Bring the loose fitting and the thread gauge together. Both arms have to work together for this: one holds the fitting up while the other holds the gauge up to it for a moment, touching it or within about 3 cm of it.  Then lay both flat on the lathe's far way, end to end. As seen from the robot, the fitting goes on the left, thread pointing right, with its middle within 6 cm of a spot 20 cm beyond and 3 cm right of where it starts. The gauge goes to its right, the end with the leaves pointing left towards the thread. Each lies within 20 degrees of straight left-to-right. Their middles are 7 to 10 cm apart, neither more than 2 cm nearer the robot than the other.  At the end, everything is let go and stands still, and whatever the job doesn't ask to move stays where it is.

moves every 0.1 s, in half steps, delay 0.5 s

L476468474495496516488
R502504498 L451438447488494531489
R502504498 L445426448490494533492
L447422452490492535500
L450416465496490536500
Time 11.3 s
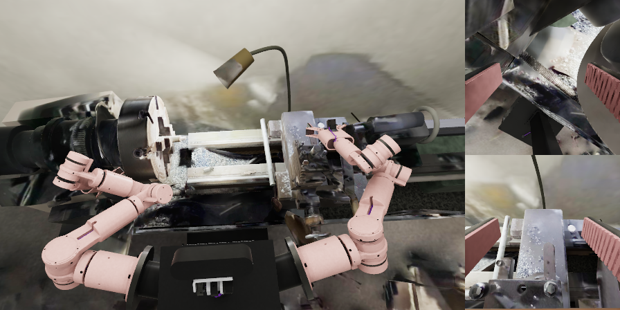C567 R587710374494564576600499509082e629704328 L377751326497595530573481566082e426713304

L452412475500492536500
L462408499508494535500
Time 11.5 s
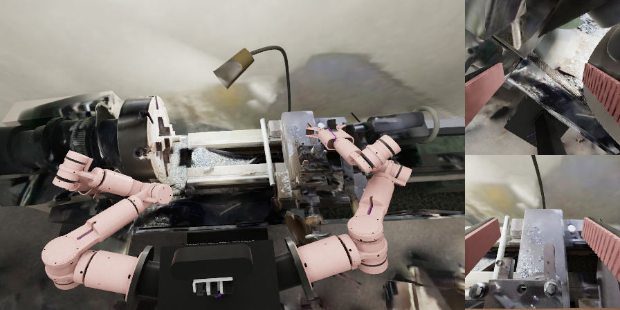C567 R587710374494564576600499509082e629704328 L373746321489596527573490568075e425712305

L470404522514496533500e493488512
L481408545520498531500e483498515
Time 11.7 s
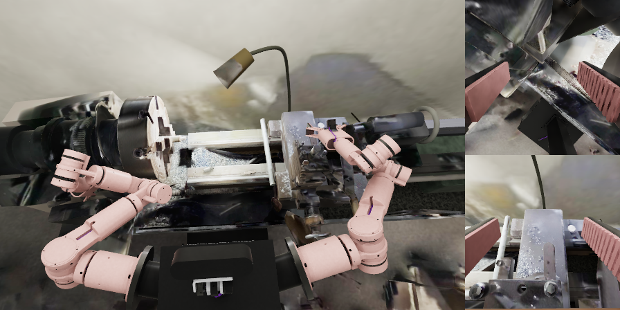C567 R587710374494564576600499509082e629704328 L367738315476594522571502570070e425709307

L486412563526500528500
L495420574528502524500
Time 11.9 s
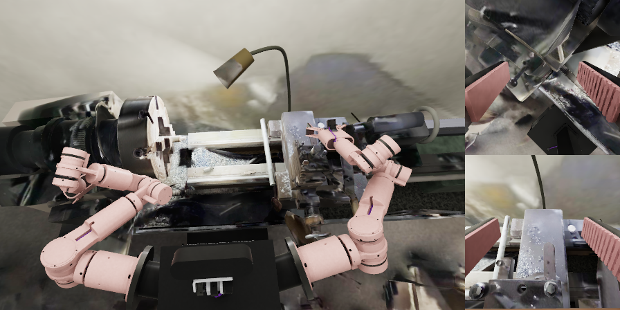C567 R587710374494564576600499509082e629704328 L362731312465592521569510572070e425706308

L503426578531504522500
L507432583529506520500
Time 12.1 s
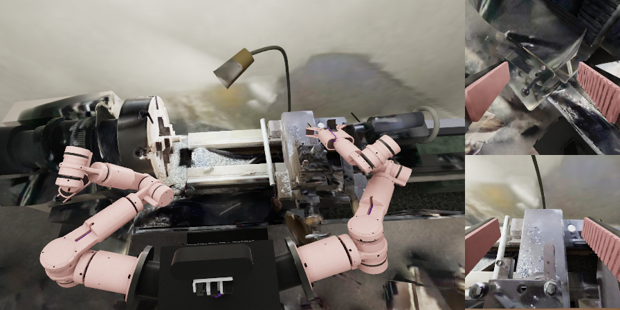C567 R587710374494564576600499509082e629704328 L357719312451584523565518574070e427703309

L508436585529506518500e478526507
L511436583531508518500e467530508
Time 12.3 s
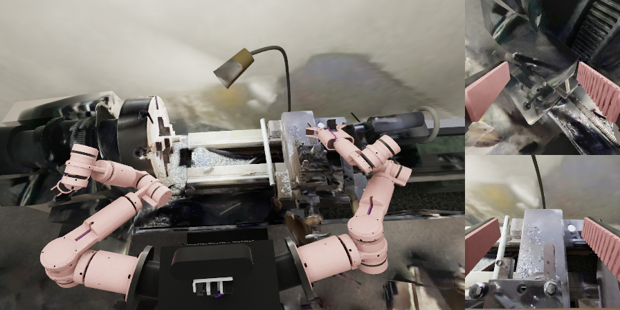C567 R587710374494564576600499509082e629704328 L355709318442576530562518576070e425703310

L509436581531508518500
L511440581531510518500
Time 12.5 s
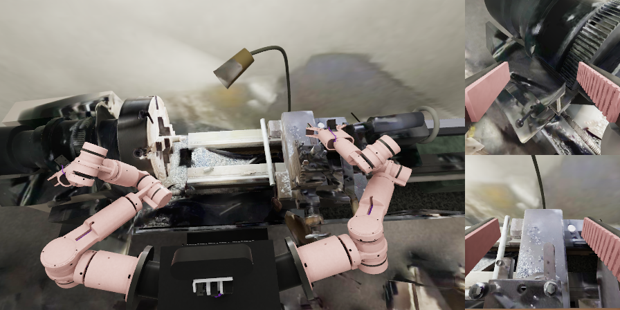C567 R587710374494564576600499509082e629704328 L355700327436566538561514578070e425703310

L511444579529512518500
L511450573527514518500e454542501
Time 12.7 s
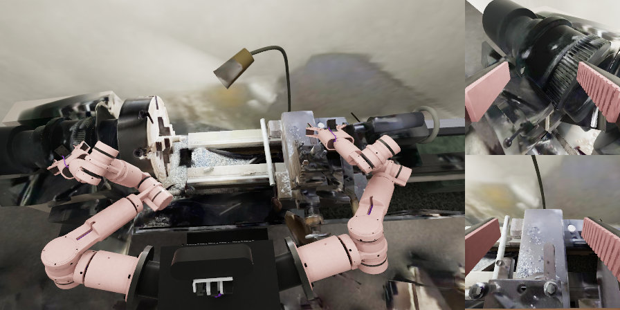C567 R587710374494564576600499509082e629704328 L355692336432557547562509578070e424706310

L510452567529514518500e446546498
L506454559527516518500
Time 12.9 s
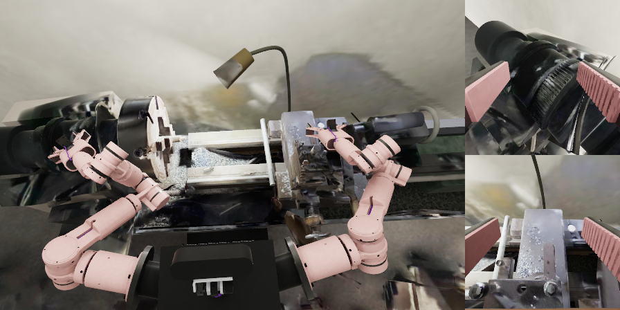C567 R587710374494564576600499509082e629704328 L356687343431548554563504577070e422708311

L508462555525518518500
L507470545525518520500
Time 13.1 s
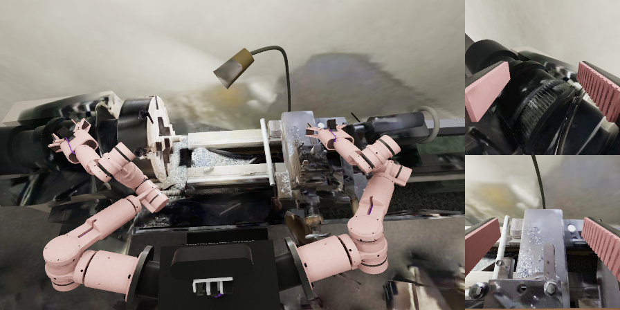C567 R587710374494564576600499509082e629704328 L357678354430534563567498574070e419713310

L503476538521520519500
L504484530519522519500
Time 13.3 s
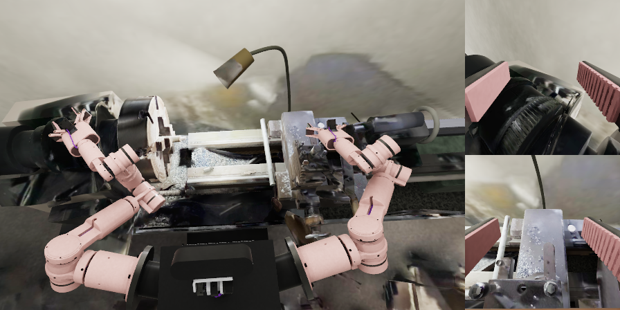C567 R587710374494564576600499509082e629704328 L358672362432521570571494570070e414718310

L505488522519524519500
L505494516515526521500
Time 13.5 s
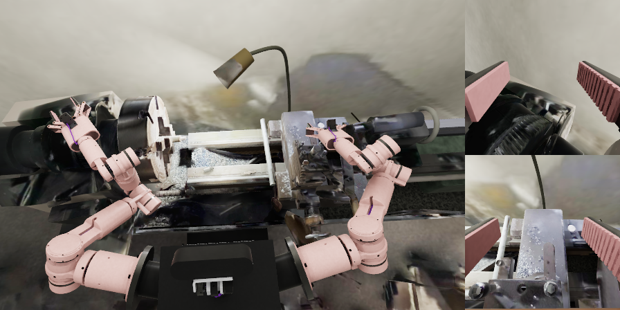C567 R587710374494564576600499509082e629704328 L359667369436509576576492565070e409723308

L503496510513526521500
L508498507511528517500
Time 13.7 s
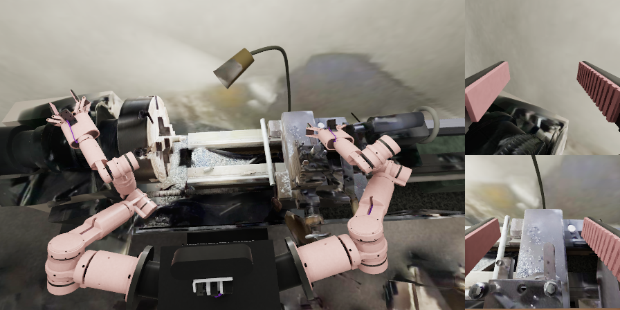C567 R587710374494564576600499509082e629704328 L359663374442497581581492558070e402730305

L510502505509530517500
L504504502503516510500
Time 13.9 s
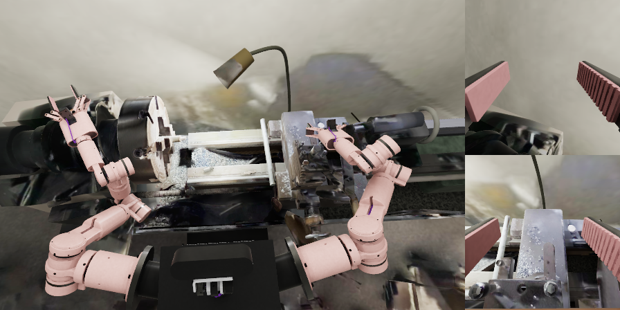C567 R587710374494564576600499509082e629704328 L360660377450486586587494549070e394736301

L496508500
hold
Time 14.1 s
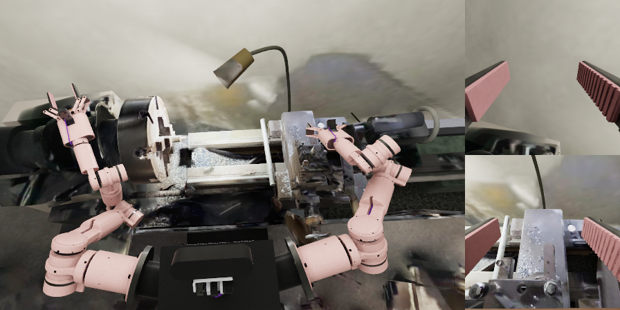C567 R587710374494564576600499509082e629704328 L361659378461477589592498540070e384742295

L504502502
L504504502
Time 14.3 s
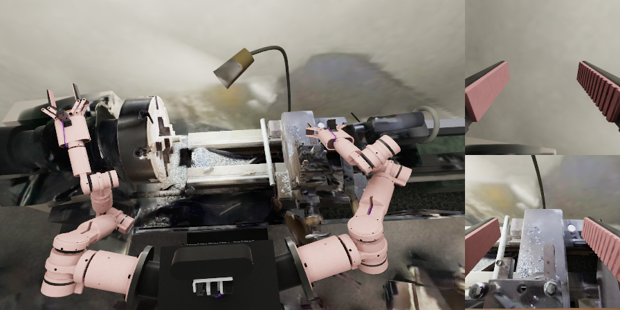C567 R587710374494564576600499509082e629704328 L362658379473470592596502529070e374745289

L502504500
L502502500
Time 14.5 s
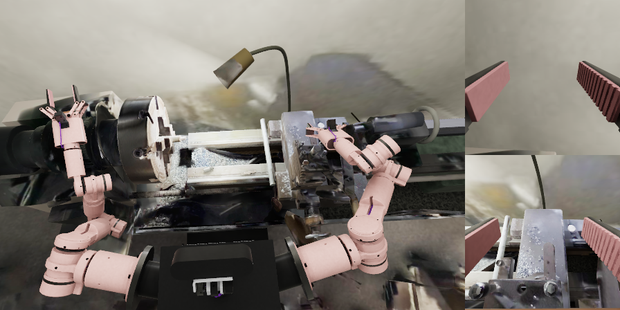C567 R587710374494564576600499509082e629704328 L361659379477469592597505526070e368746285

hold
hold
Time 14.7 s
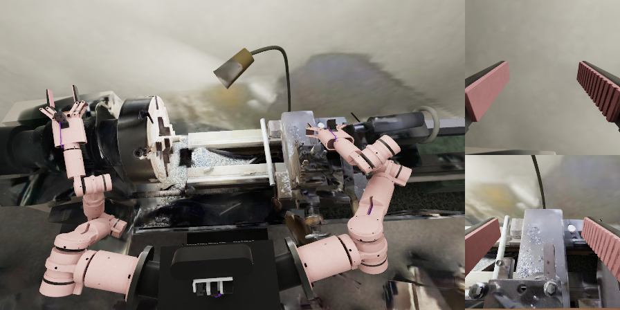C567 R587710374494564576600499509082e629704328 L361659379477469592597505525070e368746285

hold
L496502500e496502496
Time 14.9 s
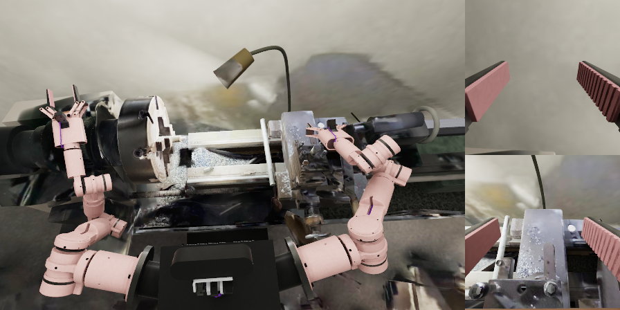C567 R587710374494564576600499509082e629704328 L361658379477469592597505525070e368746285

L488504501500498504500e481502487
L476506500499496508500e462500475
L466508498499496512500e444498462
L458508497499498516500e431492451
L454506495499498518500e420484443
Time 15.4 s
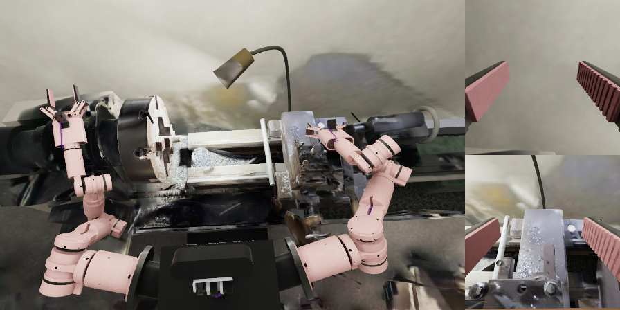C567 R587710374494564576600499509082e629704328 L362658379478469592597505525070e368746285

L456500491499498522500e410470436
L467492490496502524500e404456432
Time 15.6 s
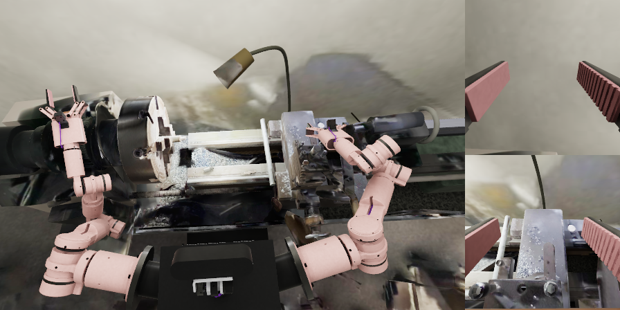C567 R587710374494564576600499509082e629704328 L360659379478468592596507526070e365746283

L481484491496508526500e404440432
L501476490498512528500e408426430
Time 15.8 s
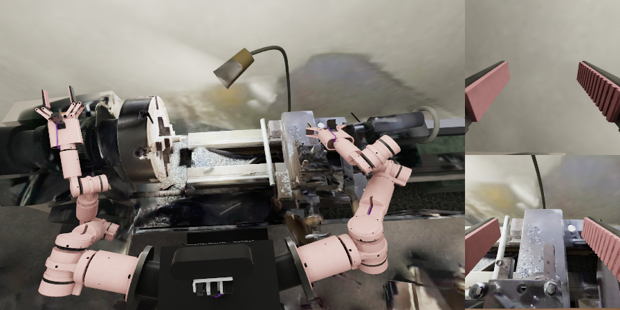C567 R587710374494564576600499509082e629704328 L356659379478467592596512527070e359745278

L523470491496518528500e414410436
L555468494494524530500e421396449
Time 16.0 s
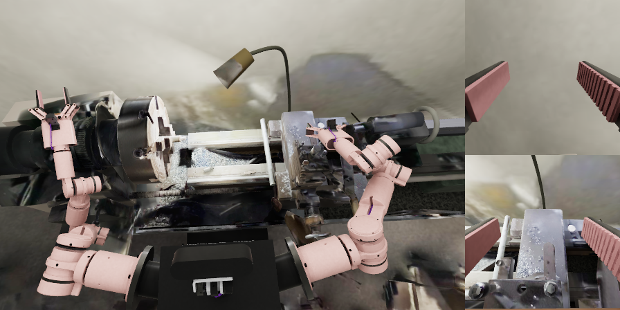C567 R587710374494564576600499509082e629704328 L353660378480466592595516527070e352744274

L583468491494530528500e434386462
L615478492490538525500e445380476
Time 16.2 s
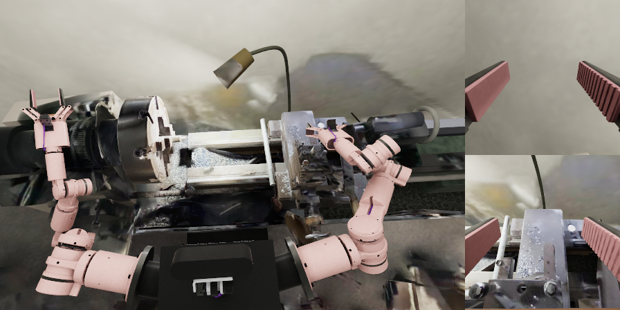C567 R587710374494564576600499509082e629704328 L349658377486465593593527525070e339738265

L643488489488544523500e460378495
L666498479487548521500e473382512
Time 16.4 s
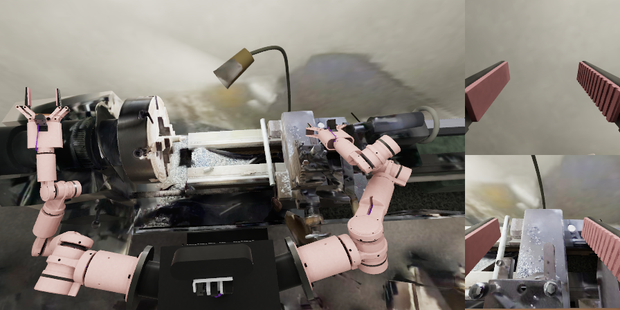C567 R587710374494564576600499509082e629704328 L350655376495465593591537519070e329729258

L681516466481552517500e486390527
L692528450477556513500e497400542
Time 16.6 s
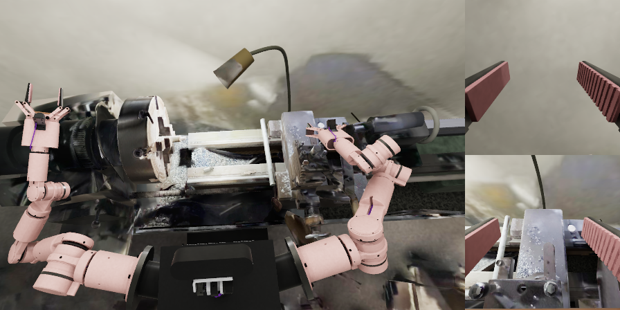C567 R587710374494564576600499509082e629704328 L358651375509467594588546508070e321717253

L689536436475556510500e507414553
L680538420474556506500e514430559
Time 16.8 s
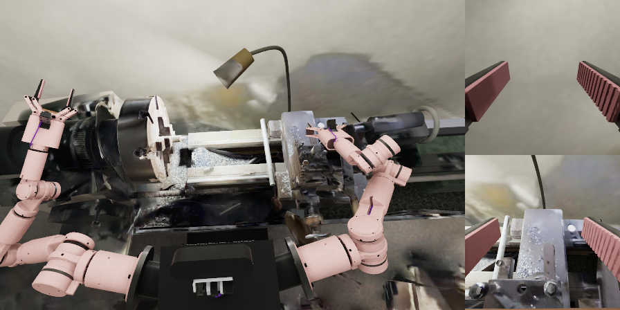C567 R587710374494564576600499509082e629704328 L372648374527472592584554492070e316704251

L660538408472554502500e520446559
L643532401474550500500e522456558
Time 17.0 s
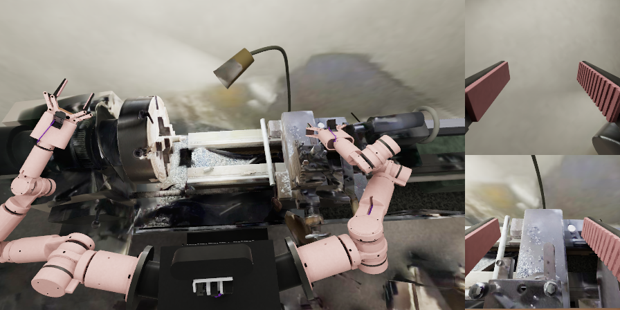C567 R587710374494564576600499509082e629704328 L386648372541477588579558479070e313695252

L619526402476544498500e525468554
L594522408476538498500e523484550
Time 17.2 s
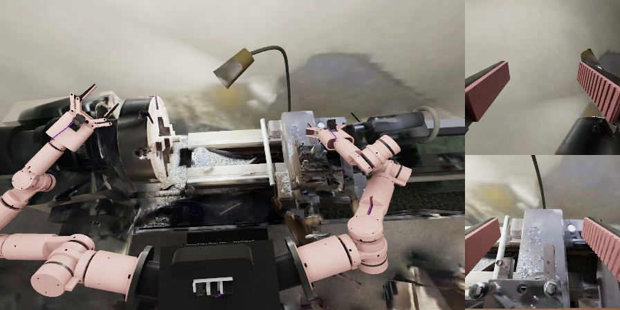C567 R587710374494564576600499509082e629704328 L412652364565489576566558452070e313681257

L571516425480532499500e519492541
L548510445486522499500e514494531
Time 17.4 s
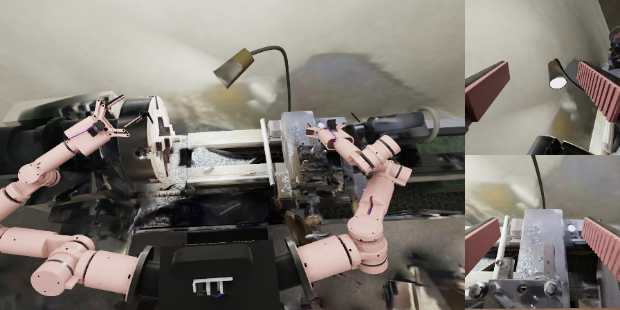C567 R587710374494564576600499509082e629704328 L427655357576496565556554437070e315676262

L524506470492512499500e509498517
L509502489e504500506
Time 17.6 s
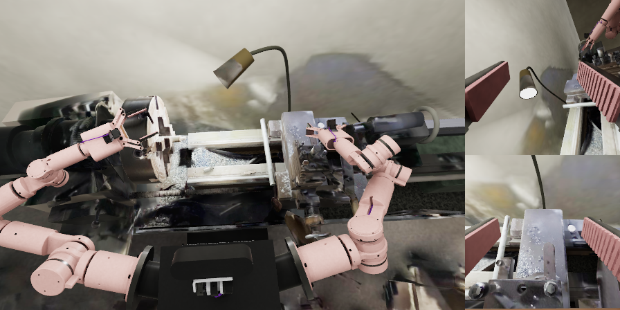C567 R587710374494564576600499509082e629704328 L446659344589503545539545420070e318670270

hold
hold
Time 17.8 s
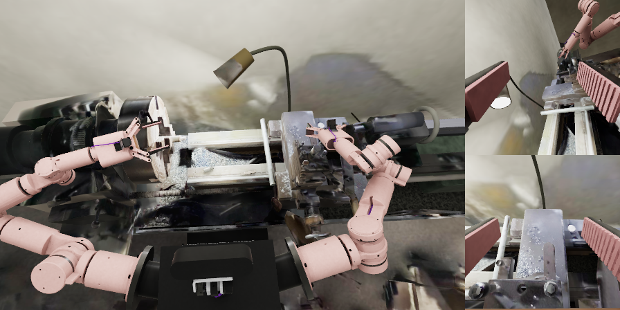C567 R587710374494564576600499509082e629704328 L453660336594505535530539413070e319668274

hold
hold
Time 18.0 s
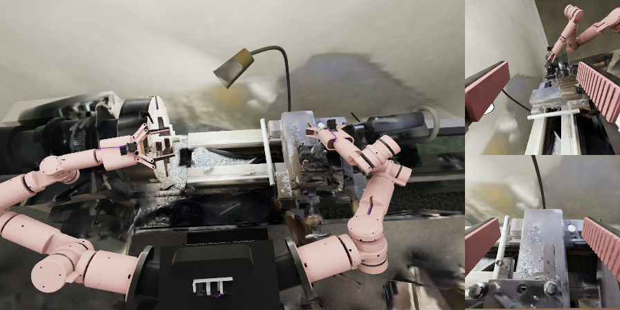C567 R587710374494564576600499509082e629704328 L459662329597506525521533408070e321667277

L502502504498500500500e502500504
L509504515490498499500e507496512
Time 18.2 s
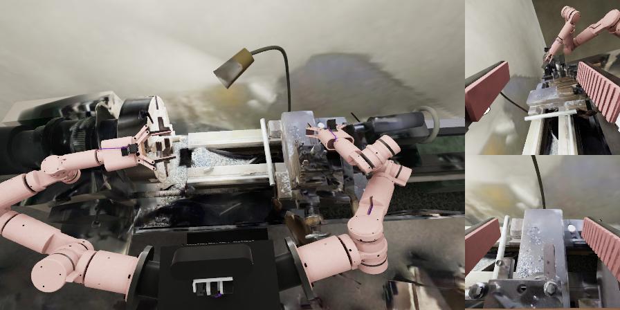C567 R587710374494564576600499509082e629704328 L460662328597506524520533408070e321667278

L518510529482496499500e516490525
L529518542476494498500e526484538
L539528553468490498500e535478548
L548540561462488499500e546474557
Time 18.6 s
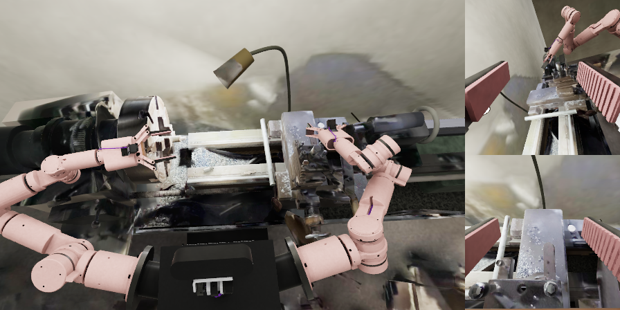C567 R587710374494564576600499509082e629704328 L460662328597506523520532408070e322667278

L556556566456486503500e558472564
L562574570451484507500e572470567
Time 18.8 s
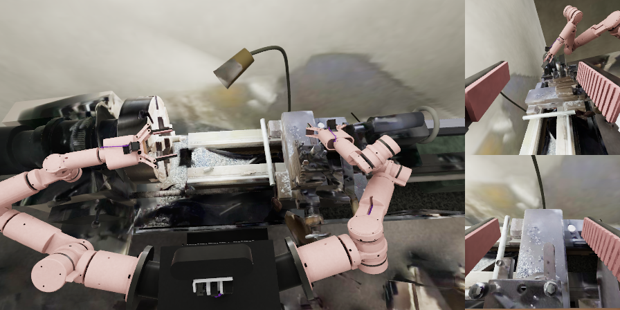C567 R587710374494564576600499509082e629704328 L461662330597507524521528406070e323666280

L566592570451480509500e584470568
L566610566451476513500e594474564
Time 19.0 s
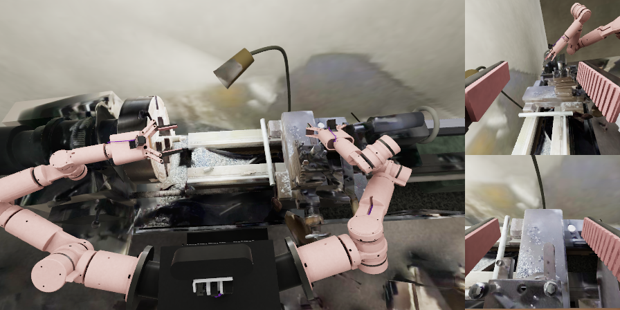C567 R587710374494564576600499509082e629704328 L465665336596509527525517405070e326665285

L564628556451472517500e608468559
L557640548453468521500e619472552
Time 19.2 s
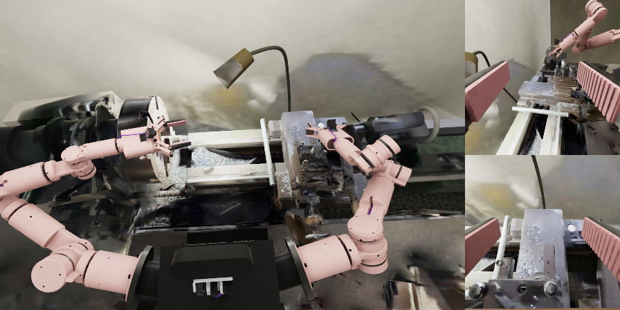C567 R587710374494564576600499509082e629704328 L470670343594514530530501405070e332662291

L546648537456466525500e625478542
L533654522460464527500e632484531
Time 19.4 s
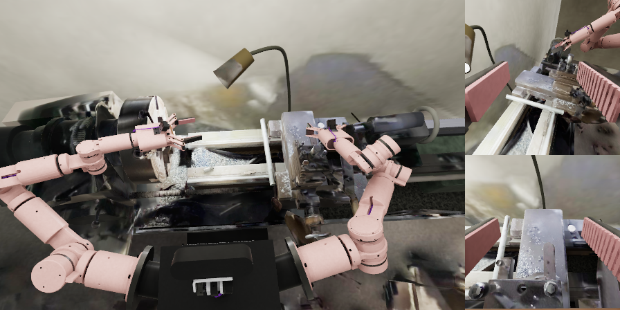C567 R587710374494564576600499509082e629704328 L477678352592522534537485408070e340658299

L519652511464462528500e635488519
L504644504472460530500e638494507
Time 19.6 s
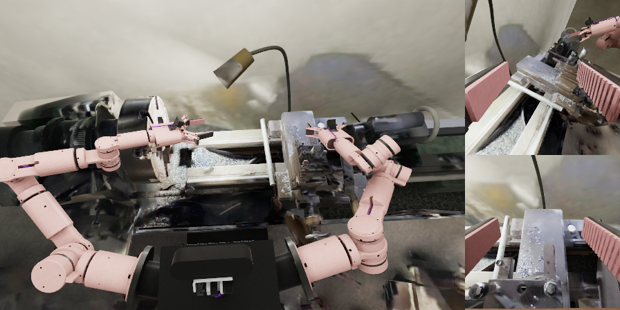C567 R587710374494564576600499509082e629704328 L482688358588531536545472415070e347656304

L490634495478458533500e636502497
L479620487484458531500e631508485
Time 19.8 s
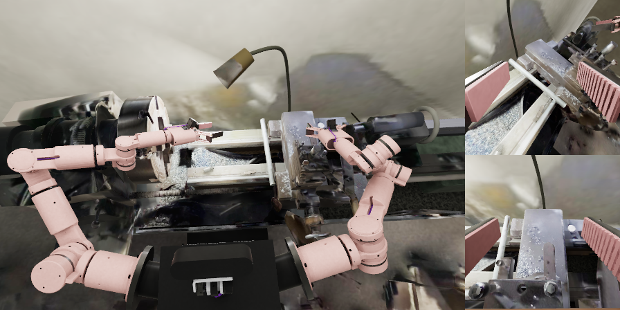C567 R587710374494564576600499509082e629704328 L488703364580545540558461428070e360653310

L471606478488460529500e624512474
L466590472494462528500e616516468
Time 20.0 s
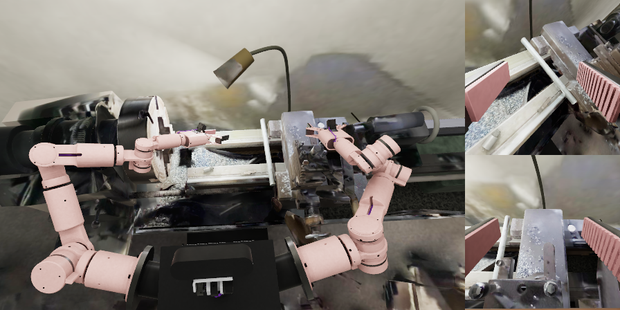C567 R587710374494564576600499509082e629704328 L492725368565563543575458449070e378651314

L462572471498464526500e605520461
L462558471502468524500e593524458
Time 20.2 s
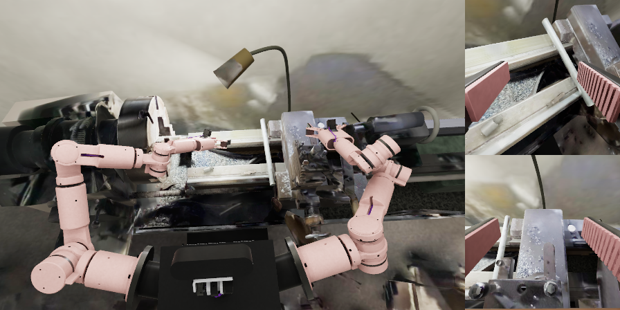C567 R587710374494564576600499509082e629704328 L491737368553572545584461462070e389650314

L466544470505470520500e581524457
L468534470505476518500e567524458
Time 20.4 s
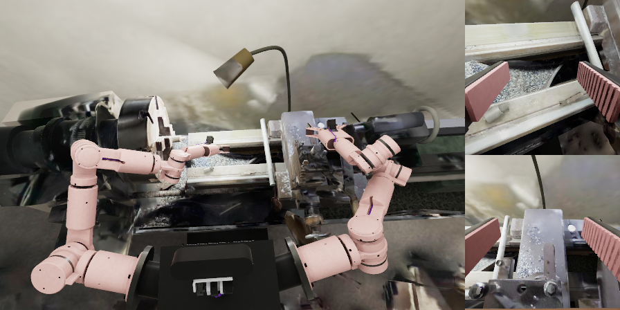C567 R587710374494564576600499509082e629704328 L488753367532582548595472484070e407651312

L474526474505480514500e553520463
L477518478505484510500e542518469
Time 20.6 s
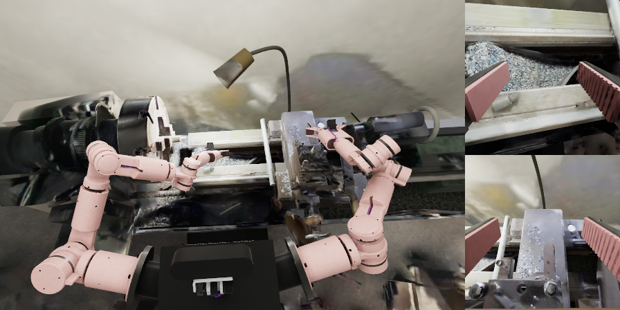C567 R587710374494564576600499509082e629704328 L483762364516585550598482500070e419653308

L485510483506490506500e528512478
L491504491504494504500e515508487
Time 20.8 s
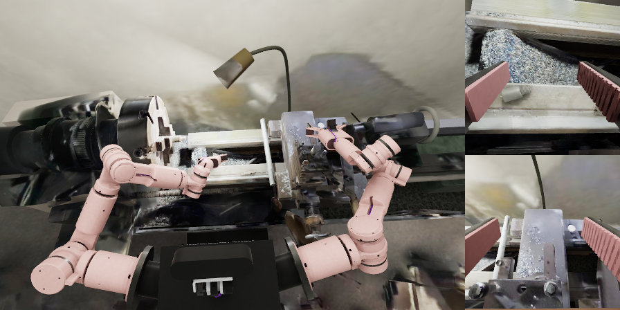C567 R587710374494564576600499509082e629704328 L478768361501585552599491512070e428656304

L496502496e506504496
hold
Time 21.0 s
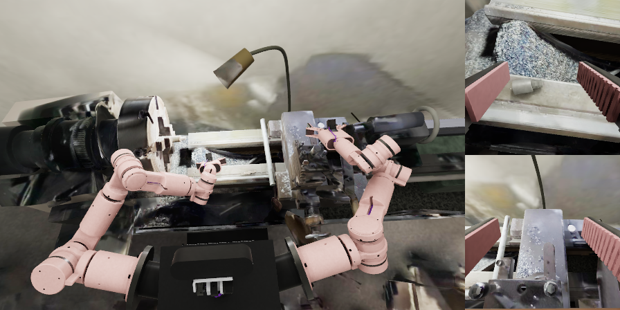C567 R587710374494564576600499509082e629704328 L475771358491584553598497521070e435658300

hold
hold
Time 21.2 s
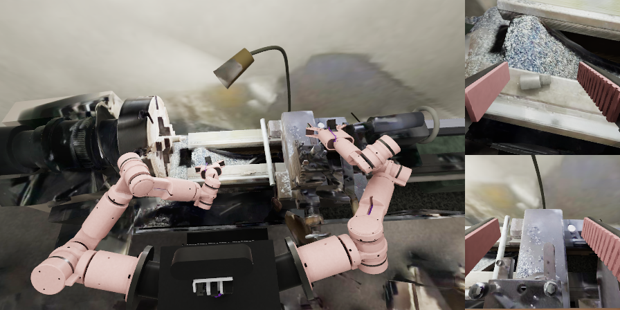C567 R587710374494564576600499509082e629704328 L473773356485583554596500526070e439660297

hold
R496500500e500500500
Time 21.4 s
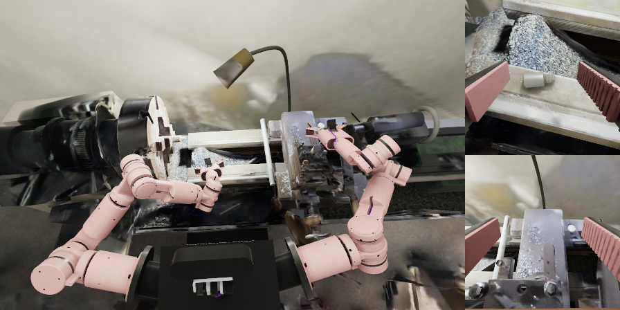C567 R587710374494564576600499509082e629704328 L472774355484582555596500528070e441660296

R486502499498494498500e496498502
R470504498496486496500e494500504
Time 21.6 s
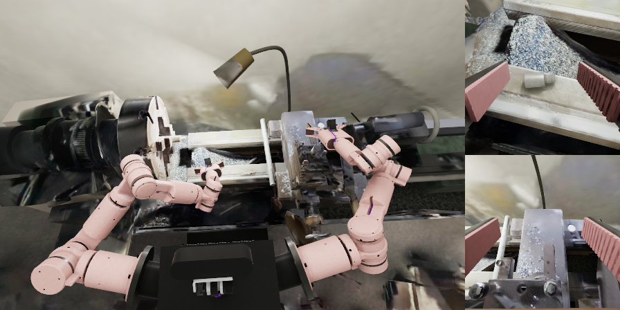C567 R587710374494564576600499509082e629704328 L472773355483582555596501528070e441661296

R456506495496480496500e490498503
R442510492494474494500e488498505
R431514487492470493500e484496507
R421516481493464491500e481494509
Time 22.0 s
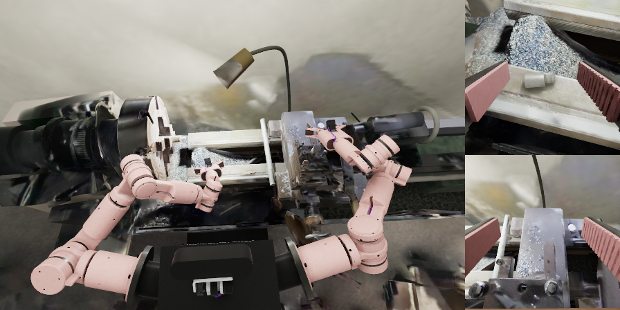C567 R586711374494565576600498509082e629704328 L472773355483582555596501528070e441661296

R412518474491460491500e477492509
R404520466489458491500e475490510
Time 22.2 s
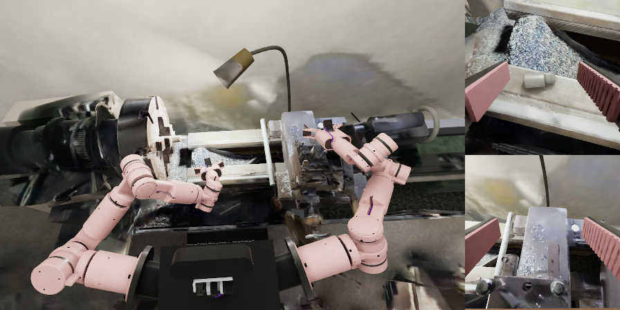C567 R584711374492566575599497513082e628704328 L472773355483582555596501528070e441661296

R401524457491454489500e473488510
R401528449491452489500e473486508
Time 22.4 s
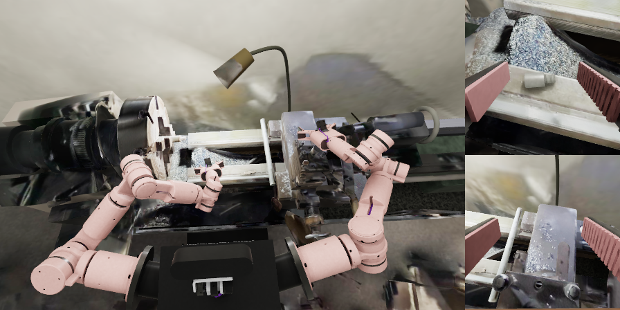C567 R575713372484568572596495526082e626704329 L472773355483582555596501528070e441661296

R402532439489452489500e471484510
R404536430487452487500e469480510
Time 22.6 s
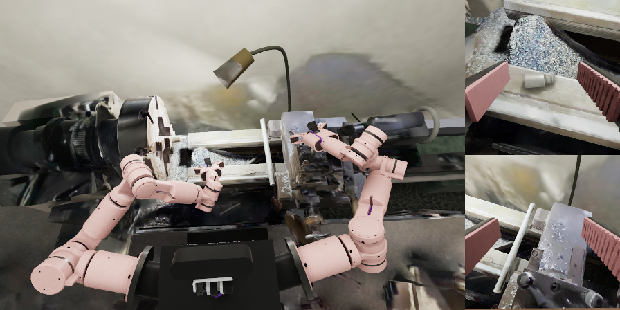C567 R569714371479570568593493537082e625703329 L472773355483582555596501528070e441661296

R411538424487450487500e471478510
R419542421487452489500e473478508
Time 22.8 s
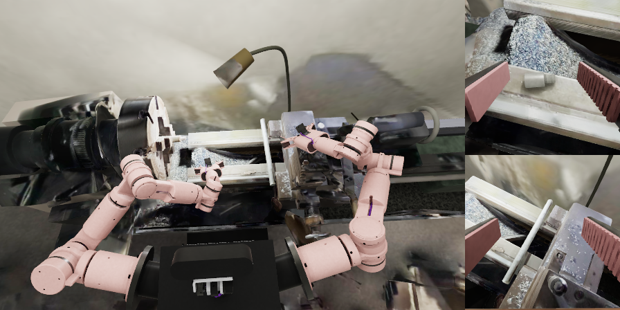C567 R558716367470574561585492552082e622702330 L472773355483582555596501528070e441661296

R429548419487456489500e474476506
R439550420489456487500e474472506
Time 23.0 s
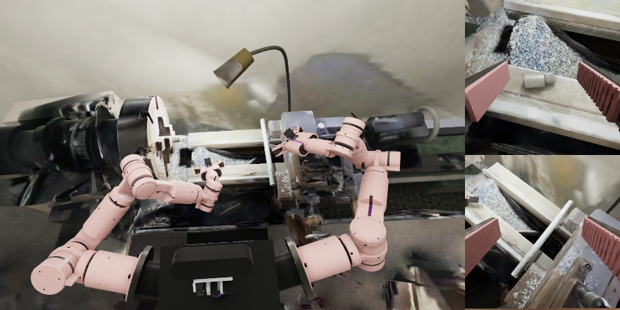C567 R544720360461578549570490571082e618701331 L472773355483582555596501528070e441661296

R451552423489460487500e472470506
R463554429489464487500e474466506
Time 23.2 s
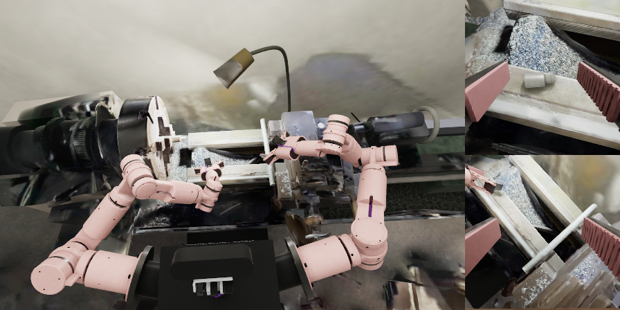C567 R533724352457582537555491583082e615698333 L472773355483582555596501528070e441661296

R474558440489468485500e476464504
R485562451491474485500e476462504
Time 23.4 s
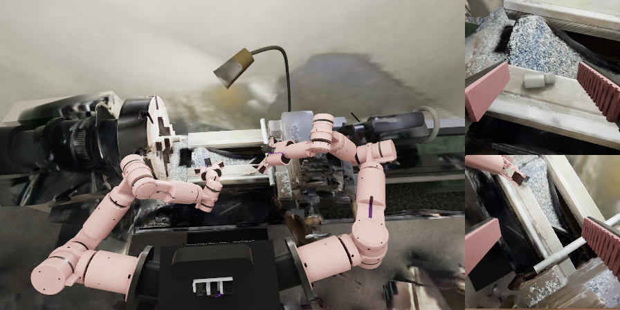C567 R526728345455585527542493591082e613697333 L472773355483582555596501528070e441661296

R492562465495478486500e478462503
R501562478497480486500e478460501
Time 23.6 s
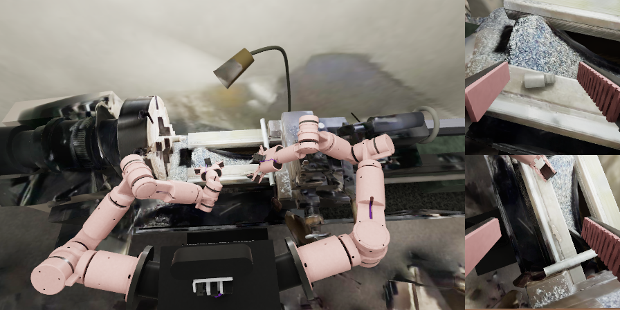C567 R519734336455588516525496597082e610694334 L472773355483582555596501528070e441661296

R507560492499484488500e482458501
R515560511503488486500e482460499
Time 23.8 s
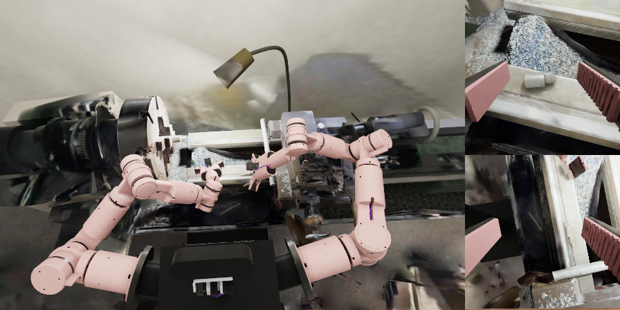C567 R514741326459591503508500600082e607689335 L472773355483582555596501528070e441661296

R520554525505490486500e482460497
R524550536507494488500e484458497
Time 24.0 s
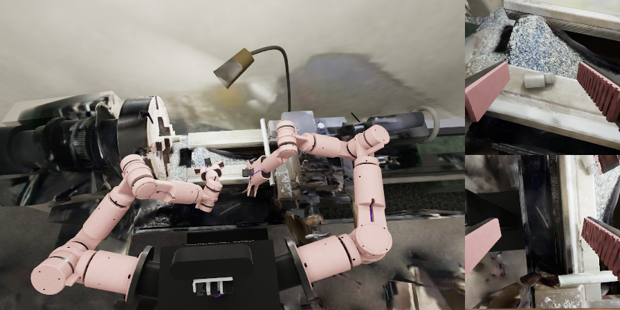C567 R513748322464593496498503600082e604685335 L472773355483582555596501528070e441661296

R527546548511496491500e488458495
R530536556513496491500e488460493
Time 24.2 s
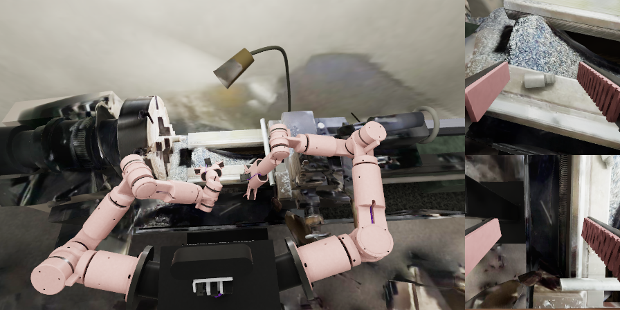C567 R513755320469595493491505600082e602681335 L472773355483582555596501528070e441661296

R532528562513498491500e488464493
R530522564512500493500e488466493
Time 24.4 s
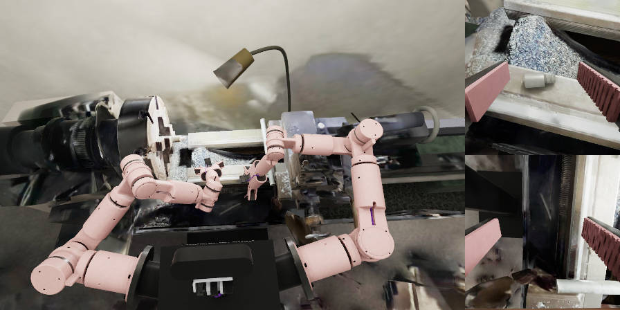C567 R515761321474596493487504599082e600676335 L472773355483582555596501528070e441661296

R528516564514500493500e490470493
R526510560514498493500e490474493
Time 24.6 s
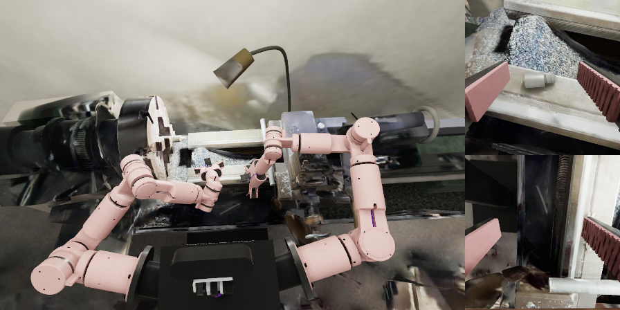C567 R517767326478597495485501599082e598672334 L472773355483582555596501528070e441661296

R523504552510498495500e492476493
R517502543508500497500e494480494
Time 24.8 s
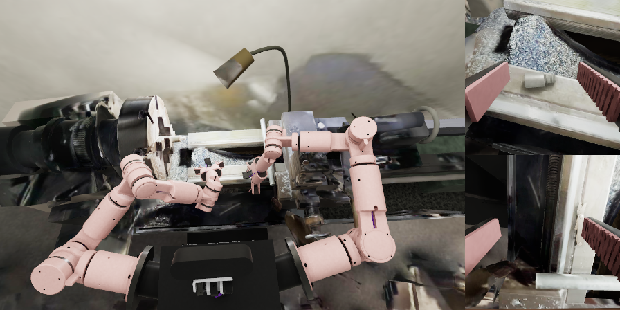C567 R520770330480598498484498599082e598668334 L472773355483582555596501528070e441661296

R514500533508500499500e498486496
R509500519e500492498
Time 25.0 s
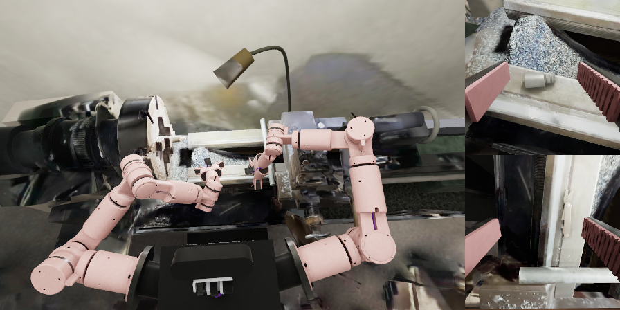C567 R523772338483598503483494598082e596665333 L472773355483582555596501528070e441661296

R502500506e498498500
hold
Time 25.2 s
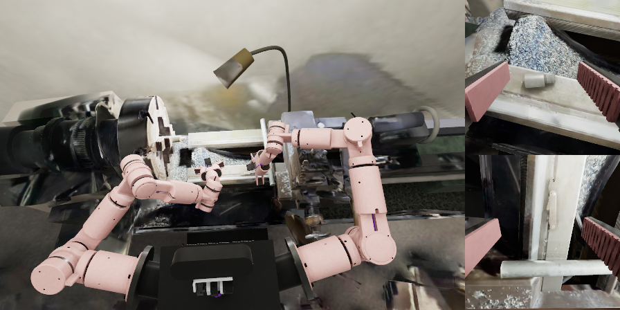C567 R526774346486599509482488598082e595661332 L472773355483582555596501528070e441661296

hold
hold
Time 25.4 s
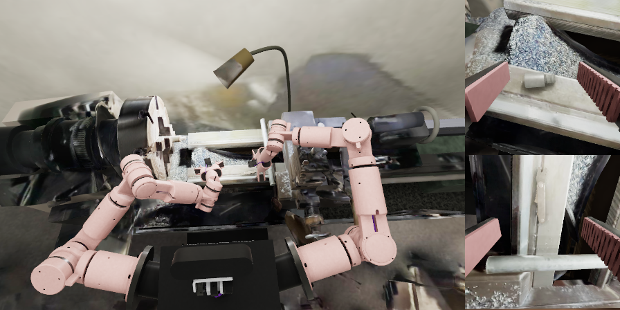C567 R528774350487598512482485597082e595660332 L472773355483582555596501528070e441661296

hold
R498508498500500500460 L500510496
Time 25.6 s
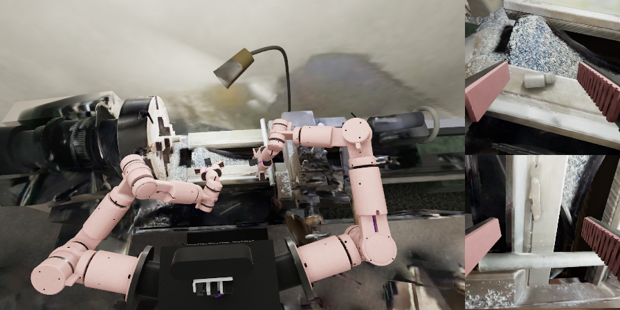C567 R529774351487598513482484597082e595659332 L472773355483582555596501528070e441661296

R496518498500498500460 L501518490
R496516498500496500460 L501518488
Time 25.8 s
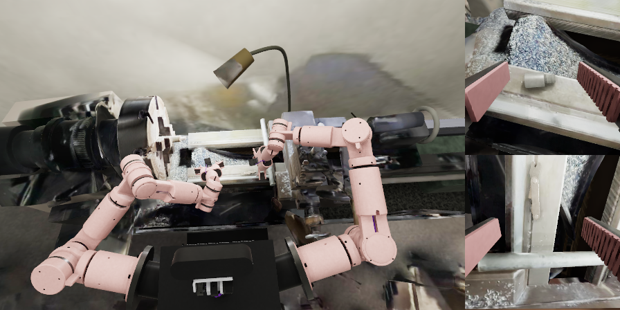C567 R529774352487598513482484597082e595659331 L472773355483582555596501528070e441661296

R496514498500498500477 L501518492
R496516498500498500492 L500518494e495518512
R498516498 L498516494e493518516
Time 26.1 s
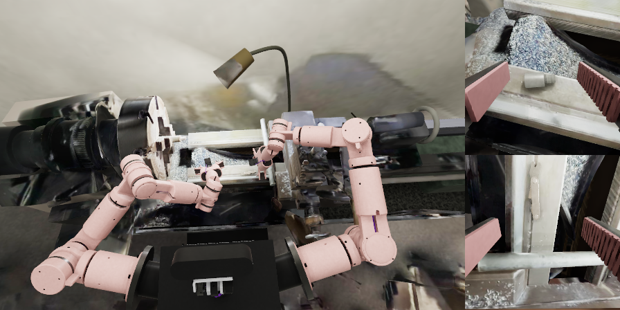C567 R529774351487598514482484597077e594659332 L472774355483582555596501529070e441661296

R498512498 L499516492
R498510500 L500512498
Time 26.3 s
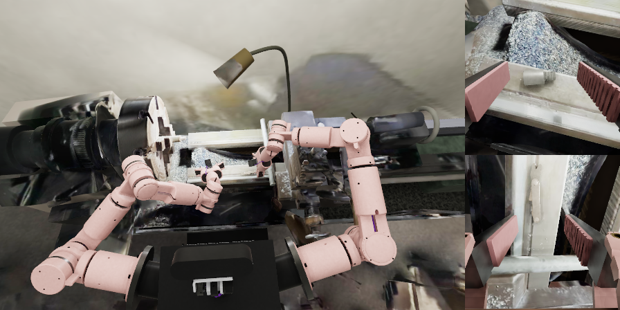C567 R528775351487598513481484597052e594660332 L472775354483582555596500529070e442661295

R498510500 L500512500
R498510500 L498512500
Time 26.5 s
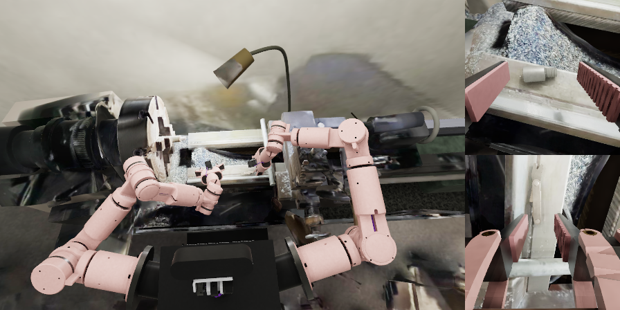C567 R528777351486598513480484597029e593661332 L472777353483582555596501528070e442663295

R498510500 L498510502e491516513
R498508500 L500508502e489516515
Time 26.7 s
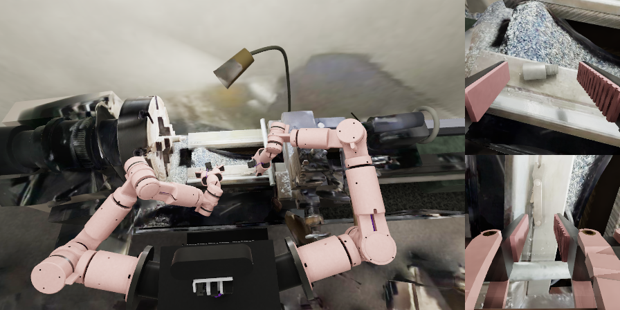C567 R527779351486598513479484597029e593662332 L472779352483582555596501528070e442665296

R500506500 L500510498
R500506500 L500508500
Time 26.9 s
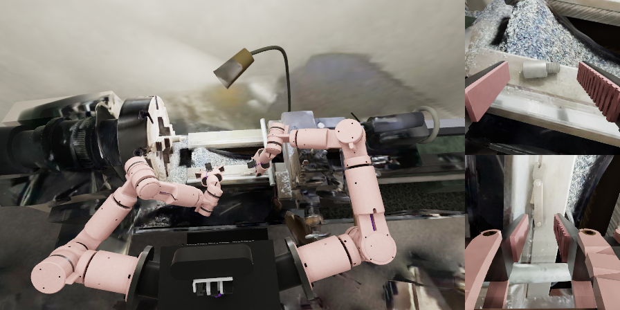C567 R527780351486598513479484597029e592663332 L472780352483582555596501529070e442666297

R500506500 L498506502
R500506500 L498506502
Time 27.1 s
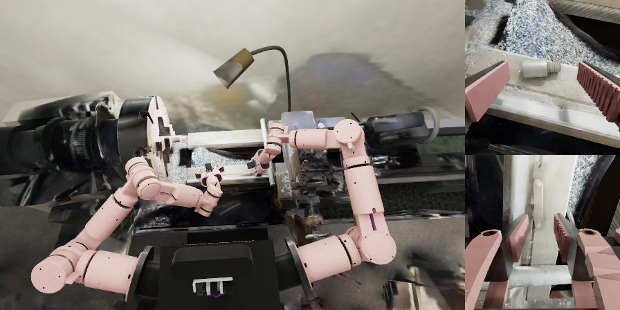C567 R527781351486598513479484597029e592663333 L471782352483582555596501528070e442667297

R498504500 L500504502e491512511
R498504500 L500504502e489514513
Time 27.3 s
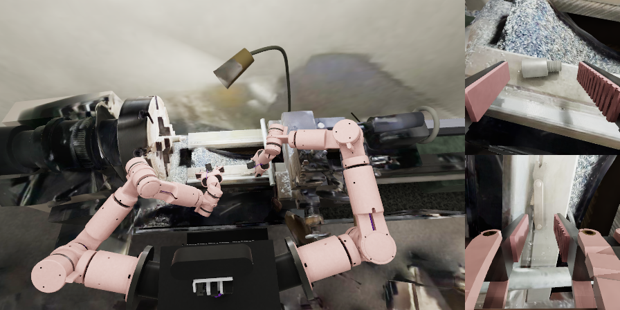C567 R527782351486598513479484597029e592664333 L471783352483582555596501528070e441668298

R500504500 L500506500
R500504500 L500504502
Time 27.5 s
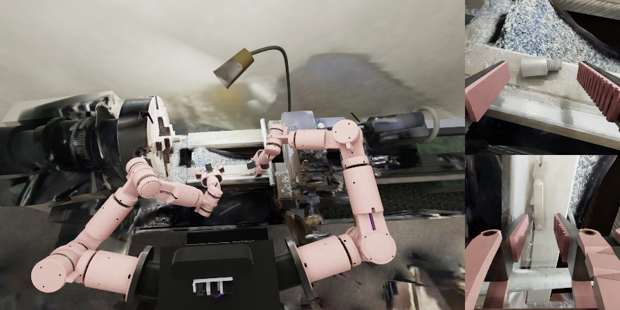C567 R527782351486598513479484597029e591664333 L472783352483582555596501528070e441669299

R500504502 L500504502
R500504500 L498504502
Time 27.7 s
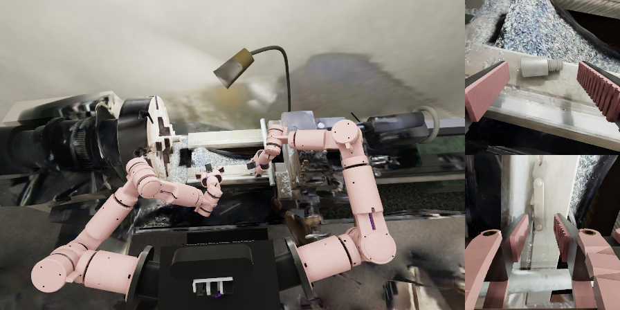C567 R527783351486598513479484597029e591665333 L471784352483582555596501528070e441669299

R500504500 L498504502
R498504500 L500504502e491512509
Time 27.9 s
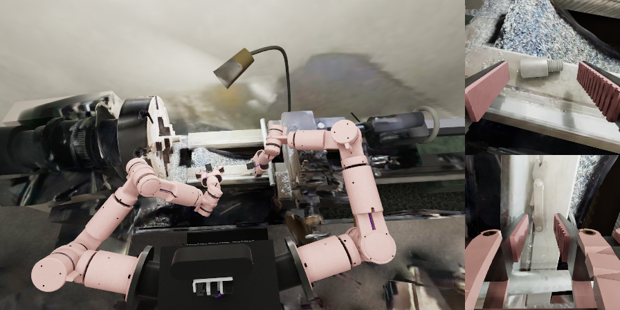C567 R527783351486598513479484597029e591665333 L471784353483582555596501528070e440671300

R498504500 L500504504e489514511
R500504500 L500506500
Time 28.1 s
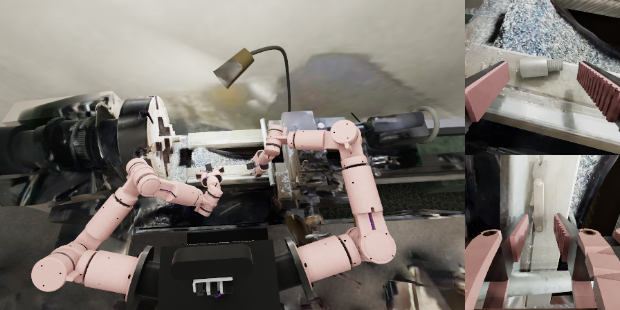C567 R527784351486598513479484597029e591665333 L471785353483582555596501528070e440671300

R500504500 L498504502
L498504502
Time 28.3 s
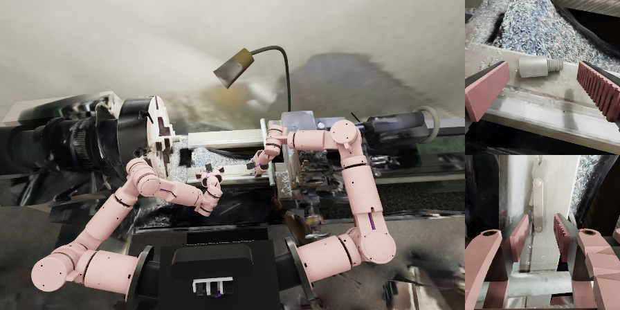C567 R527784351486598513479484597029e591665333 L471785353483582555596501528070e439672300

hold
hold
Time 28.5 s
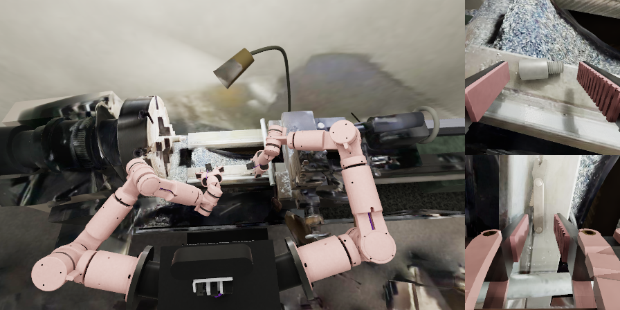C567 R526784351486598513479484597029e591666333 L471785354483582555596501528070e439673301

hold
hold
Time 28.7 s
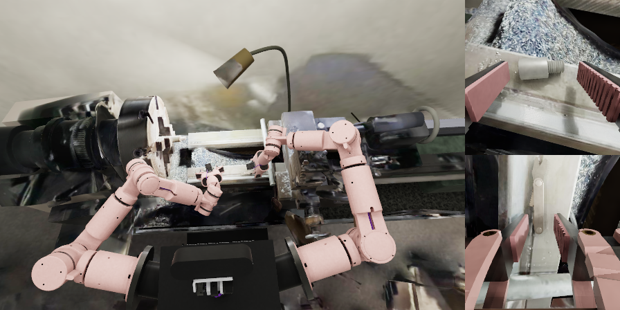C567 R526785351486598513479484597029e591666333 L471786354483582555596501528070e438674302

R500502502 L500502502
hold
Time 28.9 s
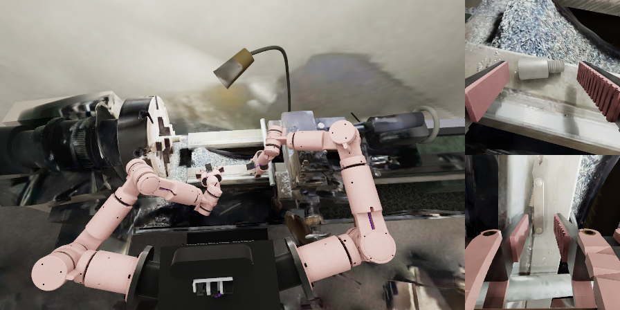C567 R526785351486598513479484597029e590666333 L471786354483582555596501528070e438674302

R500502500 L498502502
R500502500 L498504504
R502504500 L500504504
L498504502
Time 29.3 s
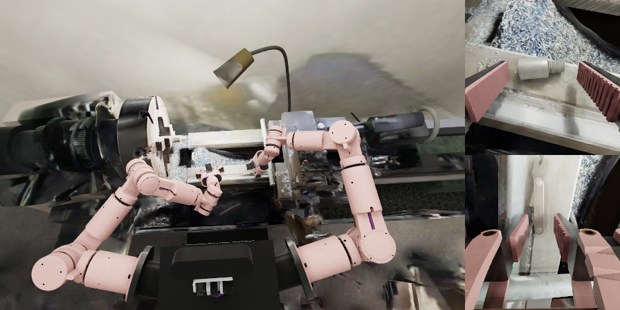C567 R526785351486598513479484597029e590666333 L471786354483582555596501528070e438674302

L498504502e491512509
R500502500 L500504504e489514509
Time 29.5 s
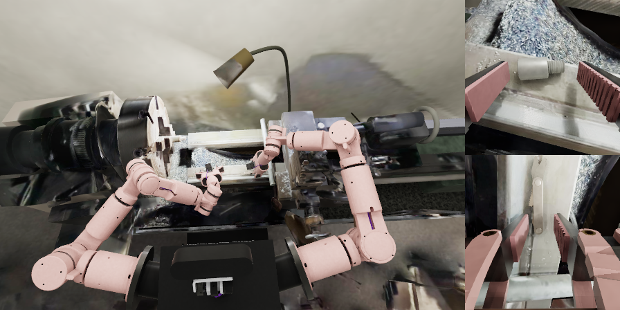C567 R526785351486598513480484597029e590666333 L471787354483582555596500528070e438674302

L500506502
R500504500
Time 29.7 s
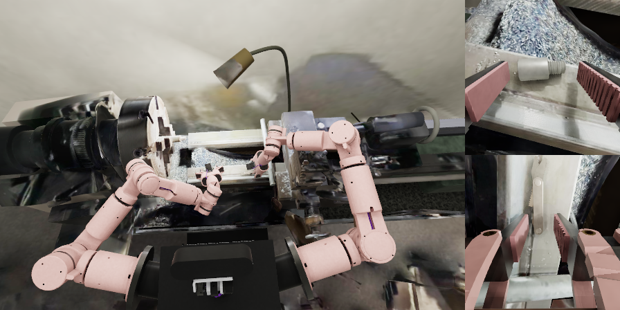C567 R526786351486598513479484597029e590667333 L471787354483582555596500528070e438674302

R500506502 L498502502
R500506502
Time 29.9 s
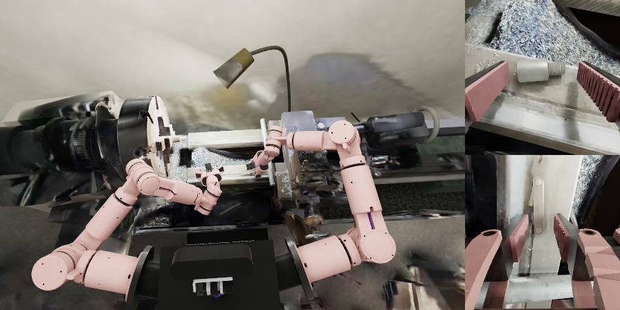C567 R526786351486598513479484597029e590667333 L471787355483582555596501528070e438675302

R500506500 L500502502
R500506500
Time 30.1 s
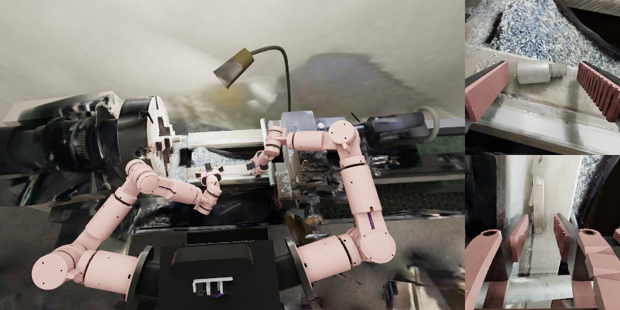C567 R526786351486598513479484597029e590667333 L470788355483582555596500529070e437676303

R500504500 L500502502
hold
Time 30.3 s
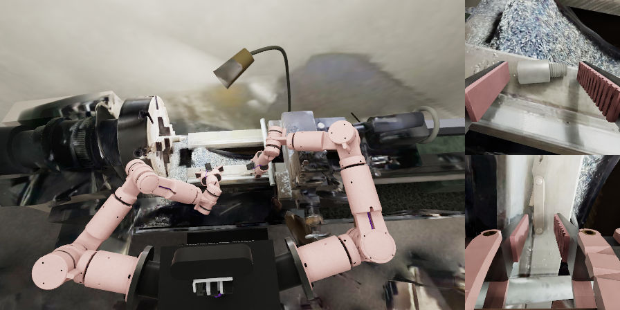C567 R527786351486598513479484597029e590667333 L470788355483582555596500529070e437676304

R500504500 Le491508507
R500506500 Le491510507
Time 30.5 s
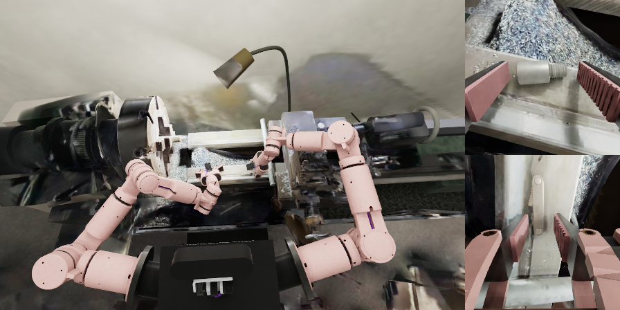C567 R526787352486598513480484597029e590668333 L470788355483582555596500529070e437676304

R500506500
R500504500
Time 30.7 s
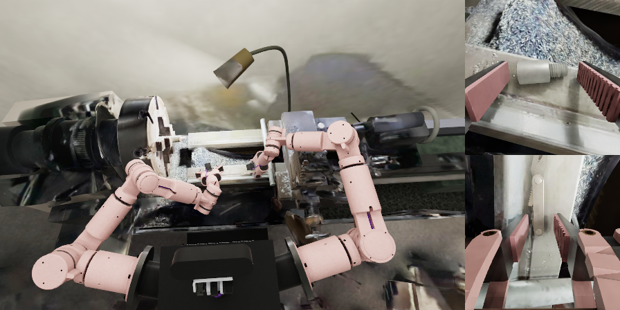C567 R526787352486598513480484597029e590668334 L470788355483582555596500529070e437676304

R500504500
R500500500
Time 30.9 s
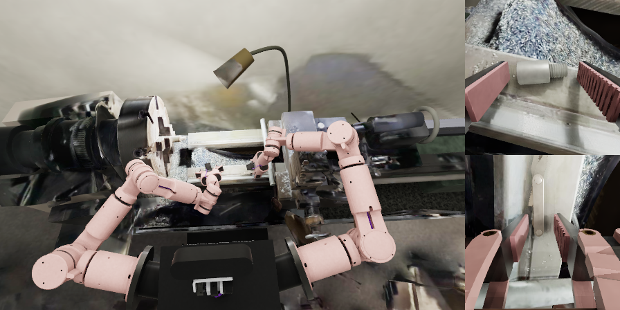C567 R526788352486598513480484597029e590668334 L470788355483582555596500529070e436677304

R500500500
R500500500
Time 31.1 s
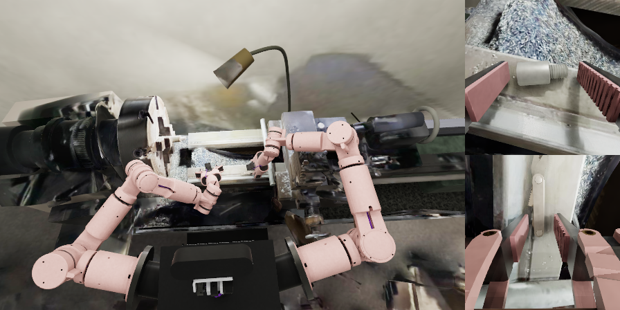C567 R526788352486598513480484597029e590668334 L470788355483582555596500529070e436678304

R502498500
hold
R500500500500500500477 L500500500500500500466
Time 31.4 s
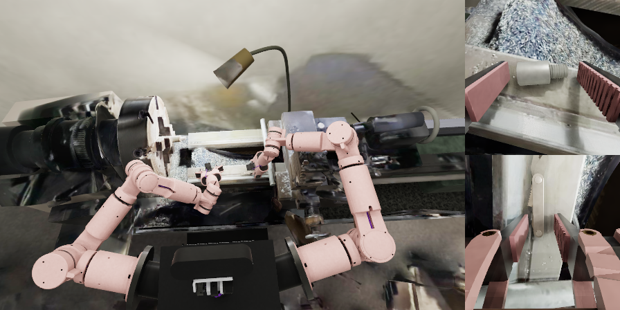C567 R526788352486598513479484597029e590669334 L470788355483582555596500529070e436678304

R500500500500500500477 L500500500500500500466
R500500500500500500488 L500500500500500500477
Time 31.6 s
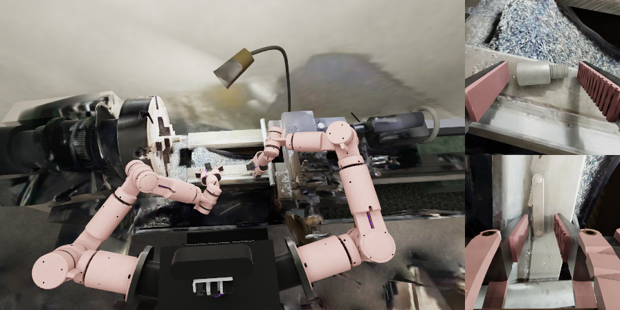C567 R526788352486598513479484597030e590669334 L470788355483582555596500529070e436678304

R500500500500500500495 L500500500500500500488
R500500500500500500495 L500500500500500500488
R500500500500500500495 L500500500500500500488
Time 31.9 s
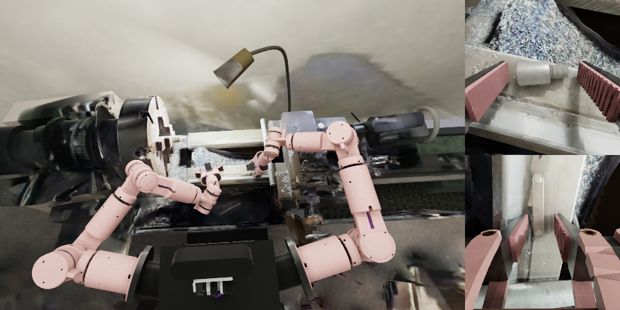C567 R526788352486598513479484597024e590669334 L470788355483582555596500529065e436678305

R494482502502502500490 L510476501502508500490
R490464505 L518454499502518500490
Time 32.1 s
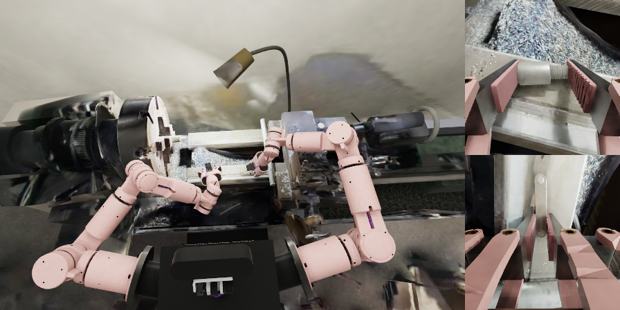C567 R526788351486598513479484597011e590668334 L471788355484582555596500528049e435678305

R483462511504504500490 L524456502504522500490
R477464515508508503490 L526466502504522500490
R473468516508508503490 L526472500504524500490
R471470516508506501490 L526474502506524498490
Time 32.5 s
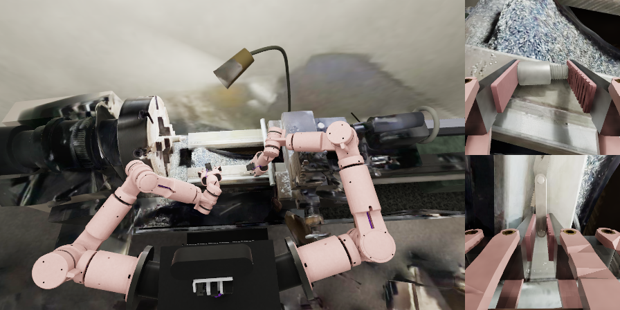C567 R526788352486598514480484597011e590668333 L471788355484582555596500527049e435677305

R469472516508506501490 L526476500504522498490
R469472516508508501490 L526476500504522500490
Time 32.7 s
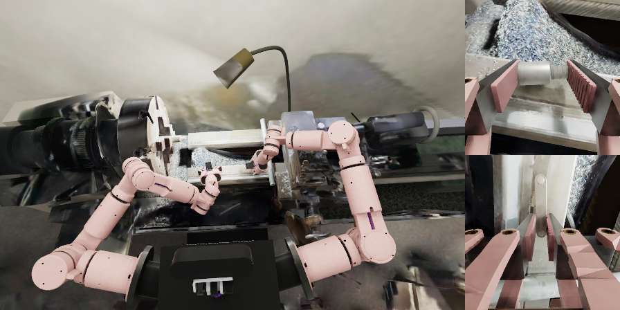C567 R526785352487598514480483597011e590666333 L472784355487581557598501522049e434674305

R469474514506508500490 L528476502506522500490
R467474512506506500490 L528476500506524500490
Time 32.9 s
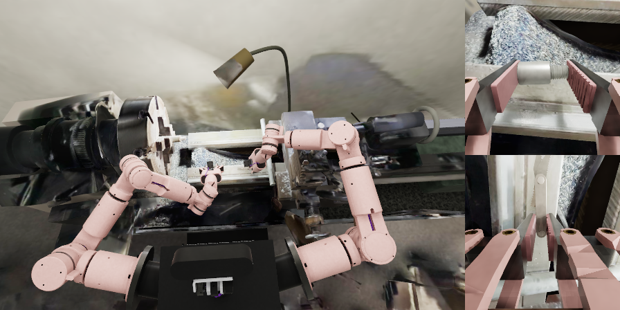C567 R523780354486597518485480597011e587663332 L476780355493580559599500511049e433670305

R467472510506504500490 L530468500504522500490
R467470508504504500490 L534462502504520500490
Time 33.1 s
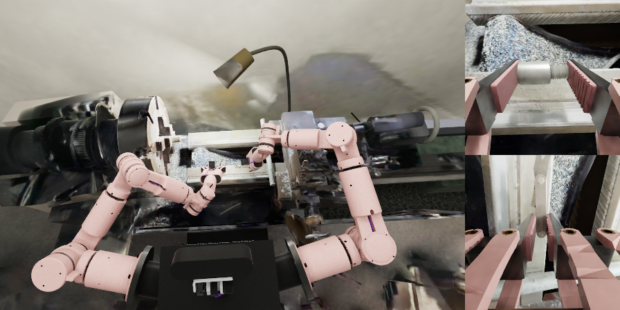C567 R519777356487597521487477596011e585661331 L479777355499579561600500501049e432667306

R482484503 L522476501502512500490
R494496500 L504494500
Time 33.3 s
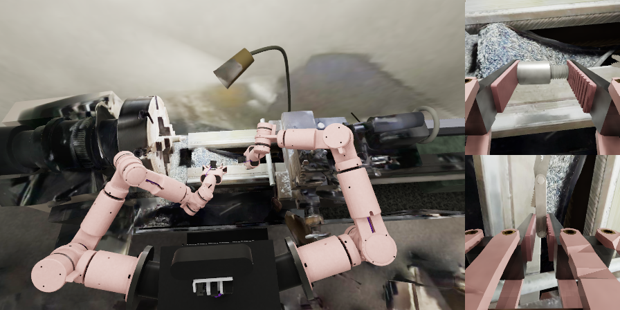C567 R516774358487596524490474596011e581660330 L482774355505578562600500493049e430665306

hold
hold
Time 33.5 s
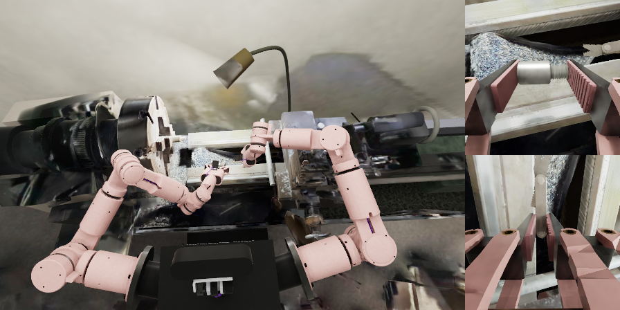C567 R513771359488596527492472596011e578659329 L485772355510577563599500484049e429663306

hold
hold
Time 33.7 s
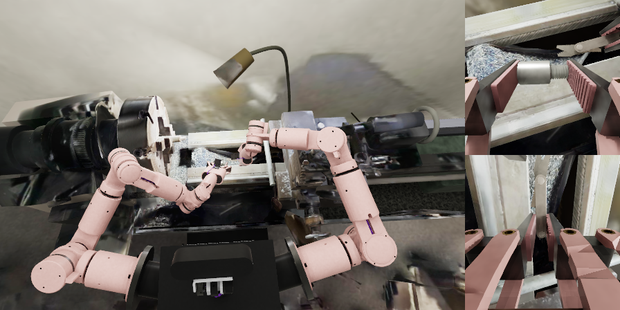C567 R510769360488595528493471596011e576658328 L488769355514576563598501478049e429661306

hold
hold
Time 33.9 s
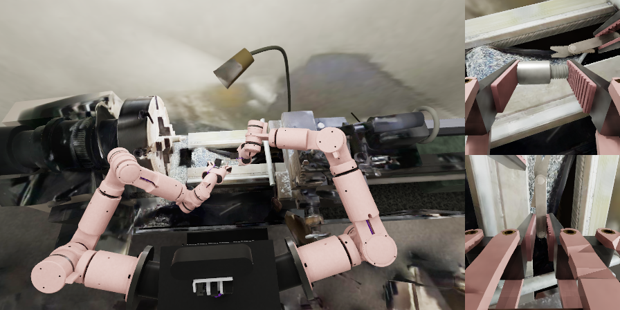C567 R509768360488595528494471595011e576658328 L489768355515576563597501477049e428660306

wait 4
R503500510 L495502510502498500490
R505500522 L491502521
R506502524502500500490 L488500525
R506502524 L486500525
R506500524 L486502525502498498490
R504500524 L486502525
R503500514 L491502513
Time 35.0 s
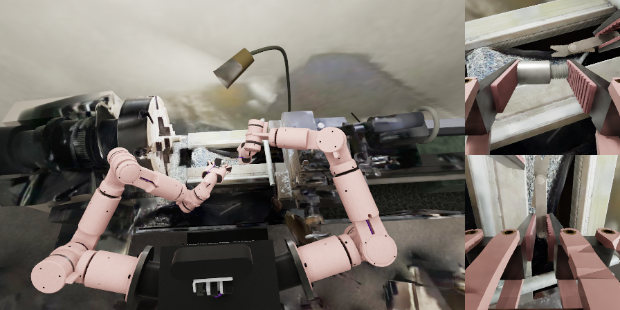C567 R509768361488595528494471595011e576658328 L488768357515576564597501477049e428660306

R501502514502500500490 L495502516502498500490
R503502522504500500490 L494504524
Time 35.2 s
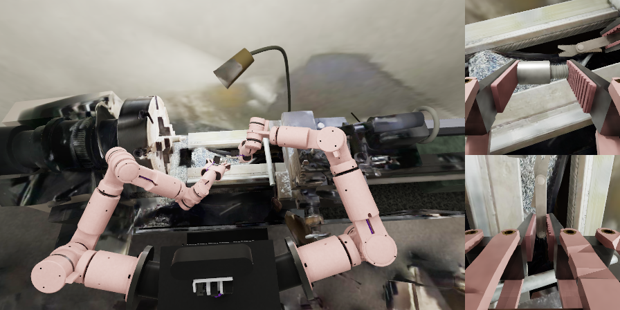C567 R510768363488595529494470595011e576659328 L487768359515576564597501477049e427661307

R502502526 L492504528502498500490
R502502526504500500490 L492504528
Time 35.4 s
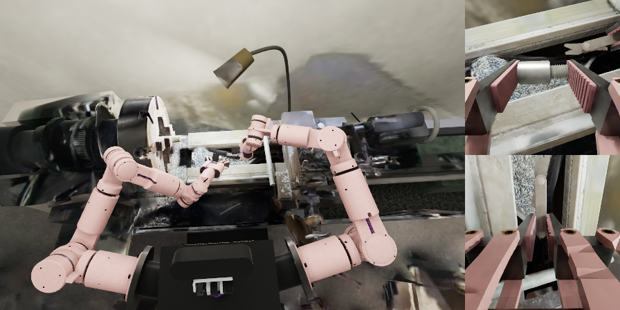C567 R511768367488595529494470595011e577660329 L486768362515575565597500478049e425661308

R502504524 L494504526502496500490
R502502524504500500490 L494504526
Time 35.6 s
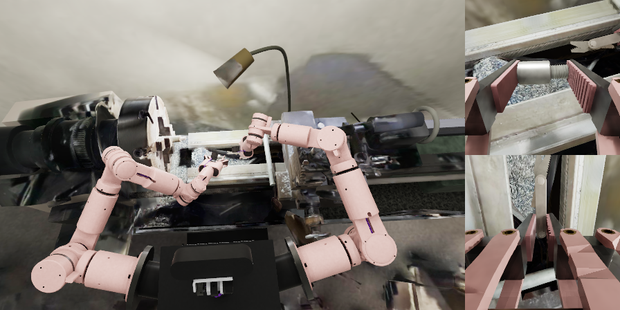C567 R511768369488595530494470595011e577661329 L485768364514575565598500478049e425661309

R503502516 L495504516
R499504514 L495504516502498500490
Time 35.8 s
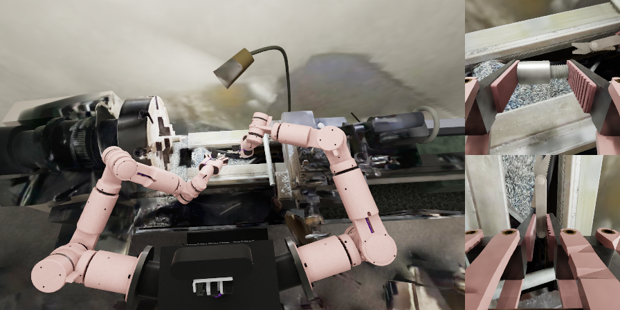C567 R511768370488595530494469595011e577661329 L484768366514574565598500478049e424662309

R499504522504500500490 L496504524504498498490
R498504526506500500490 L496506526504498498490
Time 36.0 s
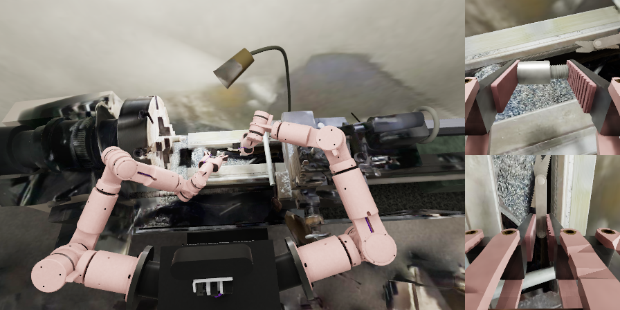C567 R512768374488594532494467594011e577662330 L483768370513574566598500480049e424663310

R498506524506500500490 L496508526
R498506524 L496508526502496500490
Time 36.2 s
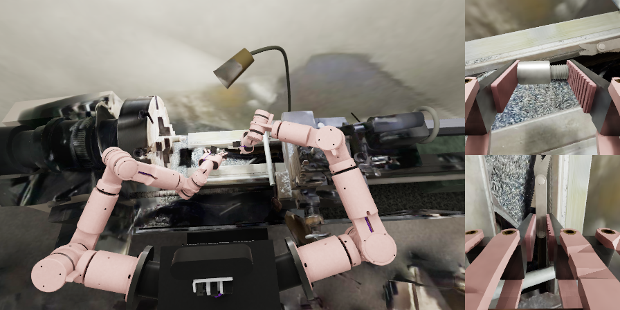C567 R512769376488594533494466594011e577663330 L483769372513573567598500481049e424664310

R498506524504500500490 L494506526
R499504516 L497506514
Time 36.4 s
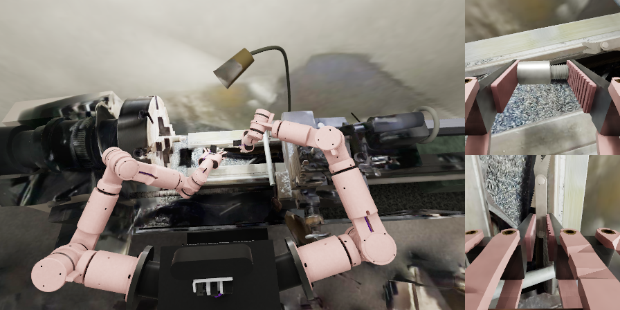C567 R512769378488593534494465594011e577663330 L482769374512573567598500482049e424665310

R497506514504500500490 L497508516502498500490
R497510520506500500490 L498510524
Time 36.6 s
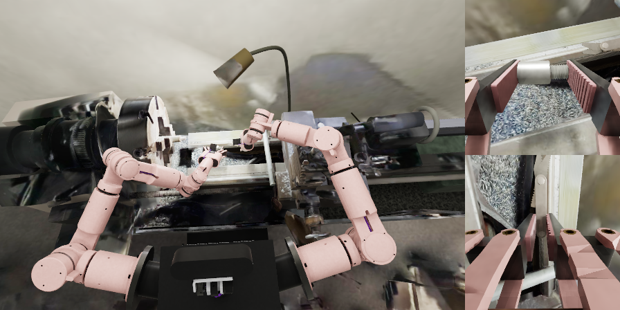C567 R512769381488592536494463593011e577665330 L482770377512572569598500482049e424667311

R497512520506500500490 L498510524502498500490
R495510522 L496510524504496500490
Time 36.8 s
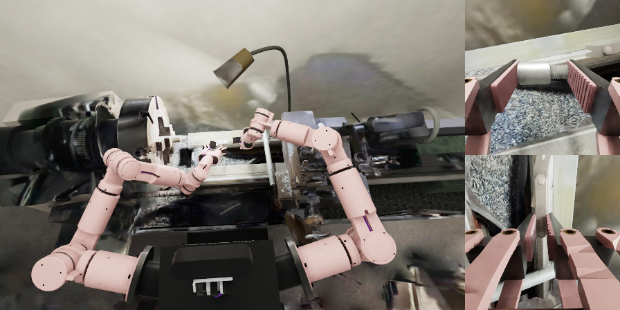C567 R512770384487592538494461592011e576666330 L482770380511571570599500484049e424668311

R495510522504500500490 L496512524
R497512522506500500490 L496512524502498500490
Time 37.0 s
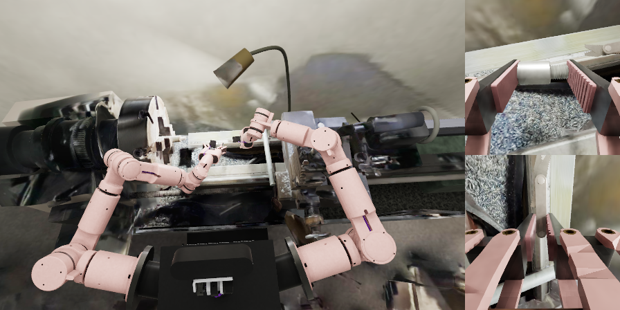C567 R511771386487591539494460592011e576667330 L481771382511571570599500485049e424669311

R497508514 L497506516
R495510512504500500490 L499510514502498500490
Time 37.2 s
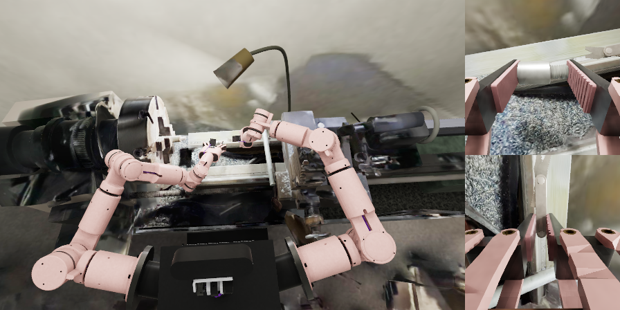C567 R511771387487590541494458591011e575667330 L481772384511570570599500485049e425671311

R495514516 L499516520
R495518516504500500490 L499516520502498498490
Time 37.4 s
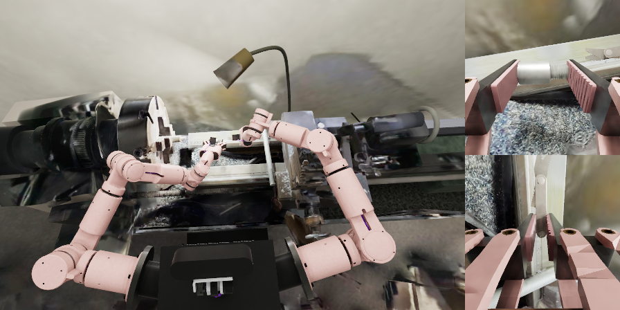C567 R510773391487589543495456590011e574669330 L481773388510569572599500487049e426673311

R493518516506500500490 L499516520
R493516514 L499516518502498500490
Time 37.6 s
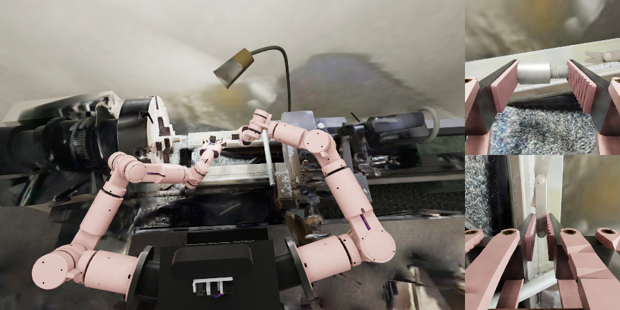C567 R510774392487589544495455589011e573671330 L480774390509569572599500487049e426675311

R495514512504500500490 L497514516
R497514512 L499514514502498500490
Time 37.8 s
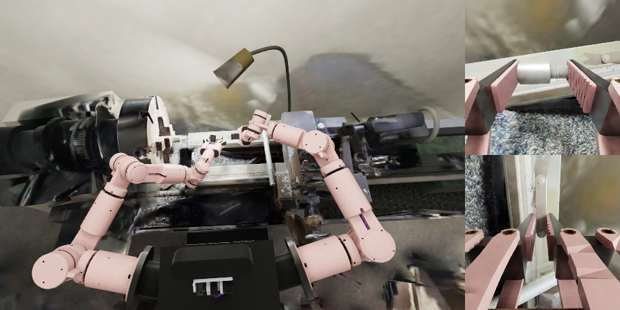C567 R509775394487588546494453588011e572672330 L480775392509568573599500488049e427677311

R497514508 L499514512
R498514506 L500514506
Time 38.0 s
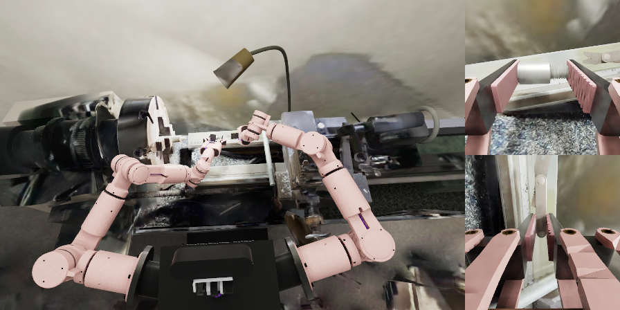C567 R509776396487587547495452588011e571674330 L480776394508567573599500488049e427679311

R496512504 L500514506
R496512504 L500514506
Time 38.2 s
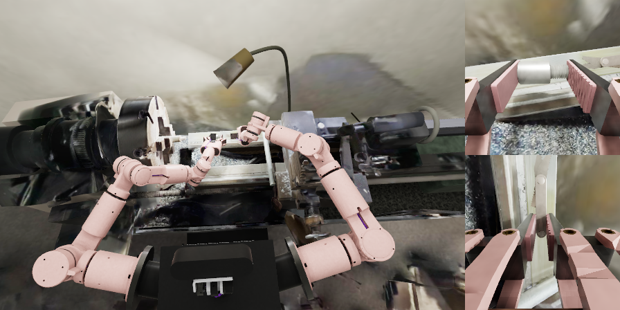C567 R508778398487586549495450587011e570676330 L480778396508567574599500490049e428682311

R498510504502500500490 L500512504
R498510502 L500510504
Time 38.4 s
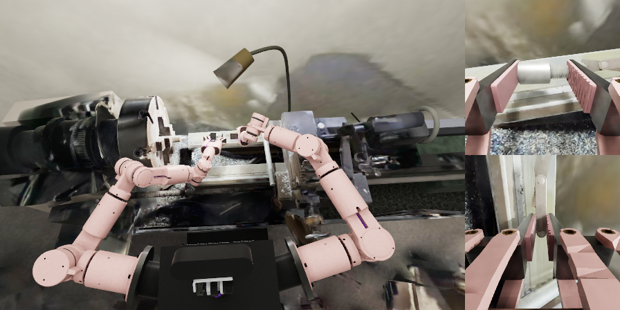C567 R508780399487586549495450586011e569678329 L480779398507566575600500490049e428685310

R498508502 L498508504
R498508502 L500508504500498500490
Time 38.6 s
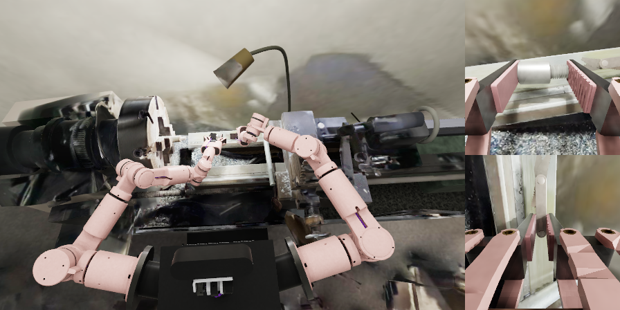C567 R508781399487586550495449586011e569679329 L480781399507566575600500490049e429686310

R498506504 L500508504
R498506502 L500508500
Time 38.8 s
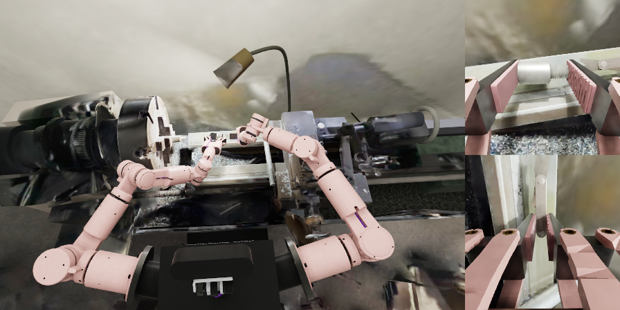C567 R507782400487586550495449586011e568681329 L480782400507566575600500490049e429688310

R500506502 L500506502
R500506502 L500506502
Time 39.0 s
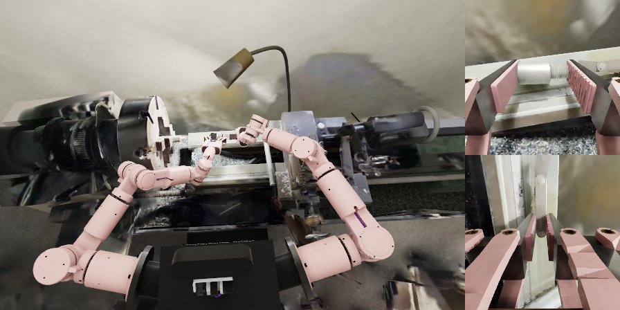C567 R507783400486585550495449586011e567682329 L480783400507566575600500490049e429690309

R498504502 L500506502
R498504500 L500504502
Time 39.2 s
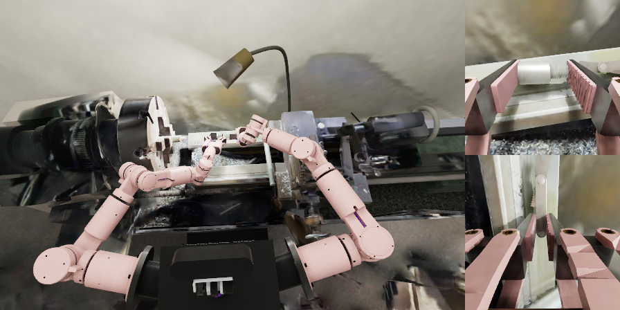C567 R507784401487585550495449586011e567682329 L480784401507566575600500491049e430691309

R500504500 L500504502
R500504502502500500490 L500504502
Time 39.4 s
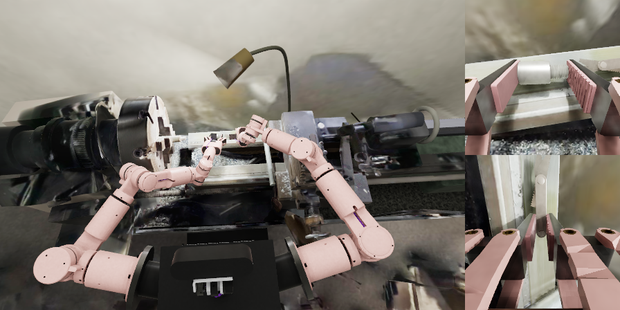C567 R507785401487585550495449586011e567683329 L480785401507566575600500491049e430692309

R498504502 L500506500
R498504502 L500506502
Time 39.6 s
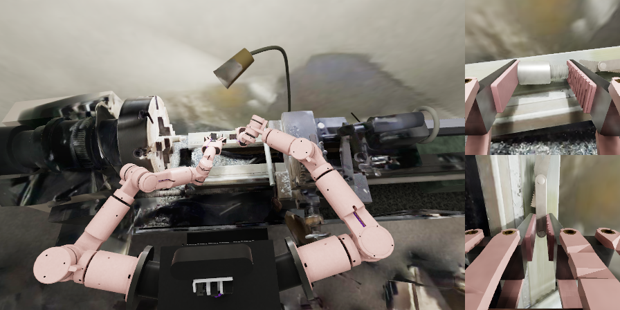C567 R507785401487585550495449586011e566684328 L480785401507566575600500491049e430693308

R500504502 L500504502502500500490
R500504500 L500504502
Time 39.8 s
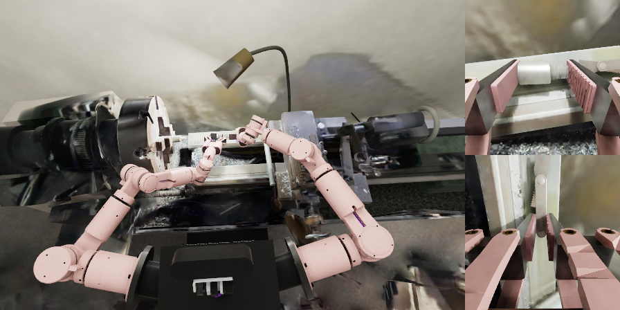C567 R507786401487585550495449586011e566684328 L480786401507566575600500491049e430693308

R498504500 L500506500
R498504502 L500504502
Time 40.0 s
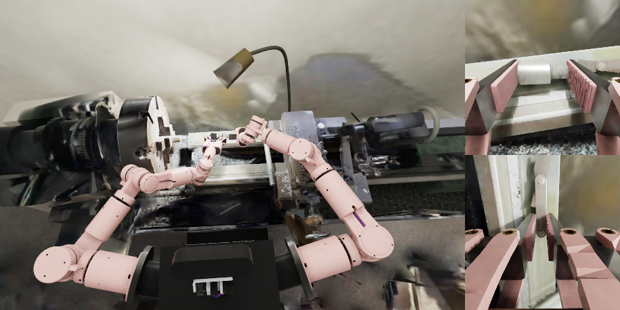C567 R506786401486585551495448585011e566684328 L480786401507566575600500491049e430694308

hold
hold
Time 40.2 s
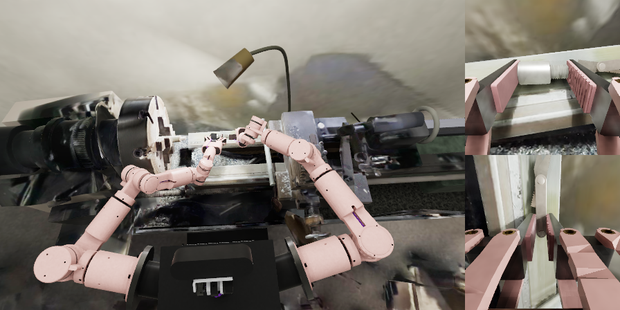C567 R506786401487585551495448585011e566685328 L480787402507566575600500491049e430695308

hold
hold
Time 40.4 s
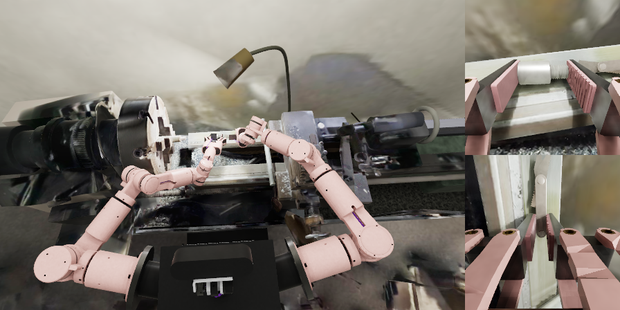C567 R506787401487585551495448585011e566685328 L480787402507565575600500491049e430696307

hold
R500502500500500500517 L500502500500500500514
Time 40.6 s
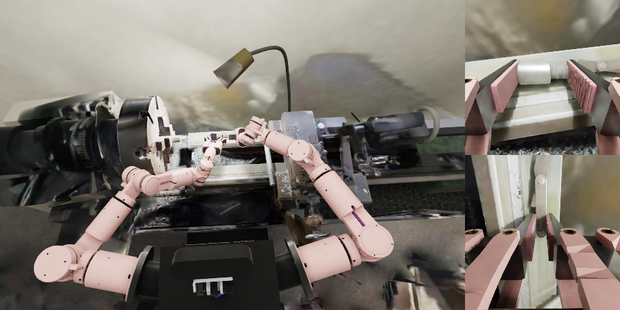C567 R506787402487585551495448585011e565686328 L480788402507565575600500491049e431696307

R500502500500500500517 L500502500500500500511
R500500500500500500514 L500500500500500500508
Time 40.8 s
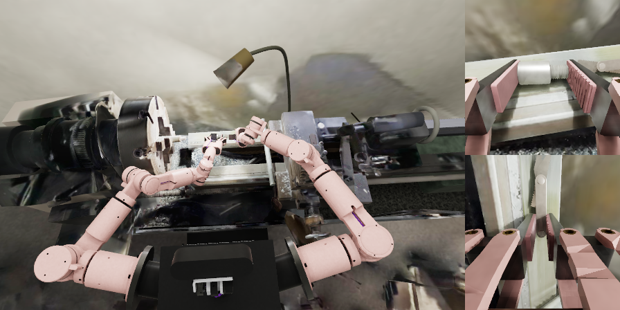C567 R506787402487585551495448585011e565686328 L480787402507565575600500491049e431696307

hold
hold
hold
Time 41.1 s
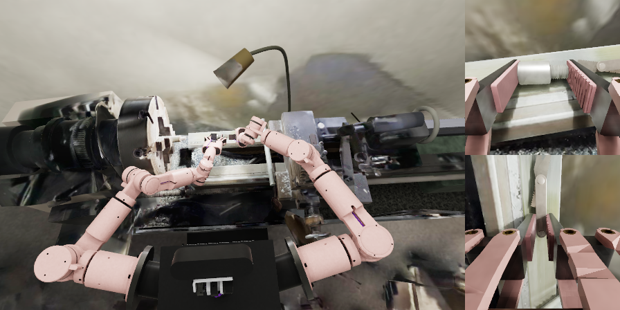C567 R506787402487585551495448585012e565686328 L480787402507565575600500491050e431696307

hold
hold
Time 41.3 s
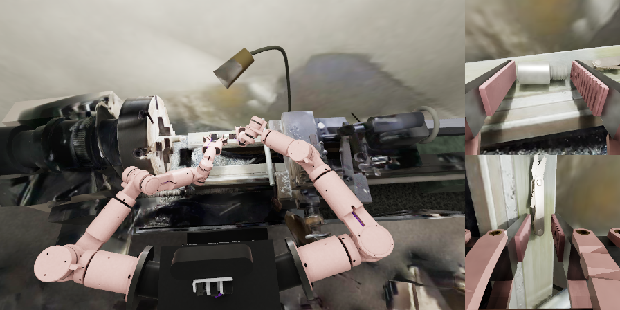C567 R506786403486584552494447584023e565686328 L480787402507565575600500491059e431696307

R505472484 L500478476
R508442470 L499456452
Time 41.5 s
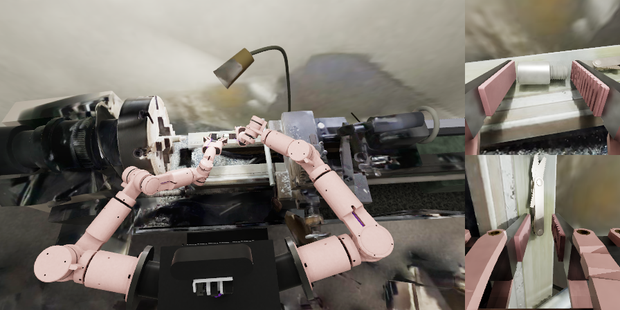C567 R506786403486584552494447584024e566685328 L480787402507565575600500491059e431695307

R510426475 L505442450
R511426479 L505442450
R509426481 L507442450
R509426483 L509444451
R505456492 L506468474
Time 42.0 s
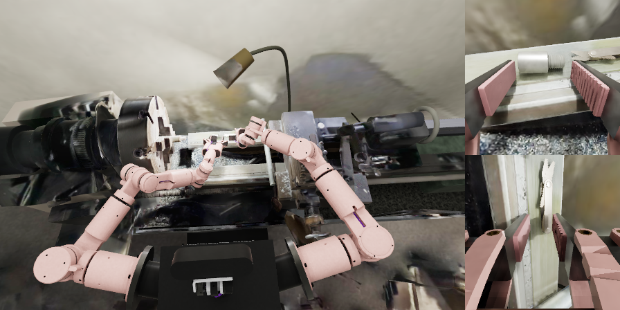C567 R506784399486585551495448585026e567681329 L480786397506566575600500491059e430691308

R500488500 L502490496
hold
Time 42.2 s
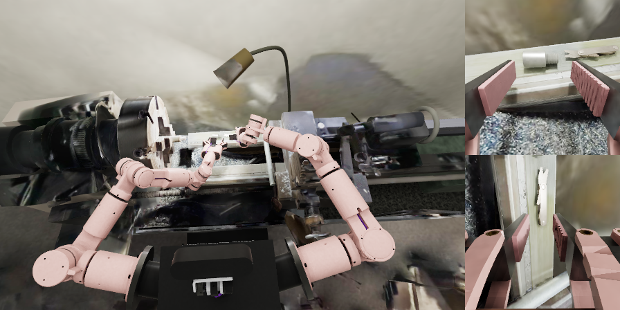C567 R507776396486585551494448585026e570673329 L480780392506566575600501491059e429682310

hold
hold
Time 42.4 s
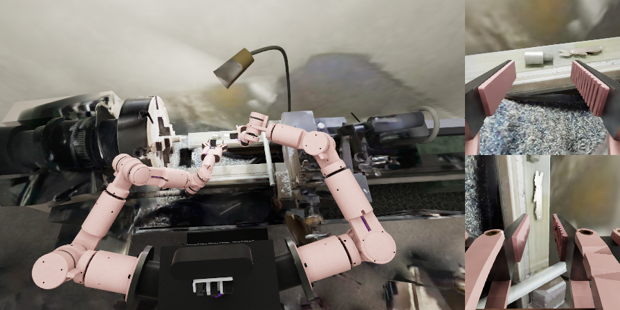C567 R508768394486585551494448585026e572667329 L480774386506566575600501491059e429676309

hold
hold
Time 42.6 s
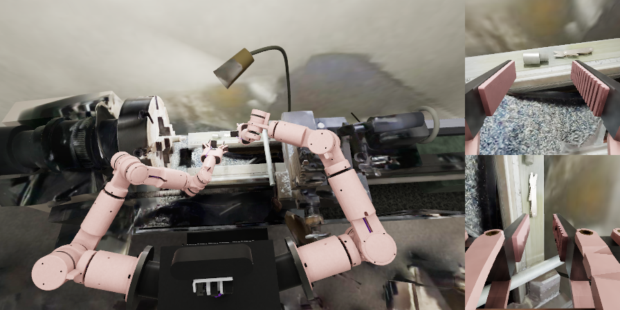C567 R509764394486585551494448585026e573663329 L481770384507565575600500490059e429672309

hold
hold
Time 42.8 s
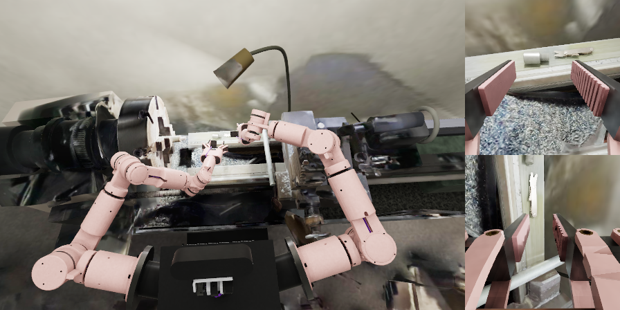C567 R509764394486585551494448585026e573663329 L481771384507565575600500490059e429672309

hold
hold
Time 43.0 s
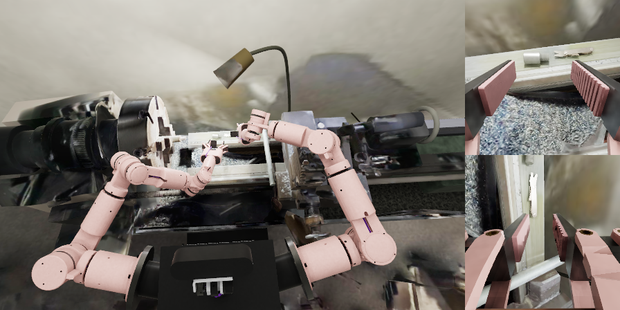C567 R509764394486585551494448585026e573663329 L481771384507565575600500490059e429672309

hold
hold
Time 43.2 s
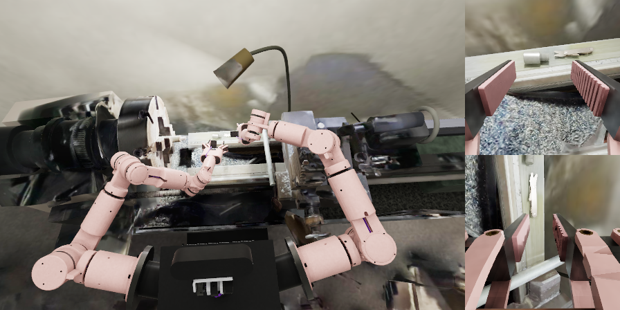C567 R509764394486585551495448585026e573663329 L481771384507565575600500490059e429672309

hold
hold
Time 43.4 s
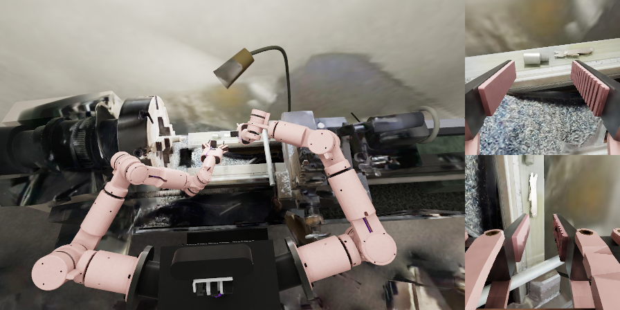C567 R509764394486585551495448585026e573663329 L481771384507565575600500490059e429672309

done
